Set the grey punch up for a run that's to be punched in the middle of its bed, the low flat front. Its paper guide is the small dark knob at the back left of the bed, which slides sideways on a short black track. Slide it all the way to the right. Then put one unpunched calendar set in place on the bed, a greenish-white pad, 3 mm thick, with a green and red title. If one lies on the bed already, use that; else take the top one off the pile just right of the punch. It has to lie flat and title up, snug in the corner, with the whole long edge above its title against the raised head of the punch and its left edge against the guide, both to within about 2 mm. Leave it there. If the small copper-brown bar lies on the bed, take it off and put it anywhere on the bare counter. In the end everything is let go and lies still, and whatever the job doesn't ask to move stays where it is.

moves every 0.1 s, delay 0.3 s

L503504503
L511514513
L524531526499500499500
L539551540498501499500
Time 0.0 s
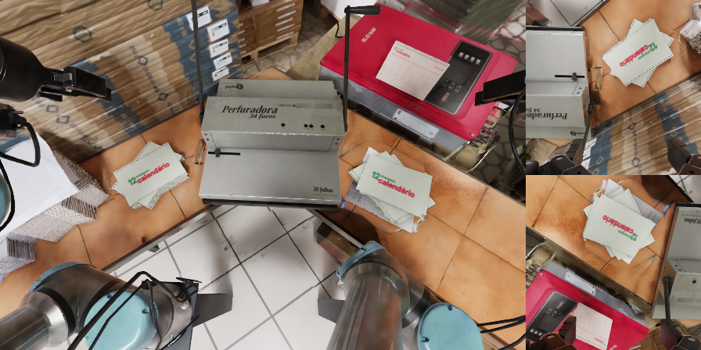C565 R602590323502588548400499505088 L419587329504587549400502505088

L554573550497501499500
L566593553497501499500
L554578541
L560590536497501499500
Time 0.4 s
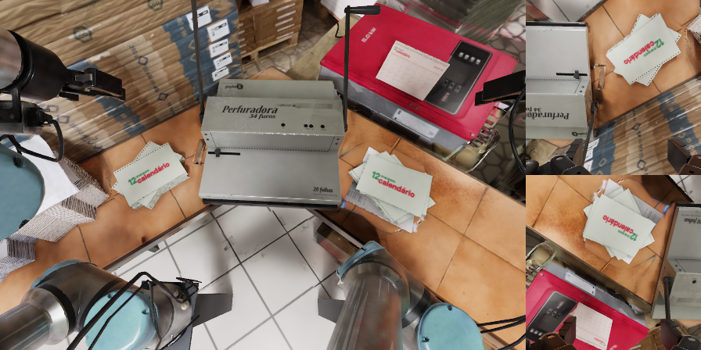C565 R602590323502588548400499505088 L424593335505587548400502505088

L564600529497501499500
L569615522497501499500
L555593514
L553597505498501500500
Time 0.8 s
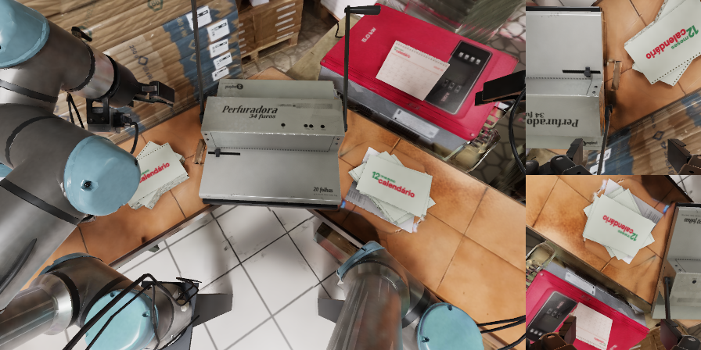C565 R602590323502588548400499505088 L438613346506589546400503506088

L548596496498501500500
L545597489498501500500
L539592484
L531579482498501500500
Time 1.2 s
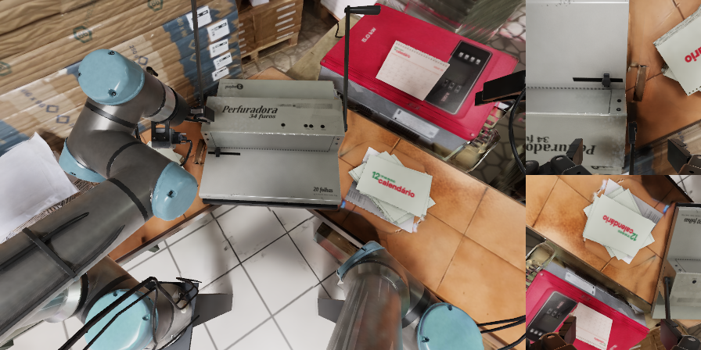C565 R602590323502588548400499505088 L452638351507589544400504507088

L522559484
L513538488
L507522493
L503511496
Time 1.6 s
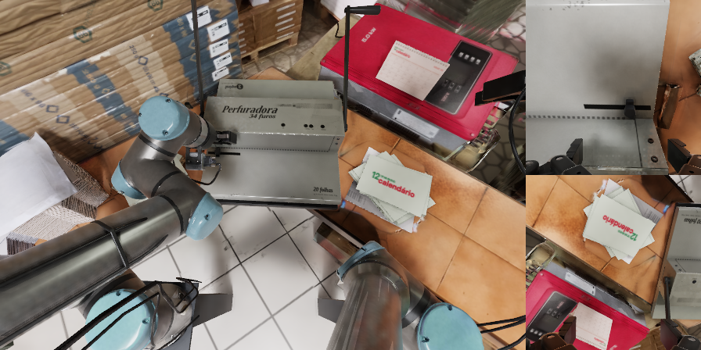C565 R602590323502588548400499505088 L462659349507590543400504508088

L502506498
L501503499
hold
hold
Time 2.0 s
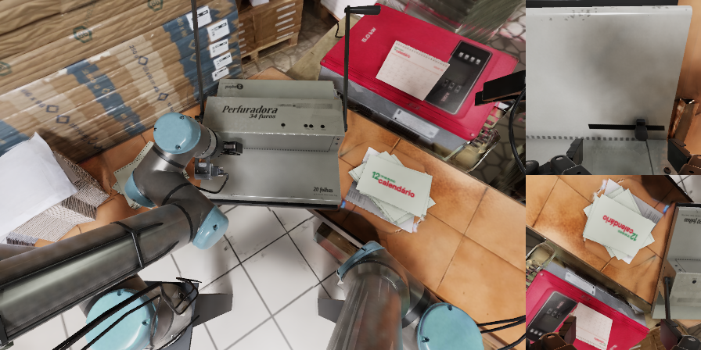C565 R602590323502588548400499505088 L465666347507590542400504508088

hold
hold
hold
L500505502
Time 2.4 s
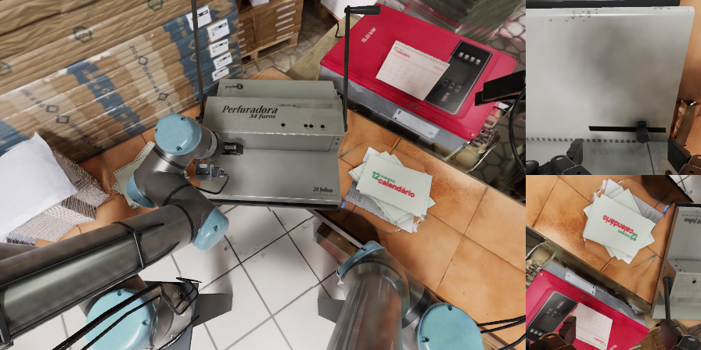C565 R602590323502588548400499505088 L465667346507590542400504508088

L501510505
L501516507
L501517508
L502519508
L504520508500501500500
L506521508
L506519508
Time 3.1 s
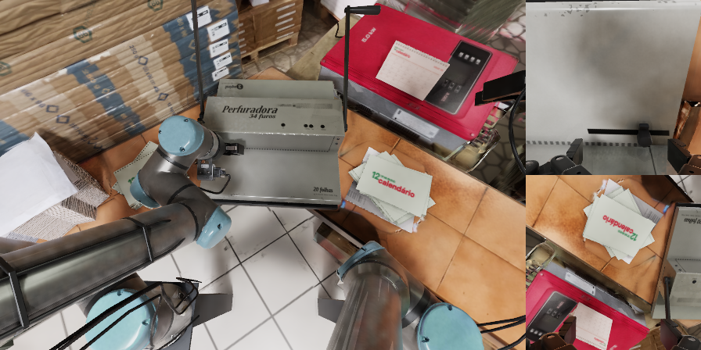C565 R602590323502588548400499505088 L465670348507590542400504508088

L511514505
L515509503
L520505502
L517502501
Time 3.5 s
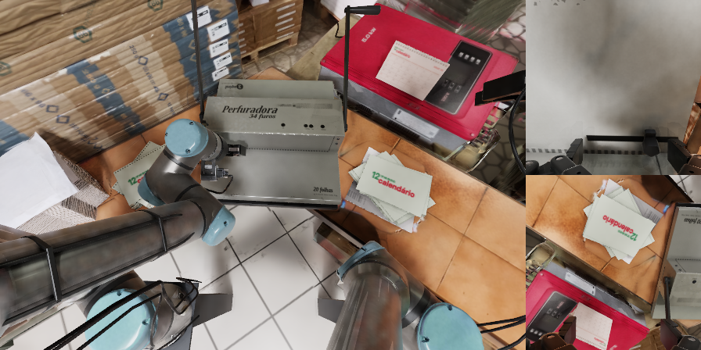C565 R602590323502588548400499505088 L466675350507591542400504508088

L519501500
L520500500
L522499499
L519499499
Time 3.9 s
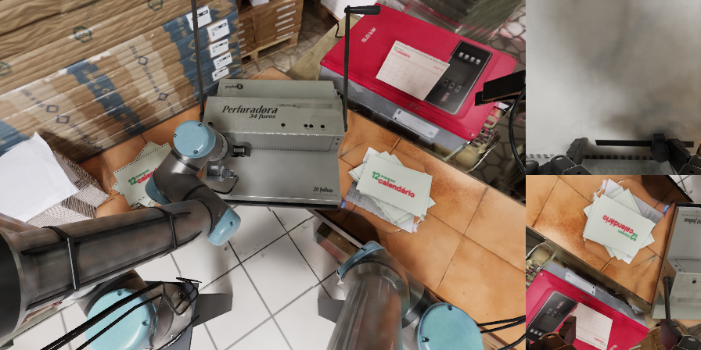C565 R602590323502588548400499505088 L469677350507591542400504509088

L520499499
L521499499
L523499499
L520499499
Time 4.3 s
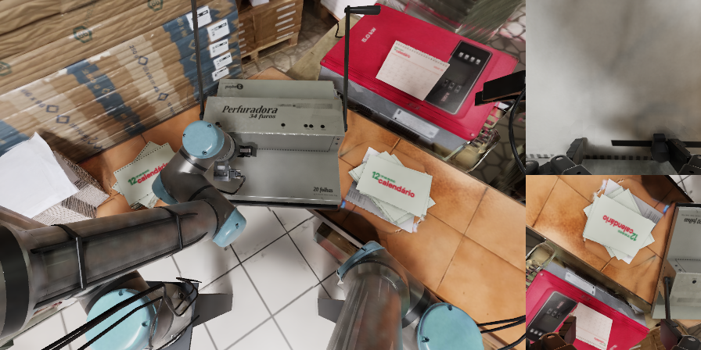C565 R602590323502588548400499505088 L474677350507591542400504509088

L521499499
L521499499
L519499499
L516499500
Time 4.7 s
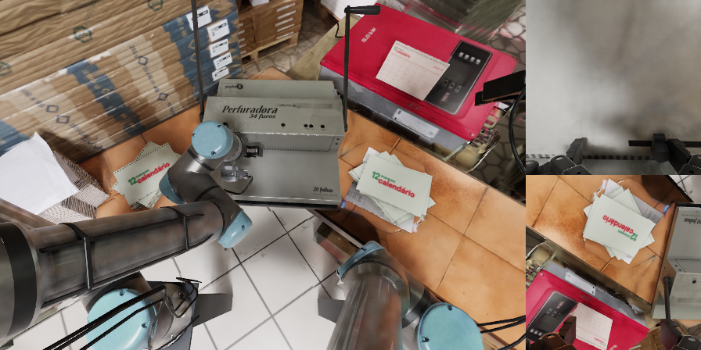C565 R602590323502588548400499505088 L479677350507591542400504509088

L513499500
L510499500
L509499500
L507499500
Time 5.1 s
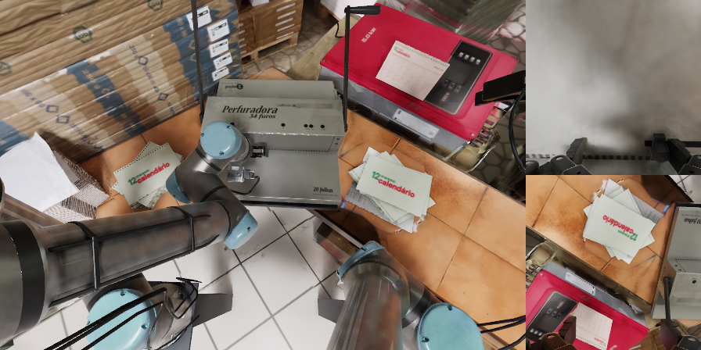C565 R602590323502588548400499505088 L483677349507591542400504509088

L505499500
L503499500
L502499501
L500489498
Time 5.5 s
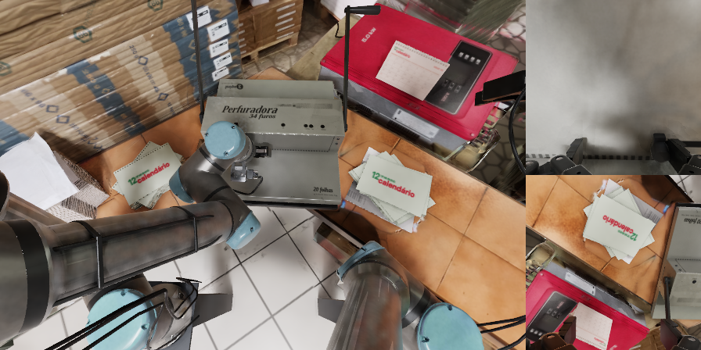C565 R602590323502588548400499505088 L485677349507591542400504509088

L497479494
L486462491
L476448488
L463439487
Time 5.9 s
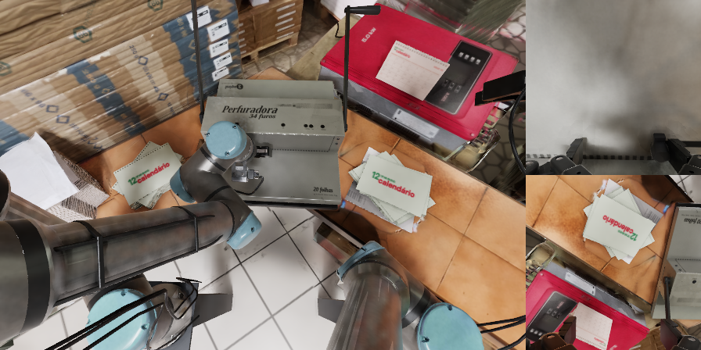C565 R602590323502588548400499505088 L485677349507591542400504509088

L453433487
L447430488
L444428488
L456445491
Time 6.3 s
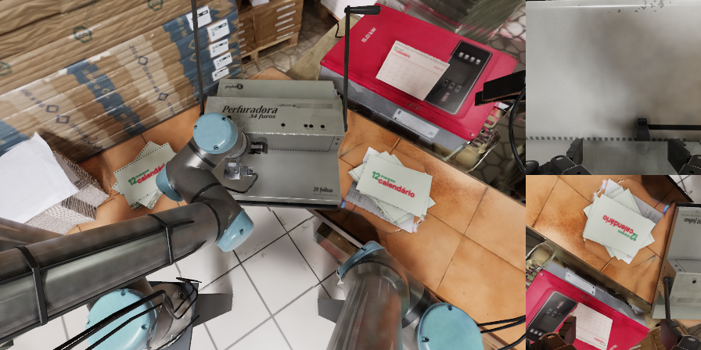C565 R602590323502588548400499505088 L481666347508591542400504509088

L455445490
L454444490
L449438489
L445433489
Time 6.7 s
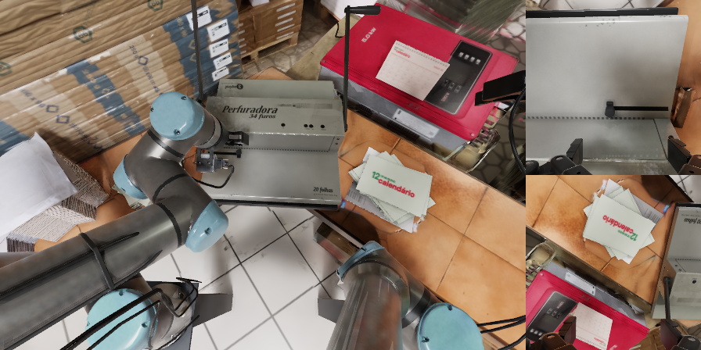C565 R602590323502588548400499505088 L469650344508591542400504509088

L444431488
L444432488
L452441489
L460451491
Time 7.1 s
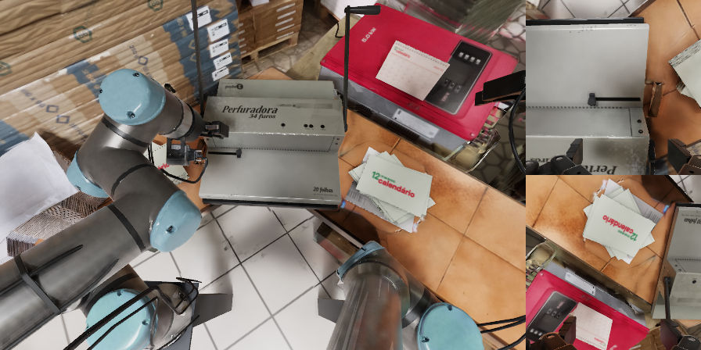C565 R602590323502588548400499505088 L458636341508591542400504509088

L472467493
L482479496
L490489497
L494494499
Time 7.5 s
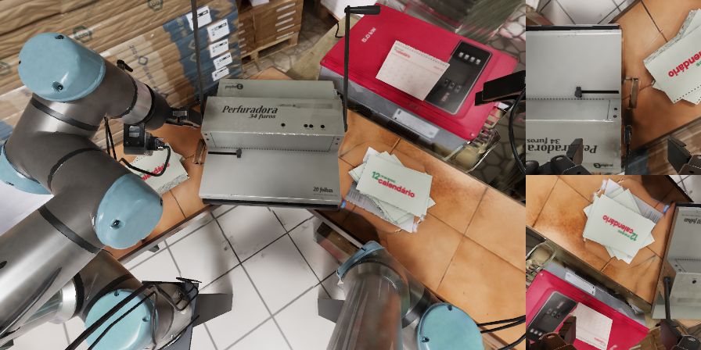C565 R602590323502588548400499505088 L447621339508591542400504509088

L497497499
L498498500
L498499500
hold
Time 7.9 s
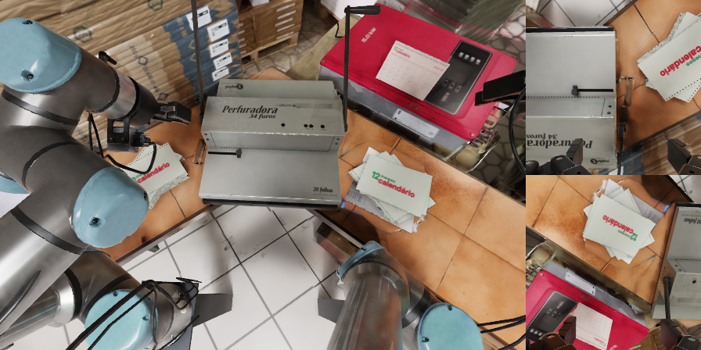C565 R602590323502588548400499505088 L444617338508591542400504509088

hold
hold
hold
hold
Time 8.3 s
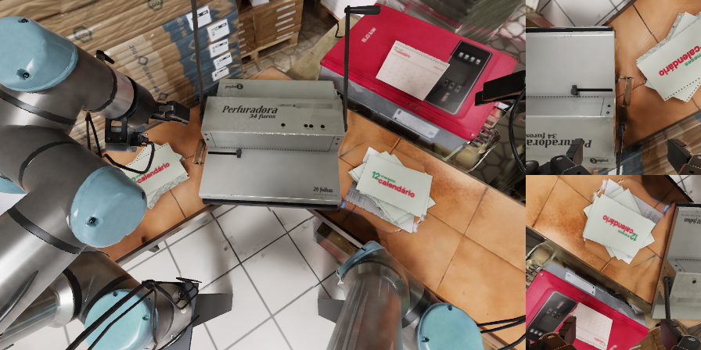C565 R602590323502588548400499505088 L443617338508590542400504509088

R501504502499501501500
R504517507497502503500
R506536515494505505500
R508560523490508508500
R506585531486512510500
R500608535482515511500
R492628536479518511500
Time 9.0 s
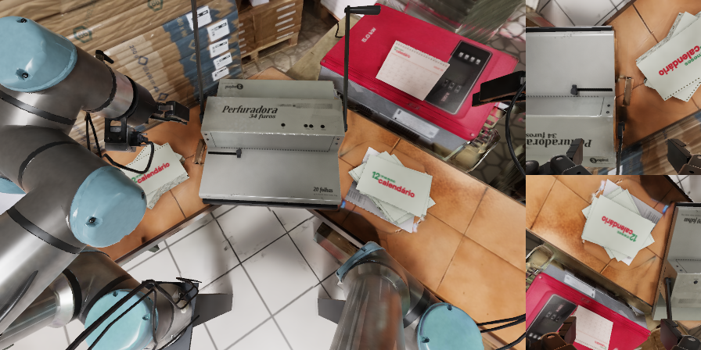C565 R603593324501589546400497507088 L443617338508590542400504509088

R490604527483514508500
R481614522481515506500
R472621515480516503500
R476597510484512502500
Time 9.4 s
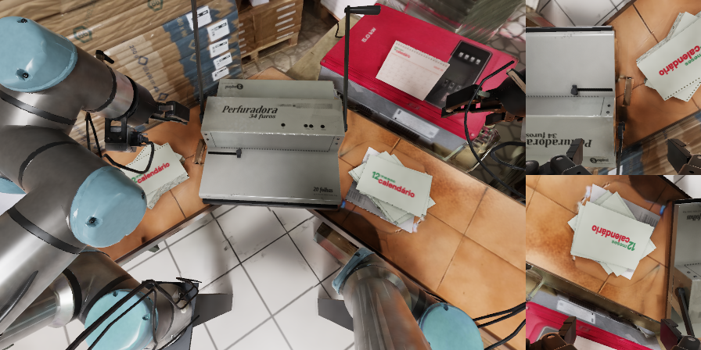C565 R604617332497594534402490519088 L443617338508590542400505509088

R468606503483514500500
R464608496483514498500
R459611489482515497500
R459606483483514495500
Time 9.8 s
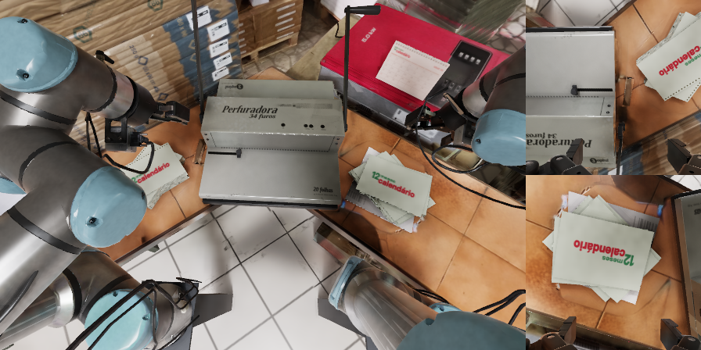C565 R599640337497598521405490531088 L443617338508590542400504509088

R463591480486512495500
R471568481489509495500
R481544486493506497500
R489526491496503498500
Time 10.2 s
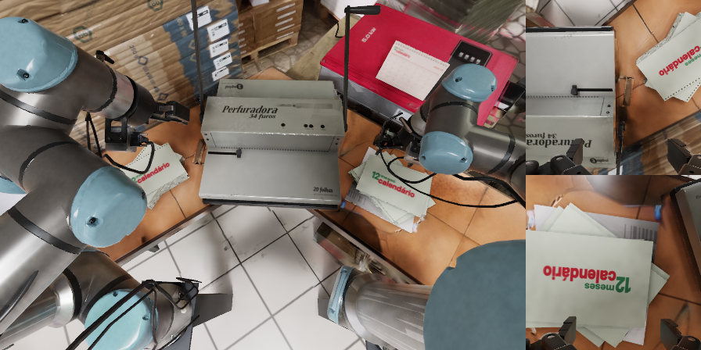C565 R590669335501600505410498544088 L443617338508590542400504509088

R494514495
R497507497
R498503499
R499502499
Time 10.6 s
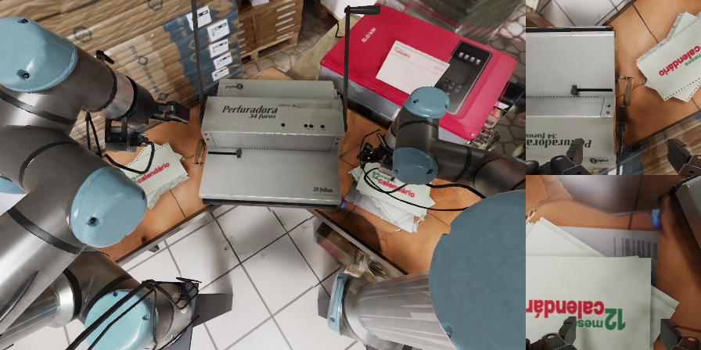C565 R584682331504600498413505549088 L443617338508590542400504509088

hold
hold
hold
hold
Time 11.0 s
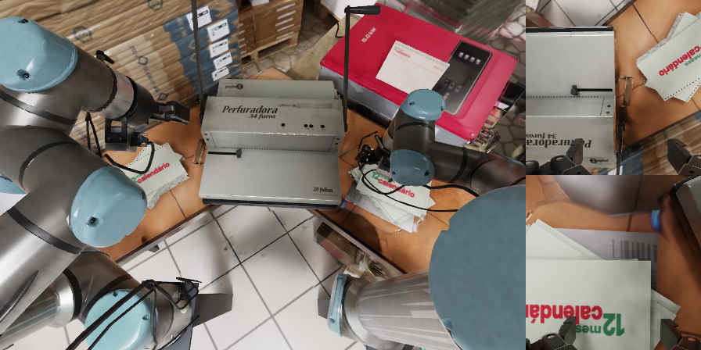C565 R584683331504600497413505549088 L443617338508590542400504509088

hold
R500500500
R501502500
R501503500
R501504500501500501500
R501504500
R501504500
R501504500
R501504500
R501504500500501501500
R501504500
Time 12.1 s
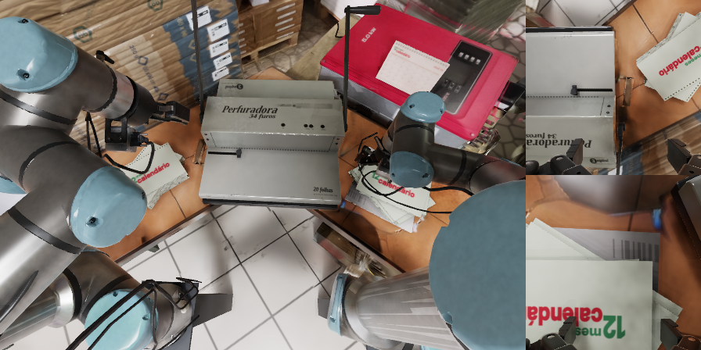C565 R584684331504600498413504549088 L443617338508590542400504509088

R501504500
R500503500
R500503500
R500503500
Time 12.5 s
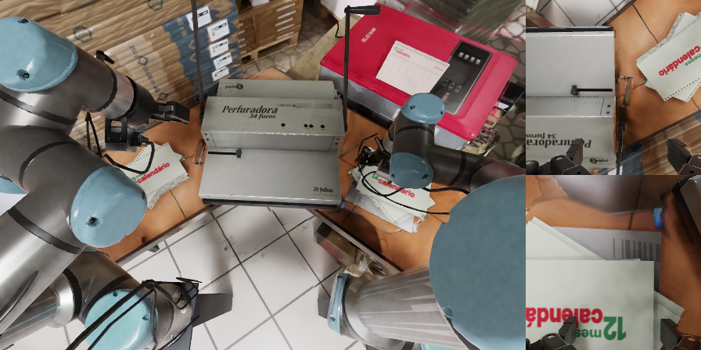C565 R584685331503600498413504549088 L443617338508590542400504509088

R500502500
hold
hold
hold
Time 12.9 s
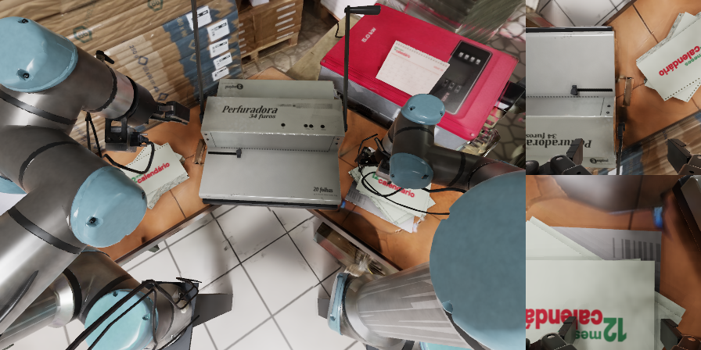C565 R584686331503600498413504550088 L443617338508590542400504509088

R500501500
R500502500
hold
hold
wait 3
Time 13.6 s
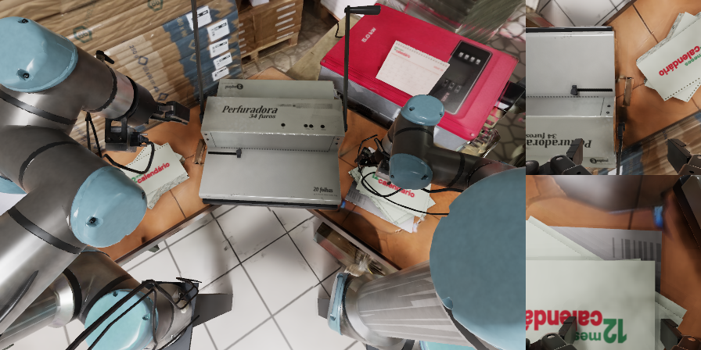C565 R584686331503600498413504550088 L443617338508590542400504509088

R500501500
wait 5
R500501500
hold
hold
hold
hold
R500500500
R500499500
hold
R500499500500500499500
R500498500
hold
R502498499499500499500
R503498498
R507498496
R510498495
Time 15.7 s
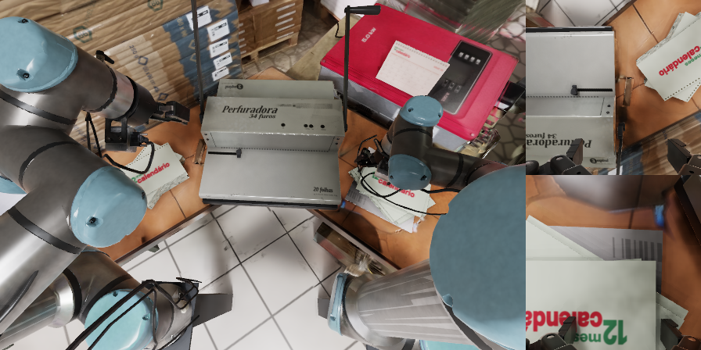C565 R584687331503600498413504550088 L443617338508590542400504509088

R515499492
R517499490
R519500489
R520499488
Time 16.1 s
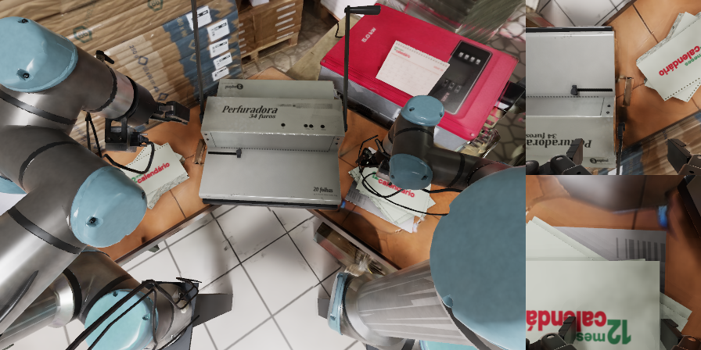C565 R585686330504600497413505550088 L443617338508590542400504509088

R515499491
R511500494
R505493497
R500486500
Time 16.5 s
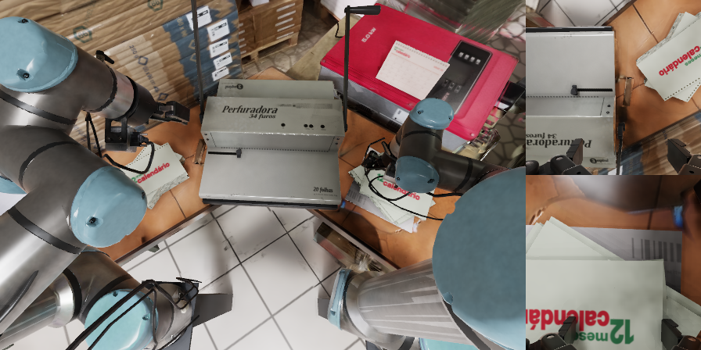C565 R590686327504600497413505550088 L443617338508590542400504509088

R499475501
R498465502
R499463502
R499465501
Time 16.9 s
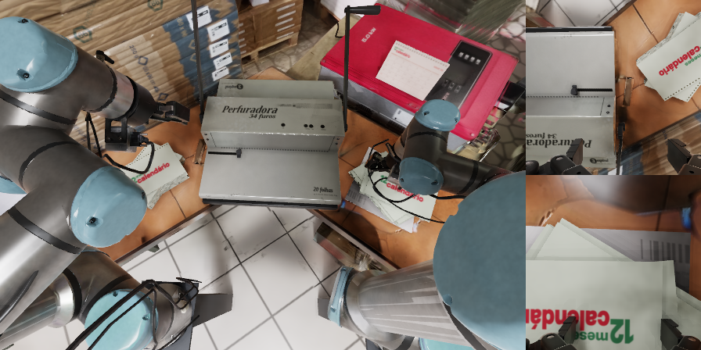C565 R591685326504600497413505550088 L443617338508590542400504509088

R500474501
R500483501
R500480501500500499460
R500474501500500499460
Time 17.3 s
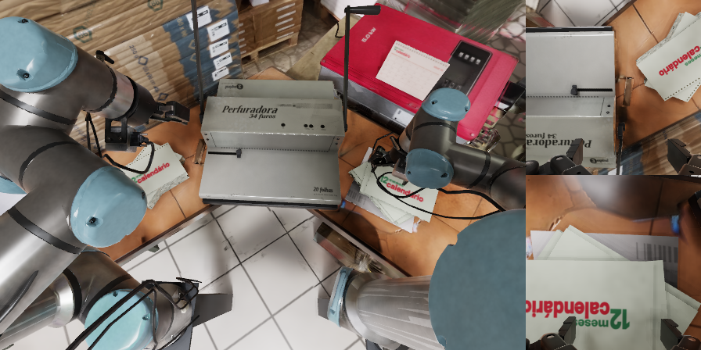C565 R591677327504600497413505550088 L443617338508590542400504509088

R500468501500500499460
R500465501
R500472500501500500460
R500480500501500500467
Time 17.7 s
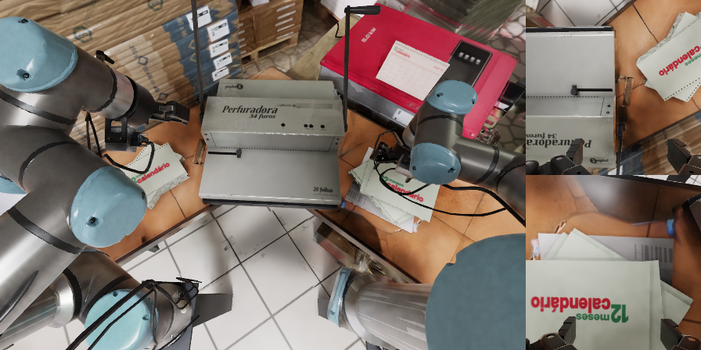C565 R591673327504600497413505550081 L443617338508590542400504509088

R500488500501500500479
R500493501500500500479
R501496501500500500491
R501498501
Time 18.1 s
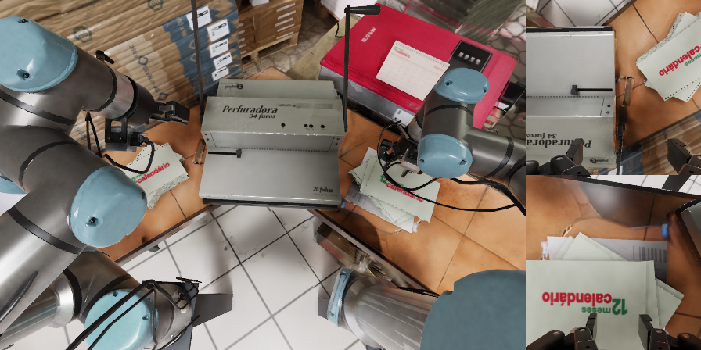C565 R591666327505600497413506550048 L443617338508590542400504509088

hold
hold
hold
hold
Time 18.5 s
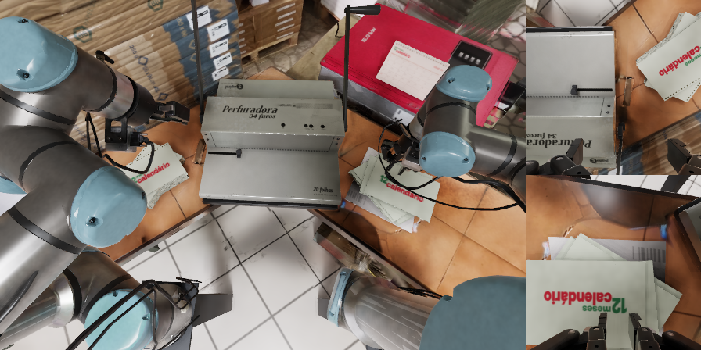C565 R591665327505600497414505550026 L443617338508590542400504509088

R501502499500499501500
R504506497498499504500
R510511493496498508500
R515518488494497514500
R522523484493496520500
R526527480494495526500
R530528478496495532500
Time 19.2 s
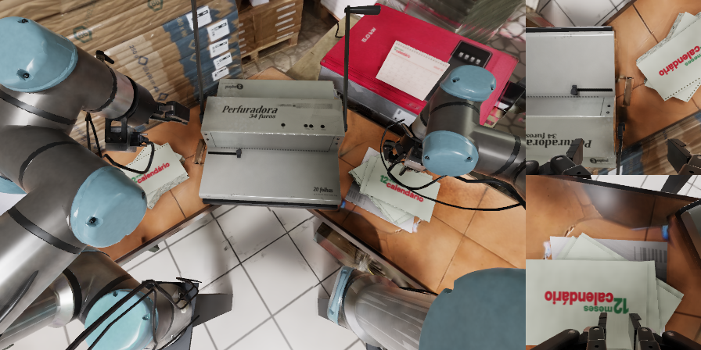C565 R592666326502600496413504549026 L443617338508590542400504509088

R532526476500496537500
R535523477505498540500
R537518478511501542500
R540513481517504541500
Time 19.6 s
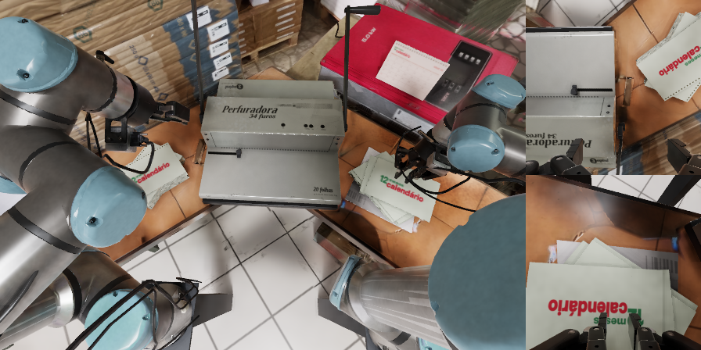C565 R598672322483598490412489546026 L443617338508590542400504509088

R543507484523507540500
R546502486527511536500
R549498489530514532500
R551494490532516527500
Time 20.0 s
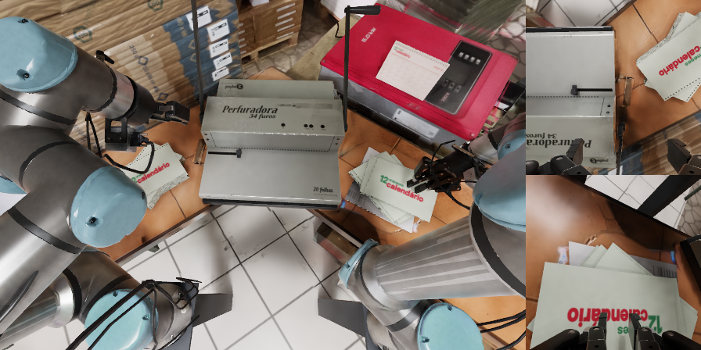C565 R607676317451587495421458544026 L443617338508590542400504509088

R551493491531517521500
R548492491528516516500
R542493492523515512500
R532495494517511508500
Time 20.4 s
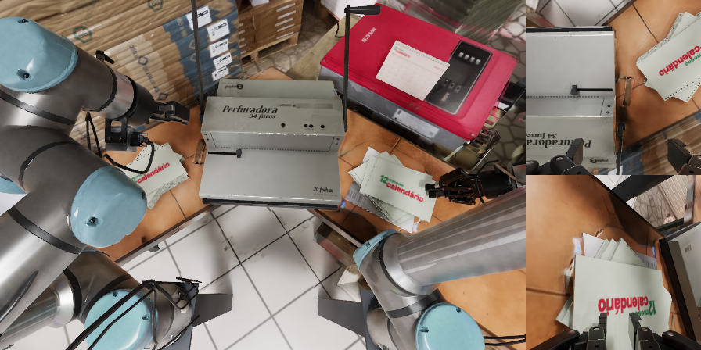C565 R618676314429568518441428537026 L443617338508590542400504509088

R521497496511508505500
R512498498507505503500
R506499499504502501500
R502500499
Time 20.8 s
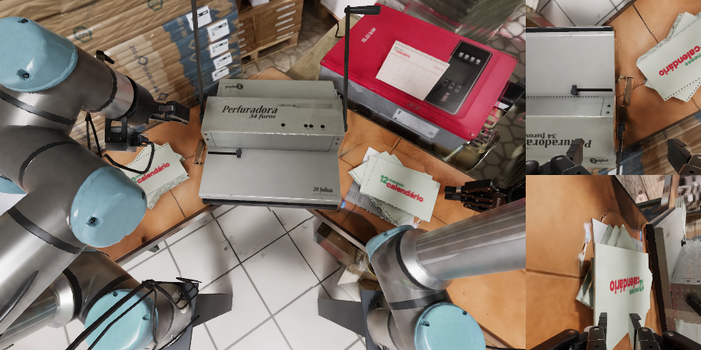C565 R629674312425553540455415528026 L443617338508590542400504509088

hold
hold
hold
hold
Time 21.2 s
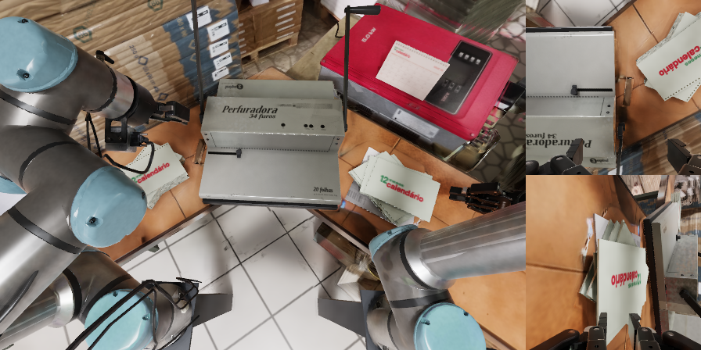C565 R631674312425550544457414525026 L443617338508590542400504509088

hold
R498506501
R497512502
R496517503
R497516503
R496518503
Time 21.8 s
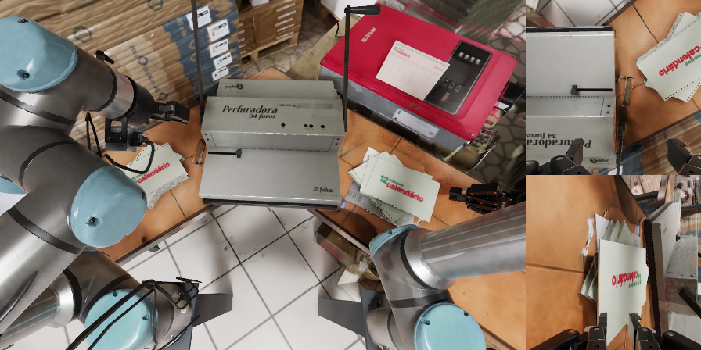C565 R631674312425550544457413525026 L443617338508590542400504509088

R495519503
R495519503
R492515505
R490511506
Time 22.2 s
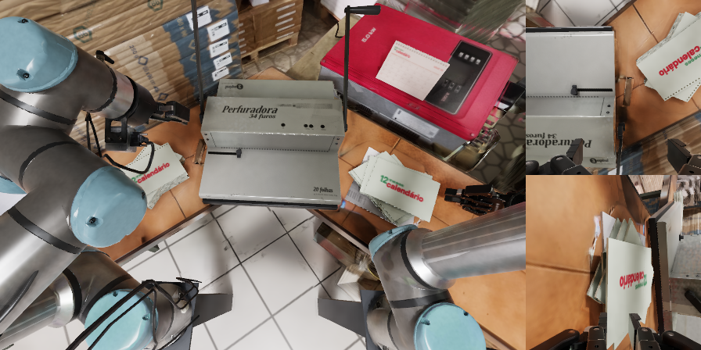C565 R630678313425550544457413525026 L443617338508590542400504509088

R488506508
R487503509
R489501507
R493500505
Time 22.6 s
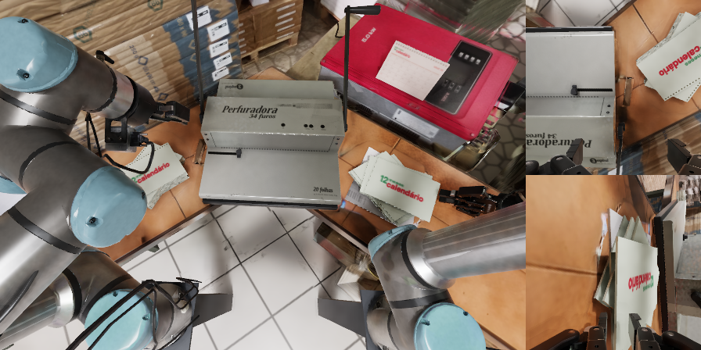C565 R629682313425550544457413525026 L443617338508590542400504509088

R496499503499500500474
R498498502499500500474
R499496501500500500474
R500495501
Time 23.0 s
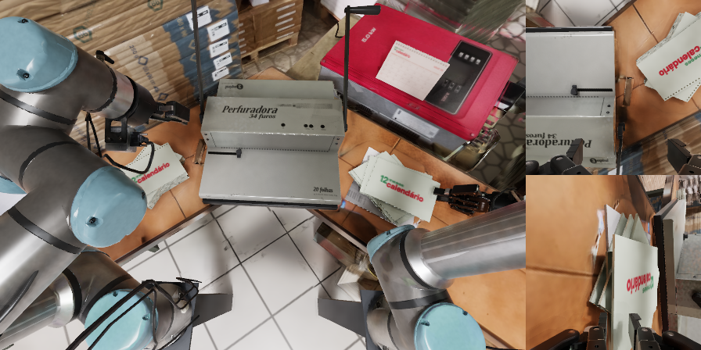C565 R626683315425550544457413525026 L443617338508590542400504509088

R500492501500500500488
R500489500500500500494
R501486500500500500495
R501484500500500499495
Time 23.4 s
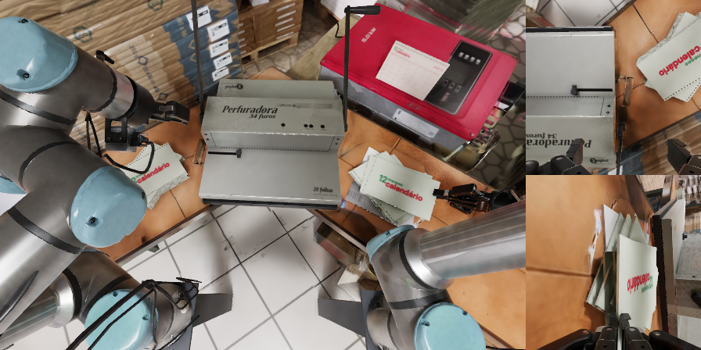C565 R625682315425550544457413525006 L443617338508590542400504509088

R500473501
R499462502
R497444503
R496429504
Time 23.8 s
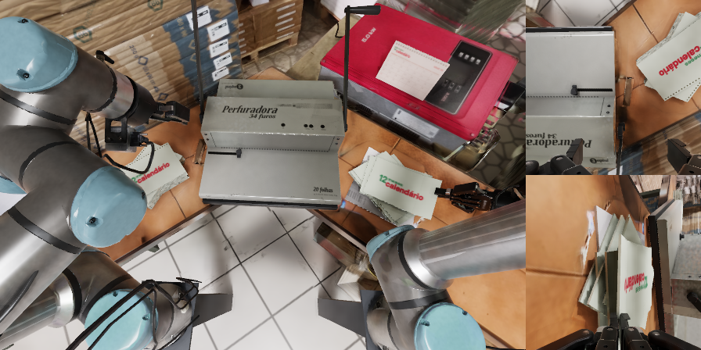C565 R625679315425549544458413525004 L443617338508590542400504509088

R495419504
R494414504
R495424503
R495435503
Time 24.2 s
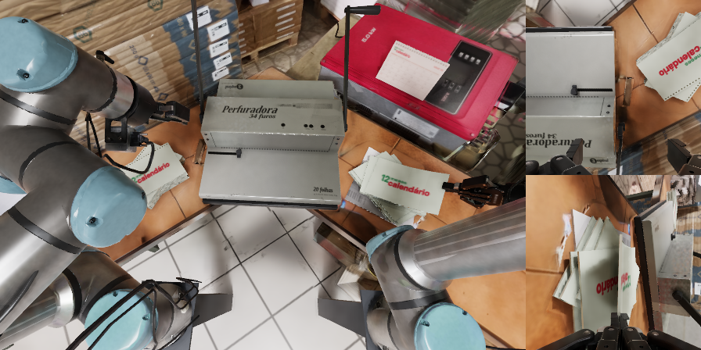C565 R625668316425550544457413525003 L443617338508590542400504509088

R497455502
R498471501
R499484501
R500492500
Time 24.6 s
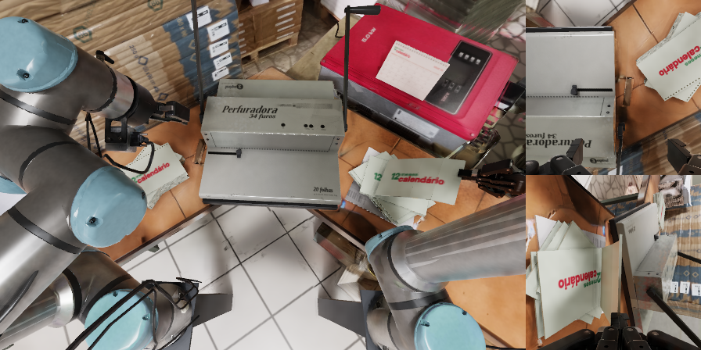C565 R623651317425550544457413525003 L443617338508590542400504509088

R500496500
R500497500
R501498500
hold
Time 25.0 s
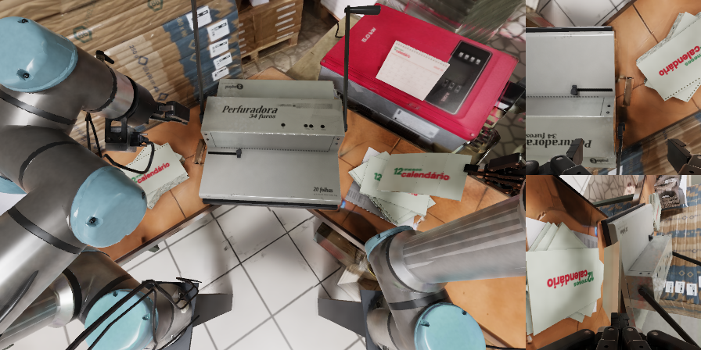C565 R623644317425550544457413525003 L443617338508590542400504509088

hold
hold
hold
hold
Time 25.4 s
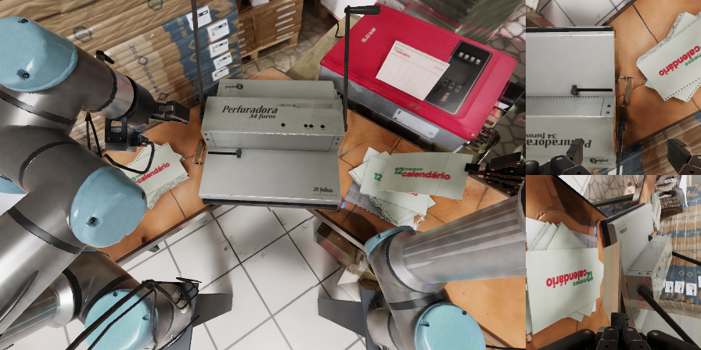C565 R623644317425550544457413525003 L443617338508590542400504509088

R494501502
R488501503500499501498
R482501505500498501498
R479501505
R477501506500497500498
R476500506
R476500506500497500498
R475500506500497500498
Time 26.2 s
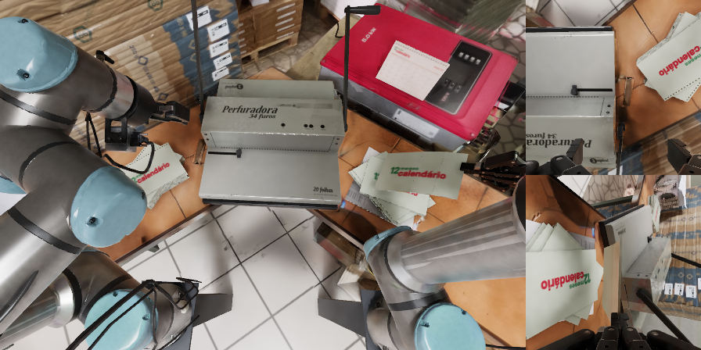C565 R620644318425550543457413525003 L443617338508590542400504509088

R475500506500497500498
R475500506500497500498
R475500506500497500498
R478501505
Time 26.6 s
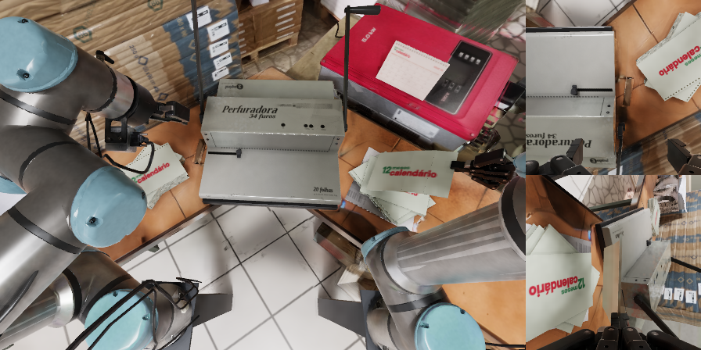C565 R615644319424550541456413524003 L443617338508590542400504509088

R478501505500497500498
R478501505
R477500505500497500498
R476500506
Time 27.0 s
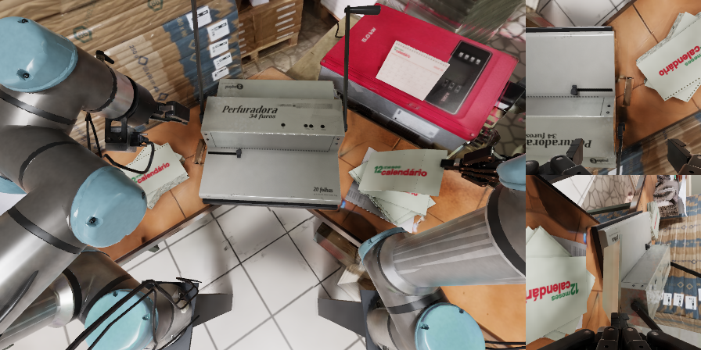C565 R608644320423550539455413523003 L443617338508590542400504509088

R475500506500497500498
R475500506500497500498
R475500506500497500498
R476500505500497501498
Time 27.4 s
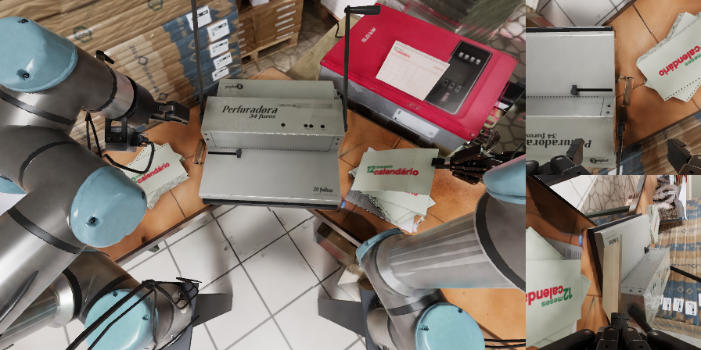C565 R603644321422550537455414522003 L443617338508590542400504509088

R476500505500497501498
R476501506500497501498
R476501506500497500498
R475501506
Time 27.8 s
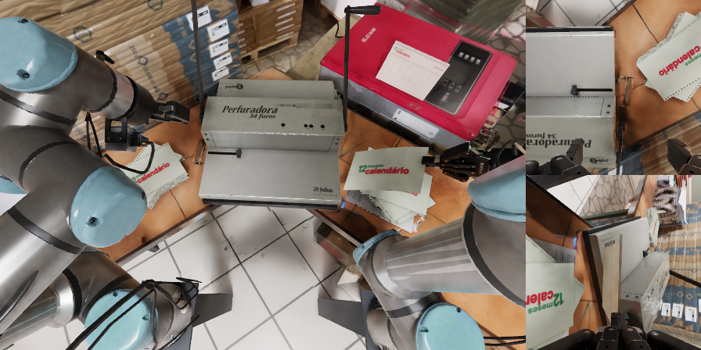C565 R598644322421550536454414521003 L443617338508590542400504509088

R475500506500497500498
R475500506500497500498
R475500506500497500498
R476500505500497500498
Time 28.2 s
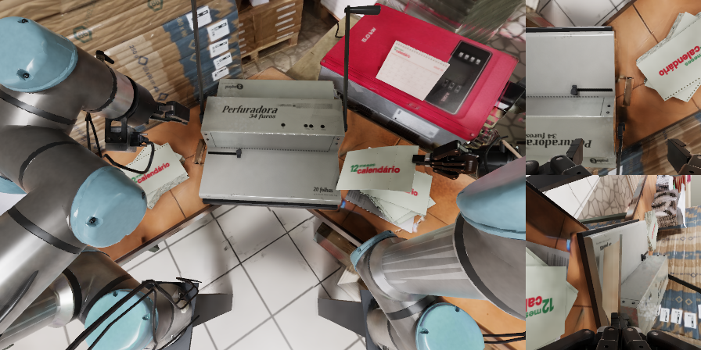C565 R592644324420550533454413520003 L443617338508590542400504509088

R476500505
R476501505500497500498
R476501506500497500498
R475501506500497500498
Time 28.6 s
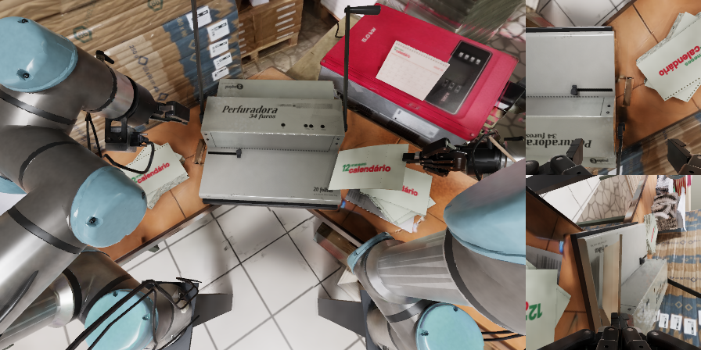C565 R586644325419550531453414518003 L443617338508590542400504509088

R475500506500497501498
R475500506500497501498
R475500506500497501498
R476500505
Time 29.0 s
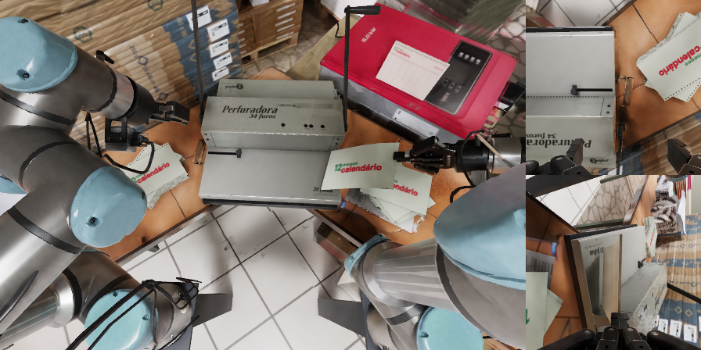C565 R580644326419550529453414517003 L443617338508590542400504509088

R476500505500497500498
R476500505
R476501506500497500498
R475501506500497500498
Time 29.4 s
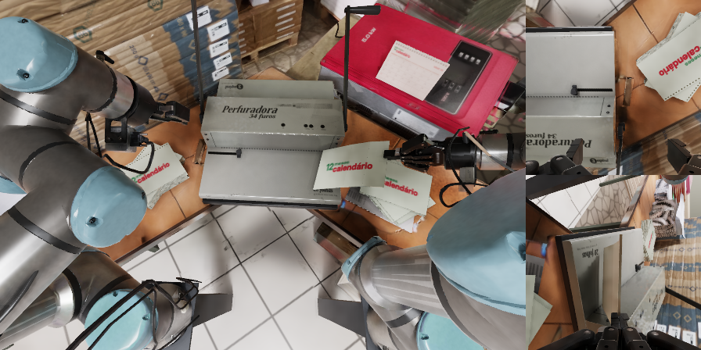C565 R574644327418550527453413516003 L443617338508590542400504509088

R475501506500497500498
R475500506500497500498
R475500505500497500498
R476500505500497500498
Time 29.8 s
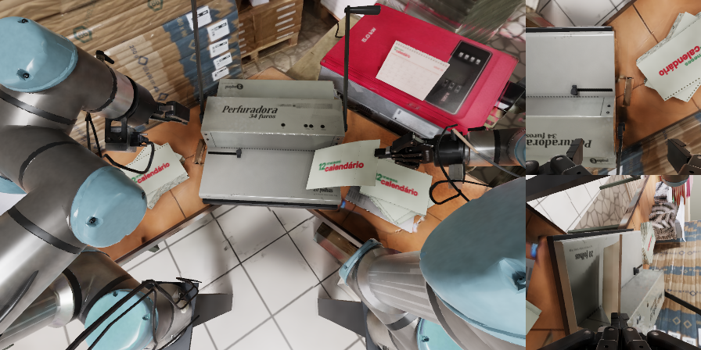C565 R570644328417550525452413515003 L443617338508590542400504509088

R476500505500497500498
R476500505501497500498
R476500505501497500498
R475501506500497500498
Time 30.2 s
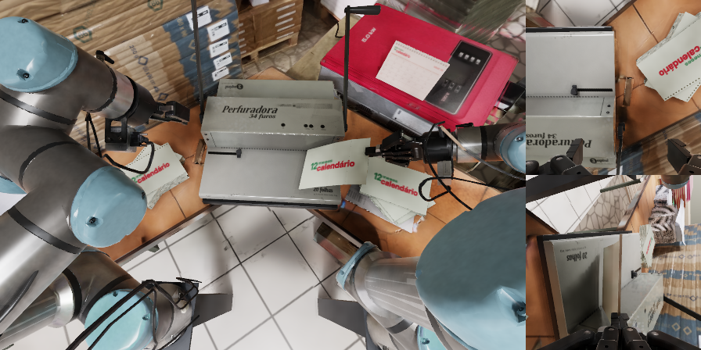C565 R563644330417550523452414514003 L443617338508590542400504509088

R475501506500497501498
R475501506500497501498
R475501506500497501498
R476501505
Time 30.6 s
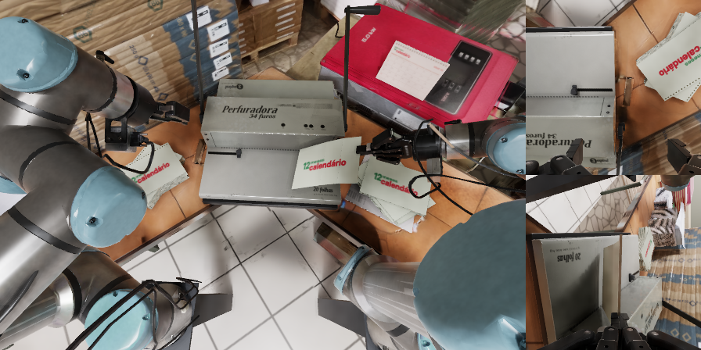C565 R558644331416550521451414512003 L443617338508590542400504509088

R476501505500497500498
R476501505
R476501505500497500498
R476500505500497500498
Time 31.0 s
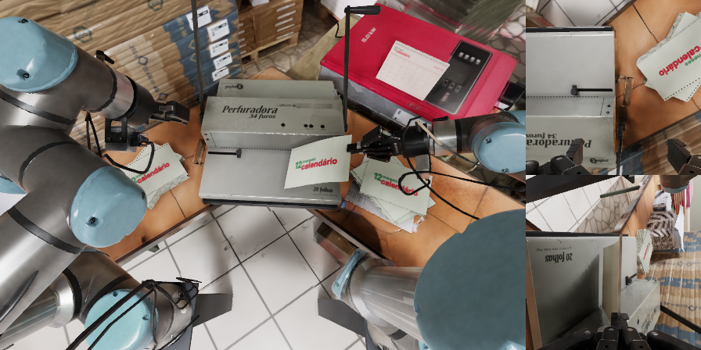C565 R552644332416550519451413511003 L443617338508590542400504509088

R475500505500497500498
R475500505500497500498
R475501506500497501498
R476501506500497501498
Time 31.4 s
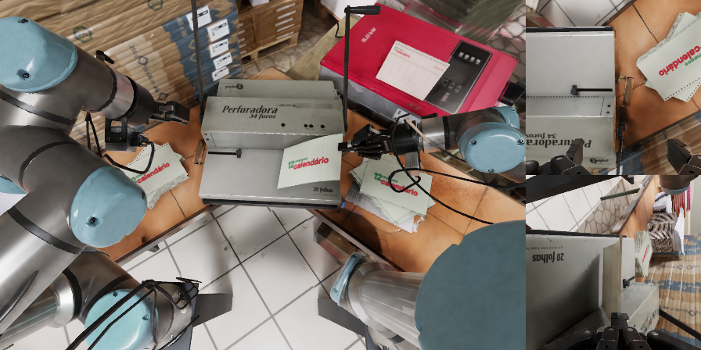C565 R547644333415550517451414510003 L443617338508590542400504509088

R476501506500497501498
R477500506500497500498
R476500506500497500498
R476500506500497500498
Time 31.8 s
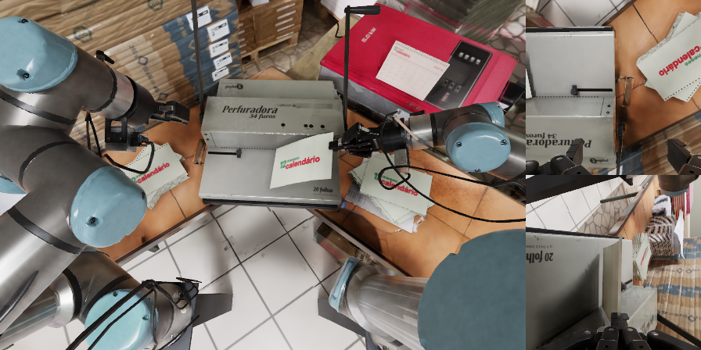C565 R541644335415550515451413508003 L443617338508590542400504509088

R476500506500497500498
R476500506500497500498
R476500506500497500498
R477500506
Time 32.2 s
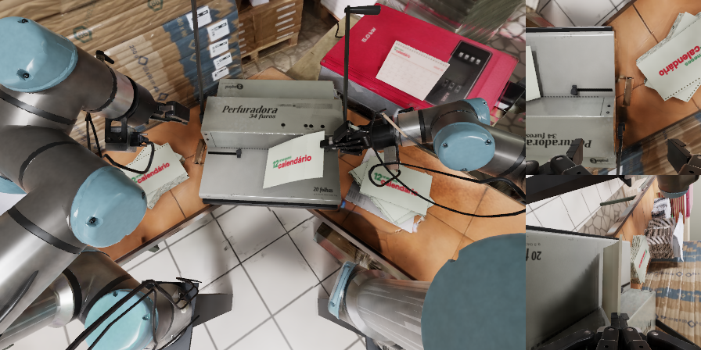C565 R535644336414550513450413507003 L443617338508590542400504509088

R477501506500497500498
R477503506500497500498
R476504506500497500498
R476505506500497501498
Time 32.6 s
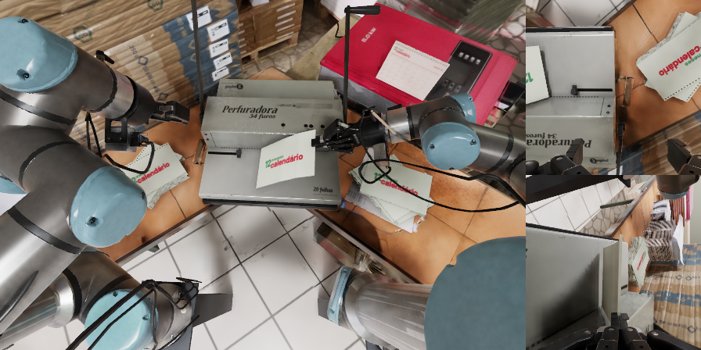C565 R529644337414550511450414506003 L443617338508590542400504509088

R476505506500497501498
R481504505
R486509504
R490514503500498500498
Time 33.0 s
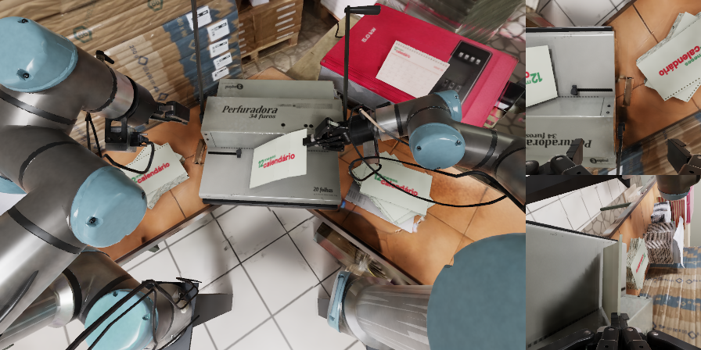C565 R524645338414550509450414505003 L443617338508590542400504509088

R493518502
R497521501
R500523500
R503524499
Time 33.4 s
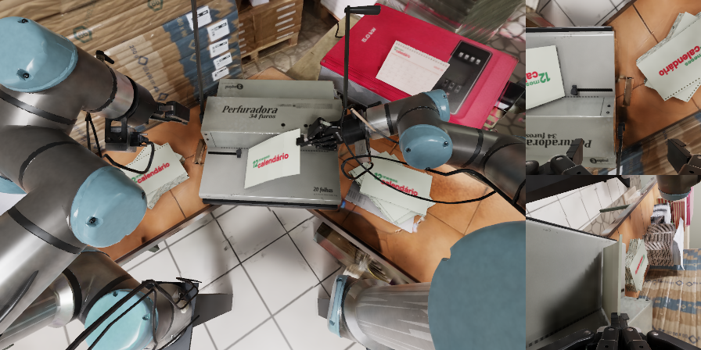C565 R520647340414550507450413504003 L443617338508590542400504509088

R505525499
R505521499
R505521499
R505521499
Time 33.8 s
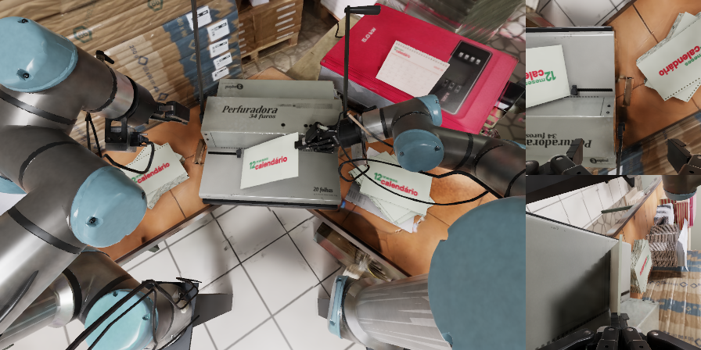C565 R519652340414550506450413503003 L443617338508590542400504509088

R506522499
R506522498
R506523498
R506523498
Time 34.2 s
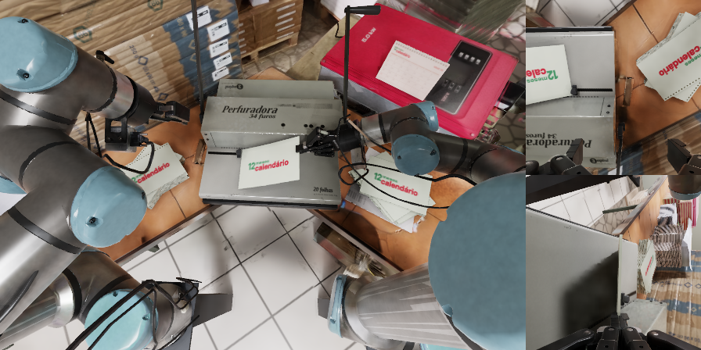C565 R520656340414550506450413503003 L443617338508590542400504509088

R507524499
R506522499
R506522499
R505522499
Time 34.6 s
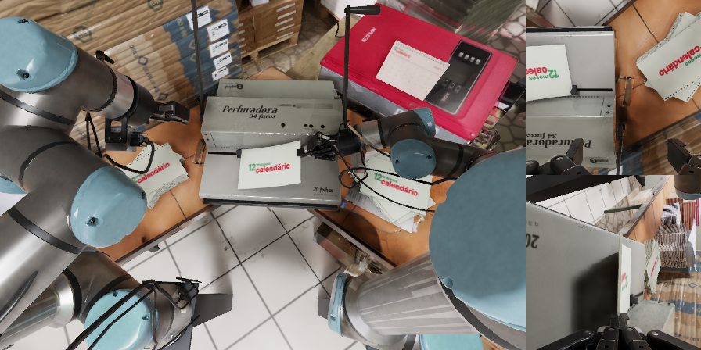C565 R522662339414550506450413503003 L443617338508590542400504509088

R504523499
R504524499
R503518499
R502513499
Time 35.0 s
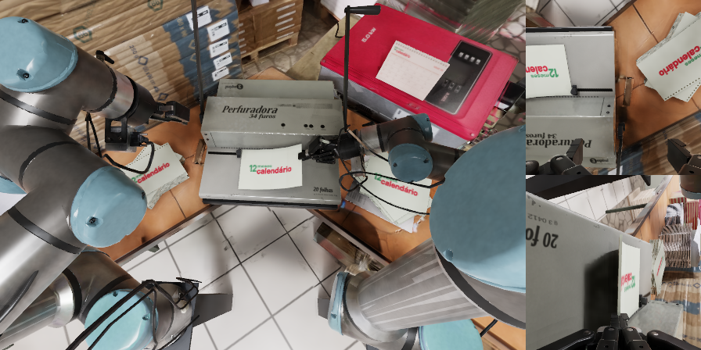C565 R523667340414550506450413503003 L443617338508590542400504509088

R507507498499500500520
R512504498499500500520
R512502498499500500520
R516500498500500500520
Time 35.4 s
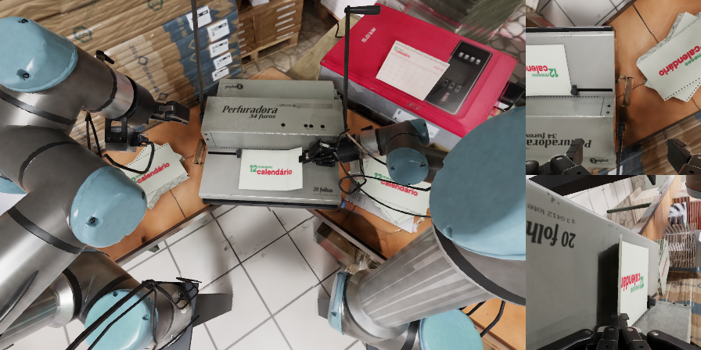C565 R524671340414550506450413503003 L443617338508590542400504509088

R518499498500500500507
R516499498
R517497498
R517495498
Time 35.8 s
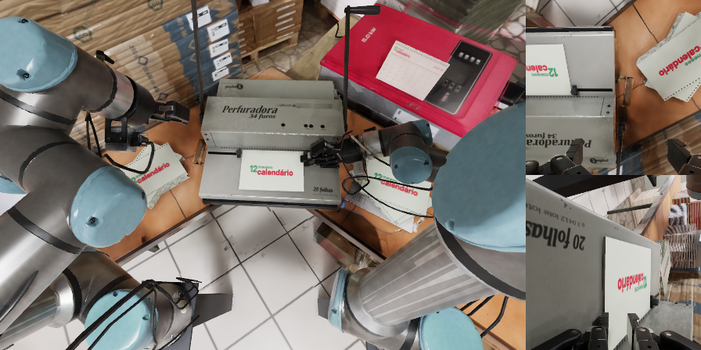C565 R527672339414550506450413504023 L443617338508590542400504509088

R517483499
R517472499
R522455498500500500540
R527442497500500500540
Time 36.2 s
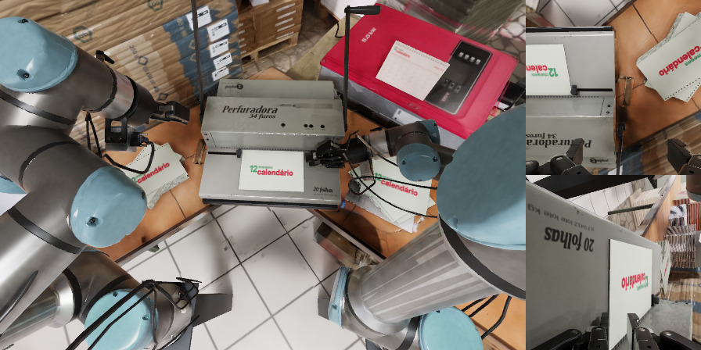C565 R530672339414550506450413504023 L443617338508590542400504509088

R533433497500500500540
R539427496500500500540
R541427495500500500540
R542428495501500500537
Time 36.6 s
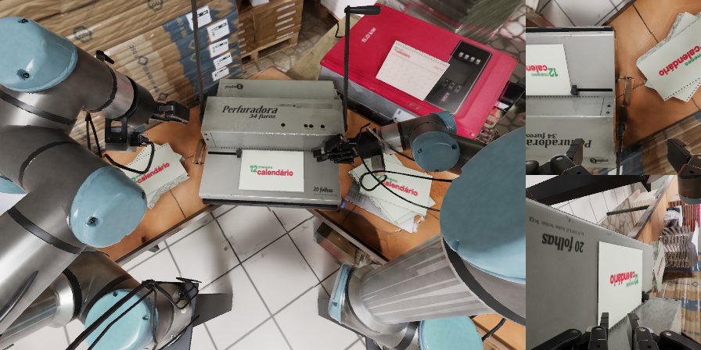C565 R536662339414550506450413504029 L443617338508590542400504509088

R536439495501500500525
R530449496501500500525
R520466497500500500513
R513479498
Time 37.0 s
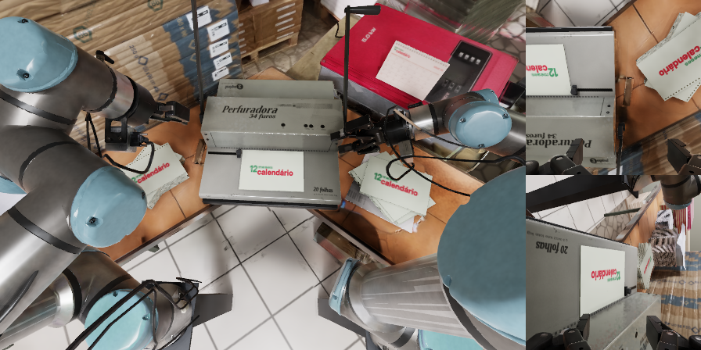C565 R545645338414550506450413504069 L443617338508590542400504509088

R507488499
R504494499
R502497500
hold
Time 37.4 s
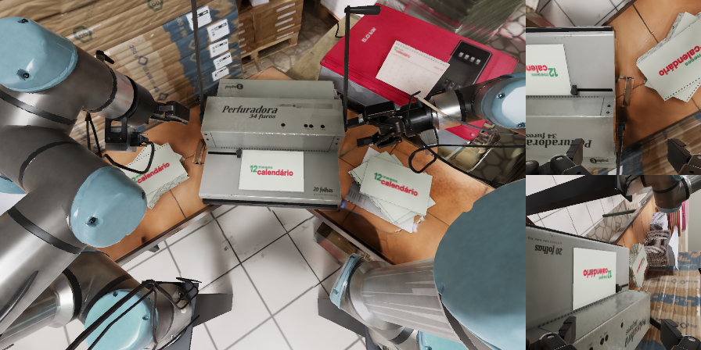C565 R551635337414550506450413504088 L443617338508590542400504509088

hold
hold
hold
hold
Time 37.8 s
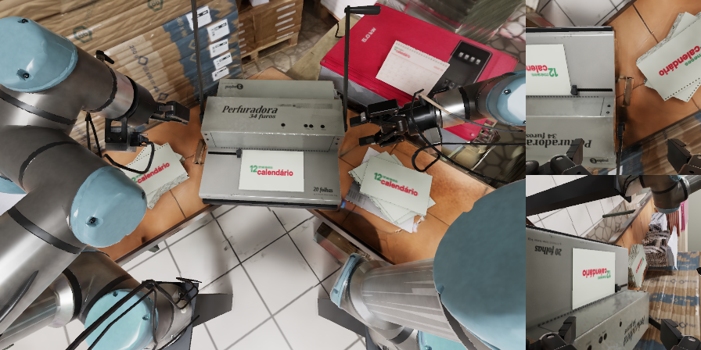C565 R552634337414550506450413504088 L443617338508590542400504509088

L503502500499502500500
L512509502498508503500
L526519504497516506500
L542531507495526510500
L558544507494535513500
L572557505492544516500
L582568500491552518500
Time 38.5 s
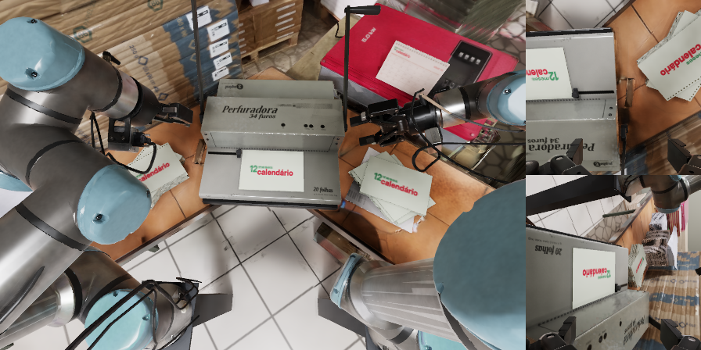C565 R552634337414550506450414504088 L445619338508591540401503514088

L589578494490558519500
L592585486490563519500
L591590478490565518500
L569570480492550514500
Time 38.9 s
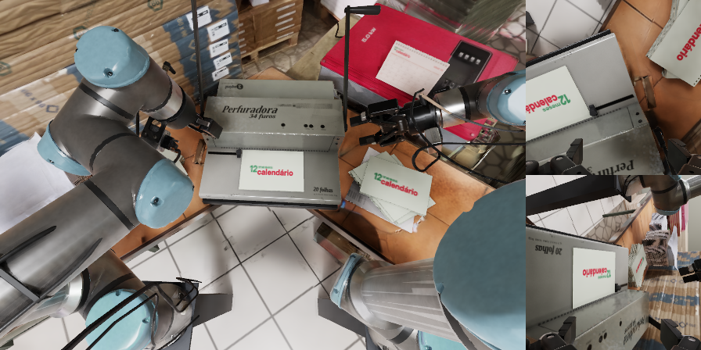C565 R552634338414550506450414504088 L461631340509595531412493547088

L564570475492549513500
L559569472492547512500
L557571468491547512500
L551568467492545511500
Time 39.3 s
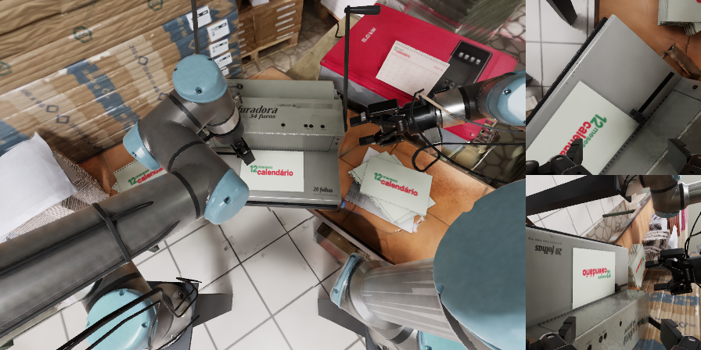C565 R552634337414550506450414504088 L482651337507598519447488584088

L542560469492539509500
L531545475494530507500
L519530483496520504500
L511518489498512503500
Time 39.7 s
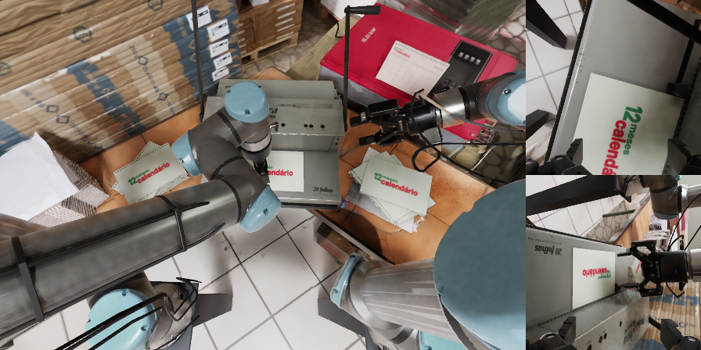C565 R552634337414550506450413504088 L496667331503599510483491598088

L506510494499506501500
L503505497
L501503498
L500502499
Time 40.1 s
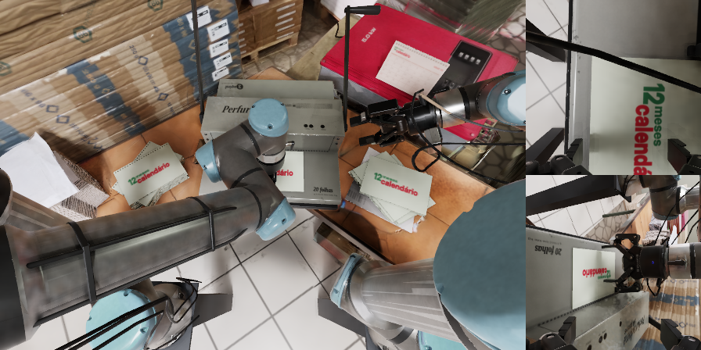C565 R552634337414550506450413504088 L502675326501600506503494600088

hold
hold
hold
hold
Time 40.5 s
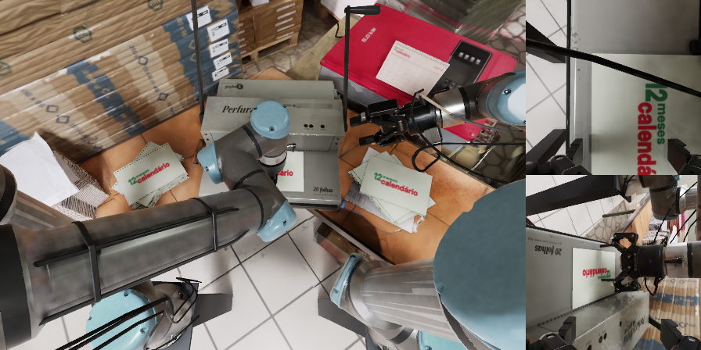C565 R552634337414550506450413504088 L502676326500600505505495600088

hold
L500501500
L500502501
L501503501
L501504501500501500500
L500504501
L500504501
L500504501
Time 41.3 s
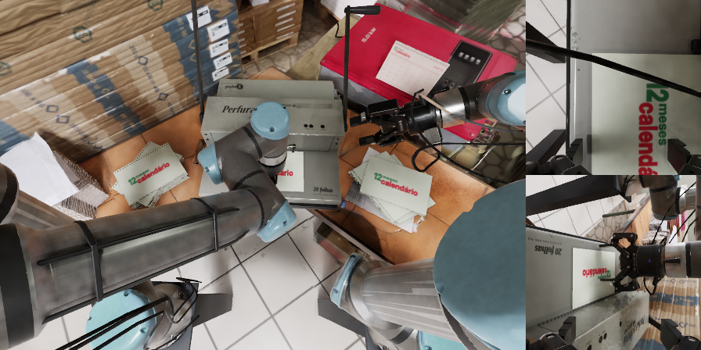C565 R552634337414550506450413504088 L502677326500600505505495600088

L500504501
L500504501
L500504501500501500500
L500503501
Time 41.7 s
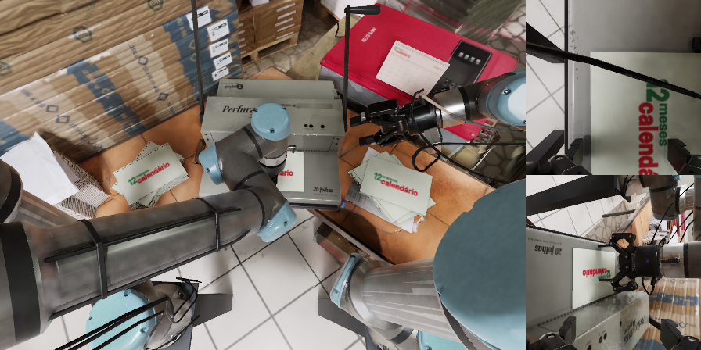C565 R552634337414550506450413504088 L502678326500600505506495600088

L500503501
L500503501
L500503501
L500502501
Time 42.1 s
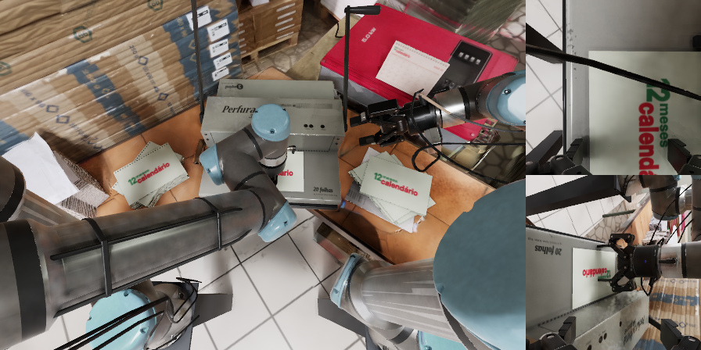C565 R552634337414550506450413504088 L503679326500600505507495600088

hold
hold
hold
hold
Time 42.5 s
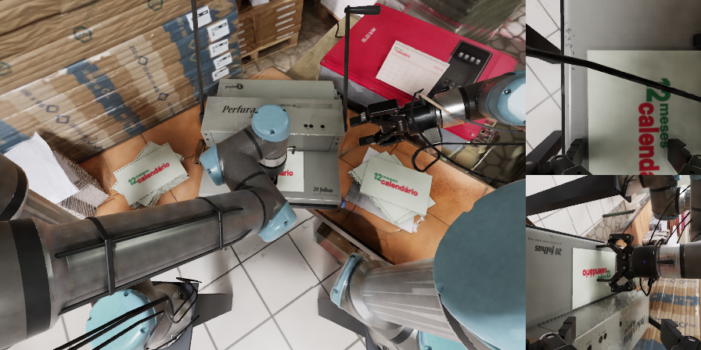C565 R552634337414550506450413504088 L503679326500600505507495600088

L500501500
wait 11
L500499501
L500499502
L500499503
L500499504
L500499504
L501499505
L501499505
L501499505
L501499505
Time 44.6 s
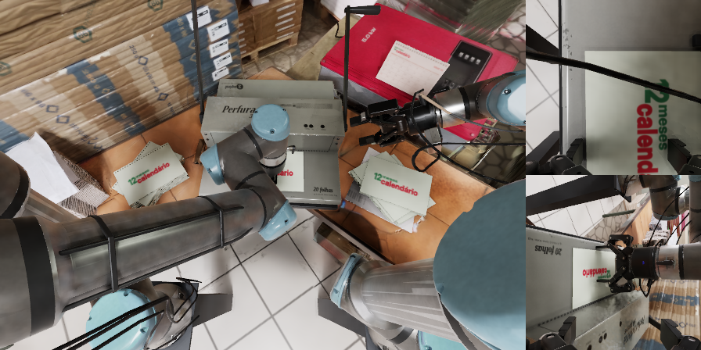C565 R552634337414550506450413504088 L502680327500600505507495600088

L501499503
L501499503
L501499502
hold
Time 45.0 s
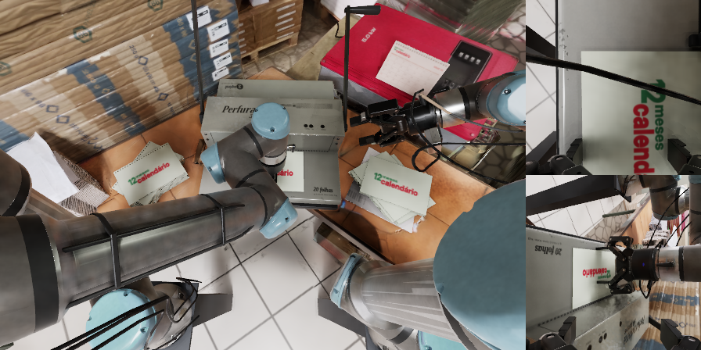C565 R552634337414550506450413504088 L502680328500600505507495600088

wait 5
L500500501
L500500503
L500500504500501500500
L500500505
L500500505
L500500504
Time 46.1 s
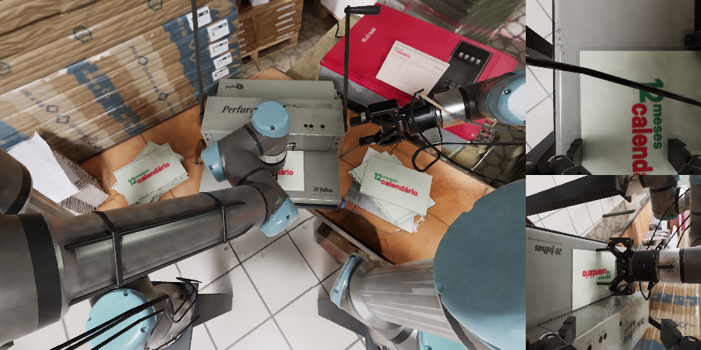C565 R552634337414550506450413504088 L503679329500600505507495600088

L499501503
L498501502
L497500501
L497500501
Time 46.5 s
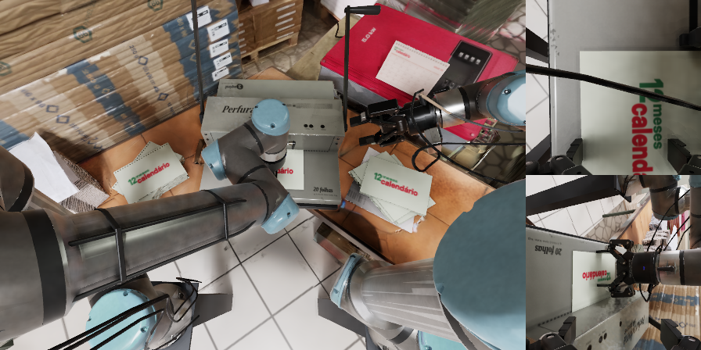C565 R552634337414550506450413504088 L503679330501600505508495600088

L496500501
L496500501
L495500501
L495500501
L495499501
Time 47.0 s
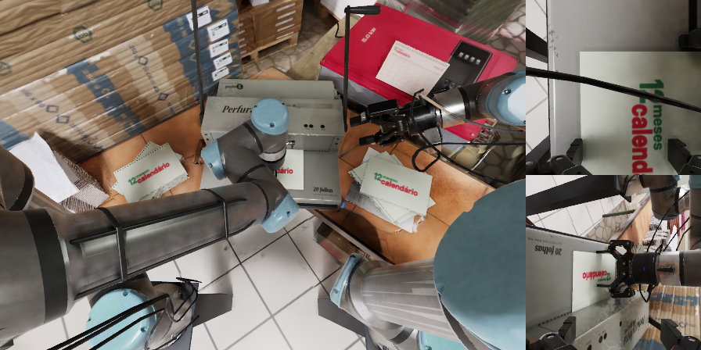C565 R552634337414550506450413504088 L502680330501600505508495600088

L496499501
L496499501
L498499501
L500499501
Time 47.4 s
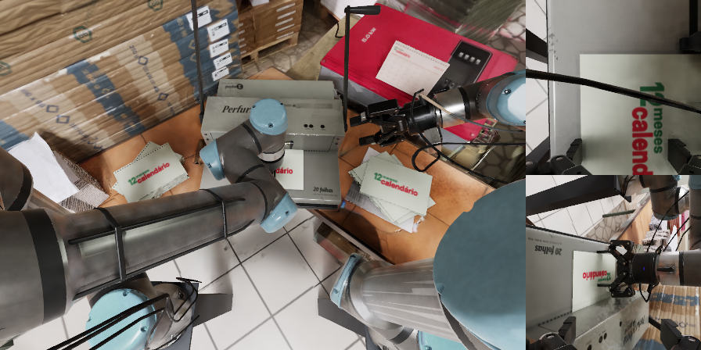C565 R552634337414550506450413504088 L501680330501600505508495600088

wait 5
L499499501
L498499501
L497499501
L496499502
L496499502
L496500502
L495500502
L495499502
L495499502
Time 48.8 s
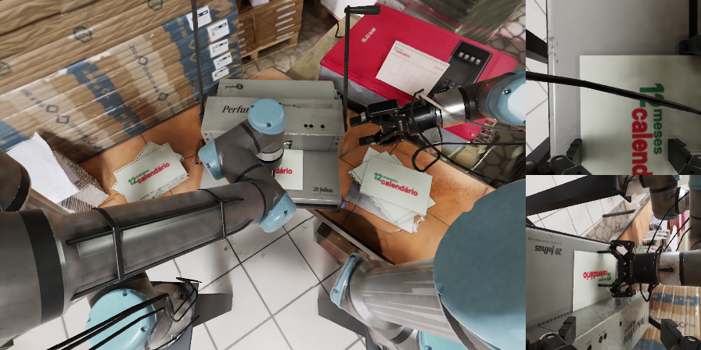C565 R552634337414550506450413504088 L501680330501600505508495600088

L495499502
L495499502
L496499502
L497499502
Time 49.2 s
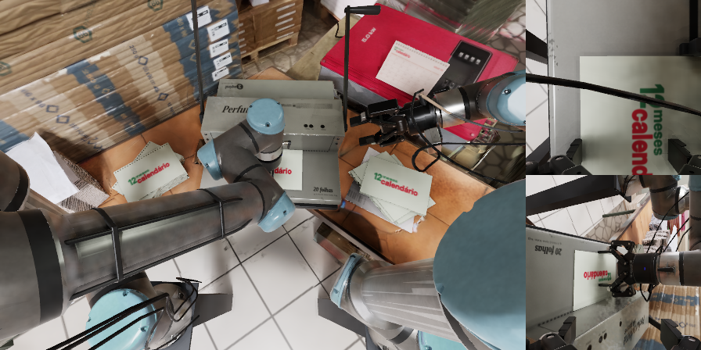C565 R552634337414550506450413504088 L500680330501600504508495600088

L499499502
L500499501
hold
hold
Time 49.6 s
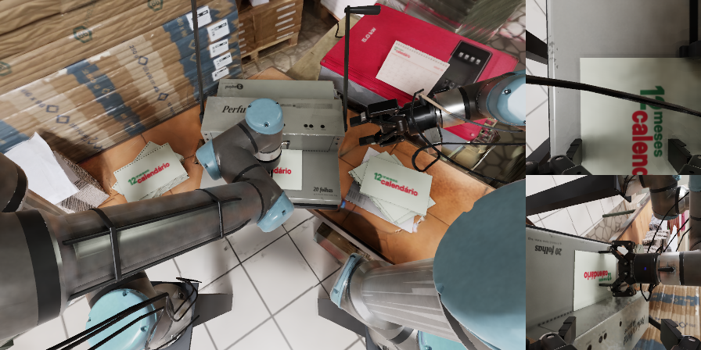C565 R552634337414550506450413504088 L500680330501600505508495600088

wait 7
L500497499
L499495497
L499481493
L499468490
L498451486
L499436484
L499437485
L498442487
L499459490
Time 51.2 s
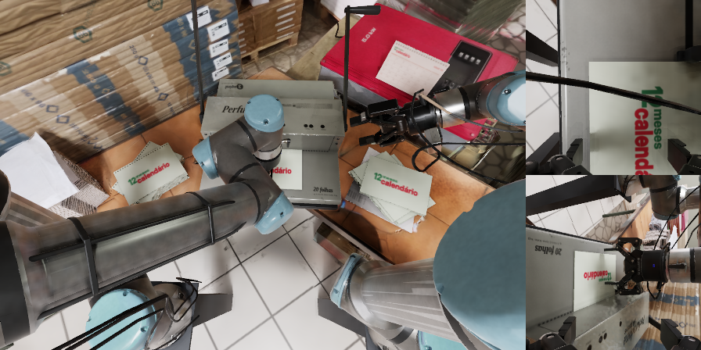C565 R552634337414550506450413504088 L499673328500600505508495600088

L499473494
L499485496
L500492498
L500496499
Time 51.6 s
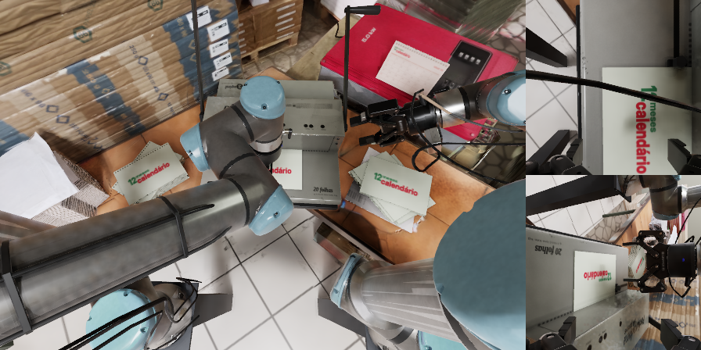C565 R552634337414550506450413504088 L499660325500600505508495600088

L500497500
hold
hold
hold
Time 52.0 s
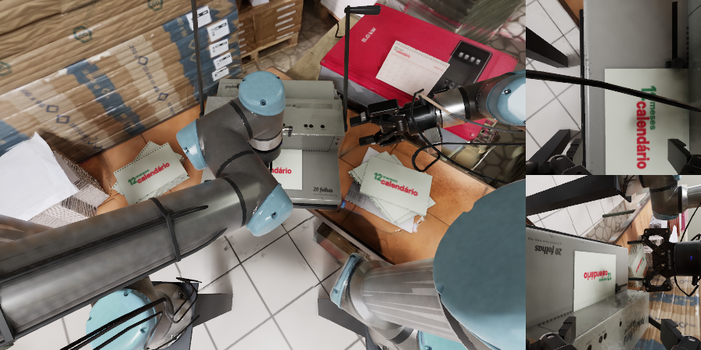C565 R552634337414550506450413504088 L499657324500600505508495600088

hold
hold
hold
hold
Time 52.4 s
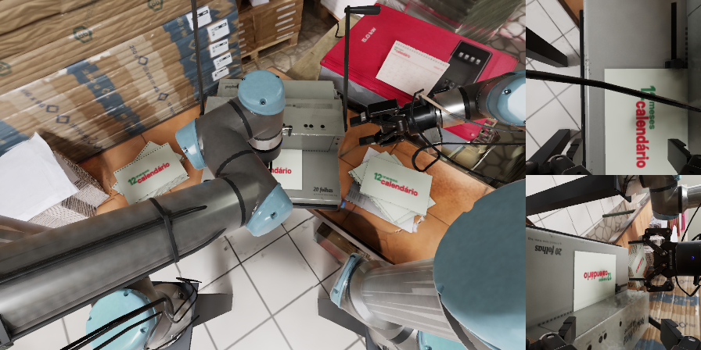C565 R552634337414550506450413504088 L499657324501600505508495600088

hold
hold
hold
hold
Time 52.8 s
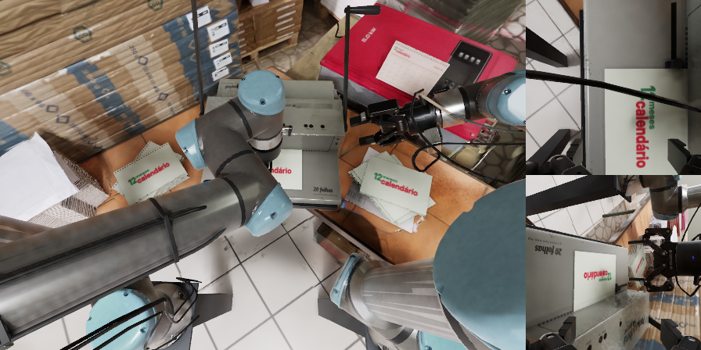C565 R552634337414550506450413504088 L499657324501600505508495600088

hold
hold
hold
hold
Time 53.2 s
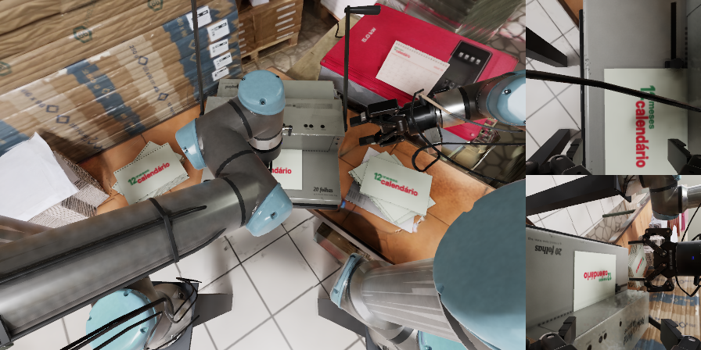C565 R552634337414550506450413504088 L499657324501600505508495600088

hold
hold
hold
hold
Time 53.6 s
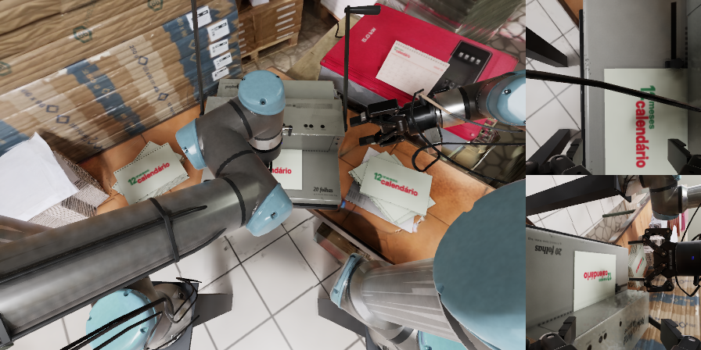C565 R552634337414550506450413504088 L499657324501600505508495600088

done
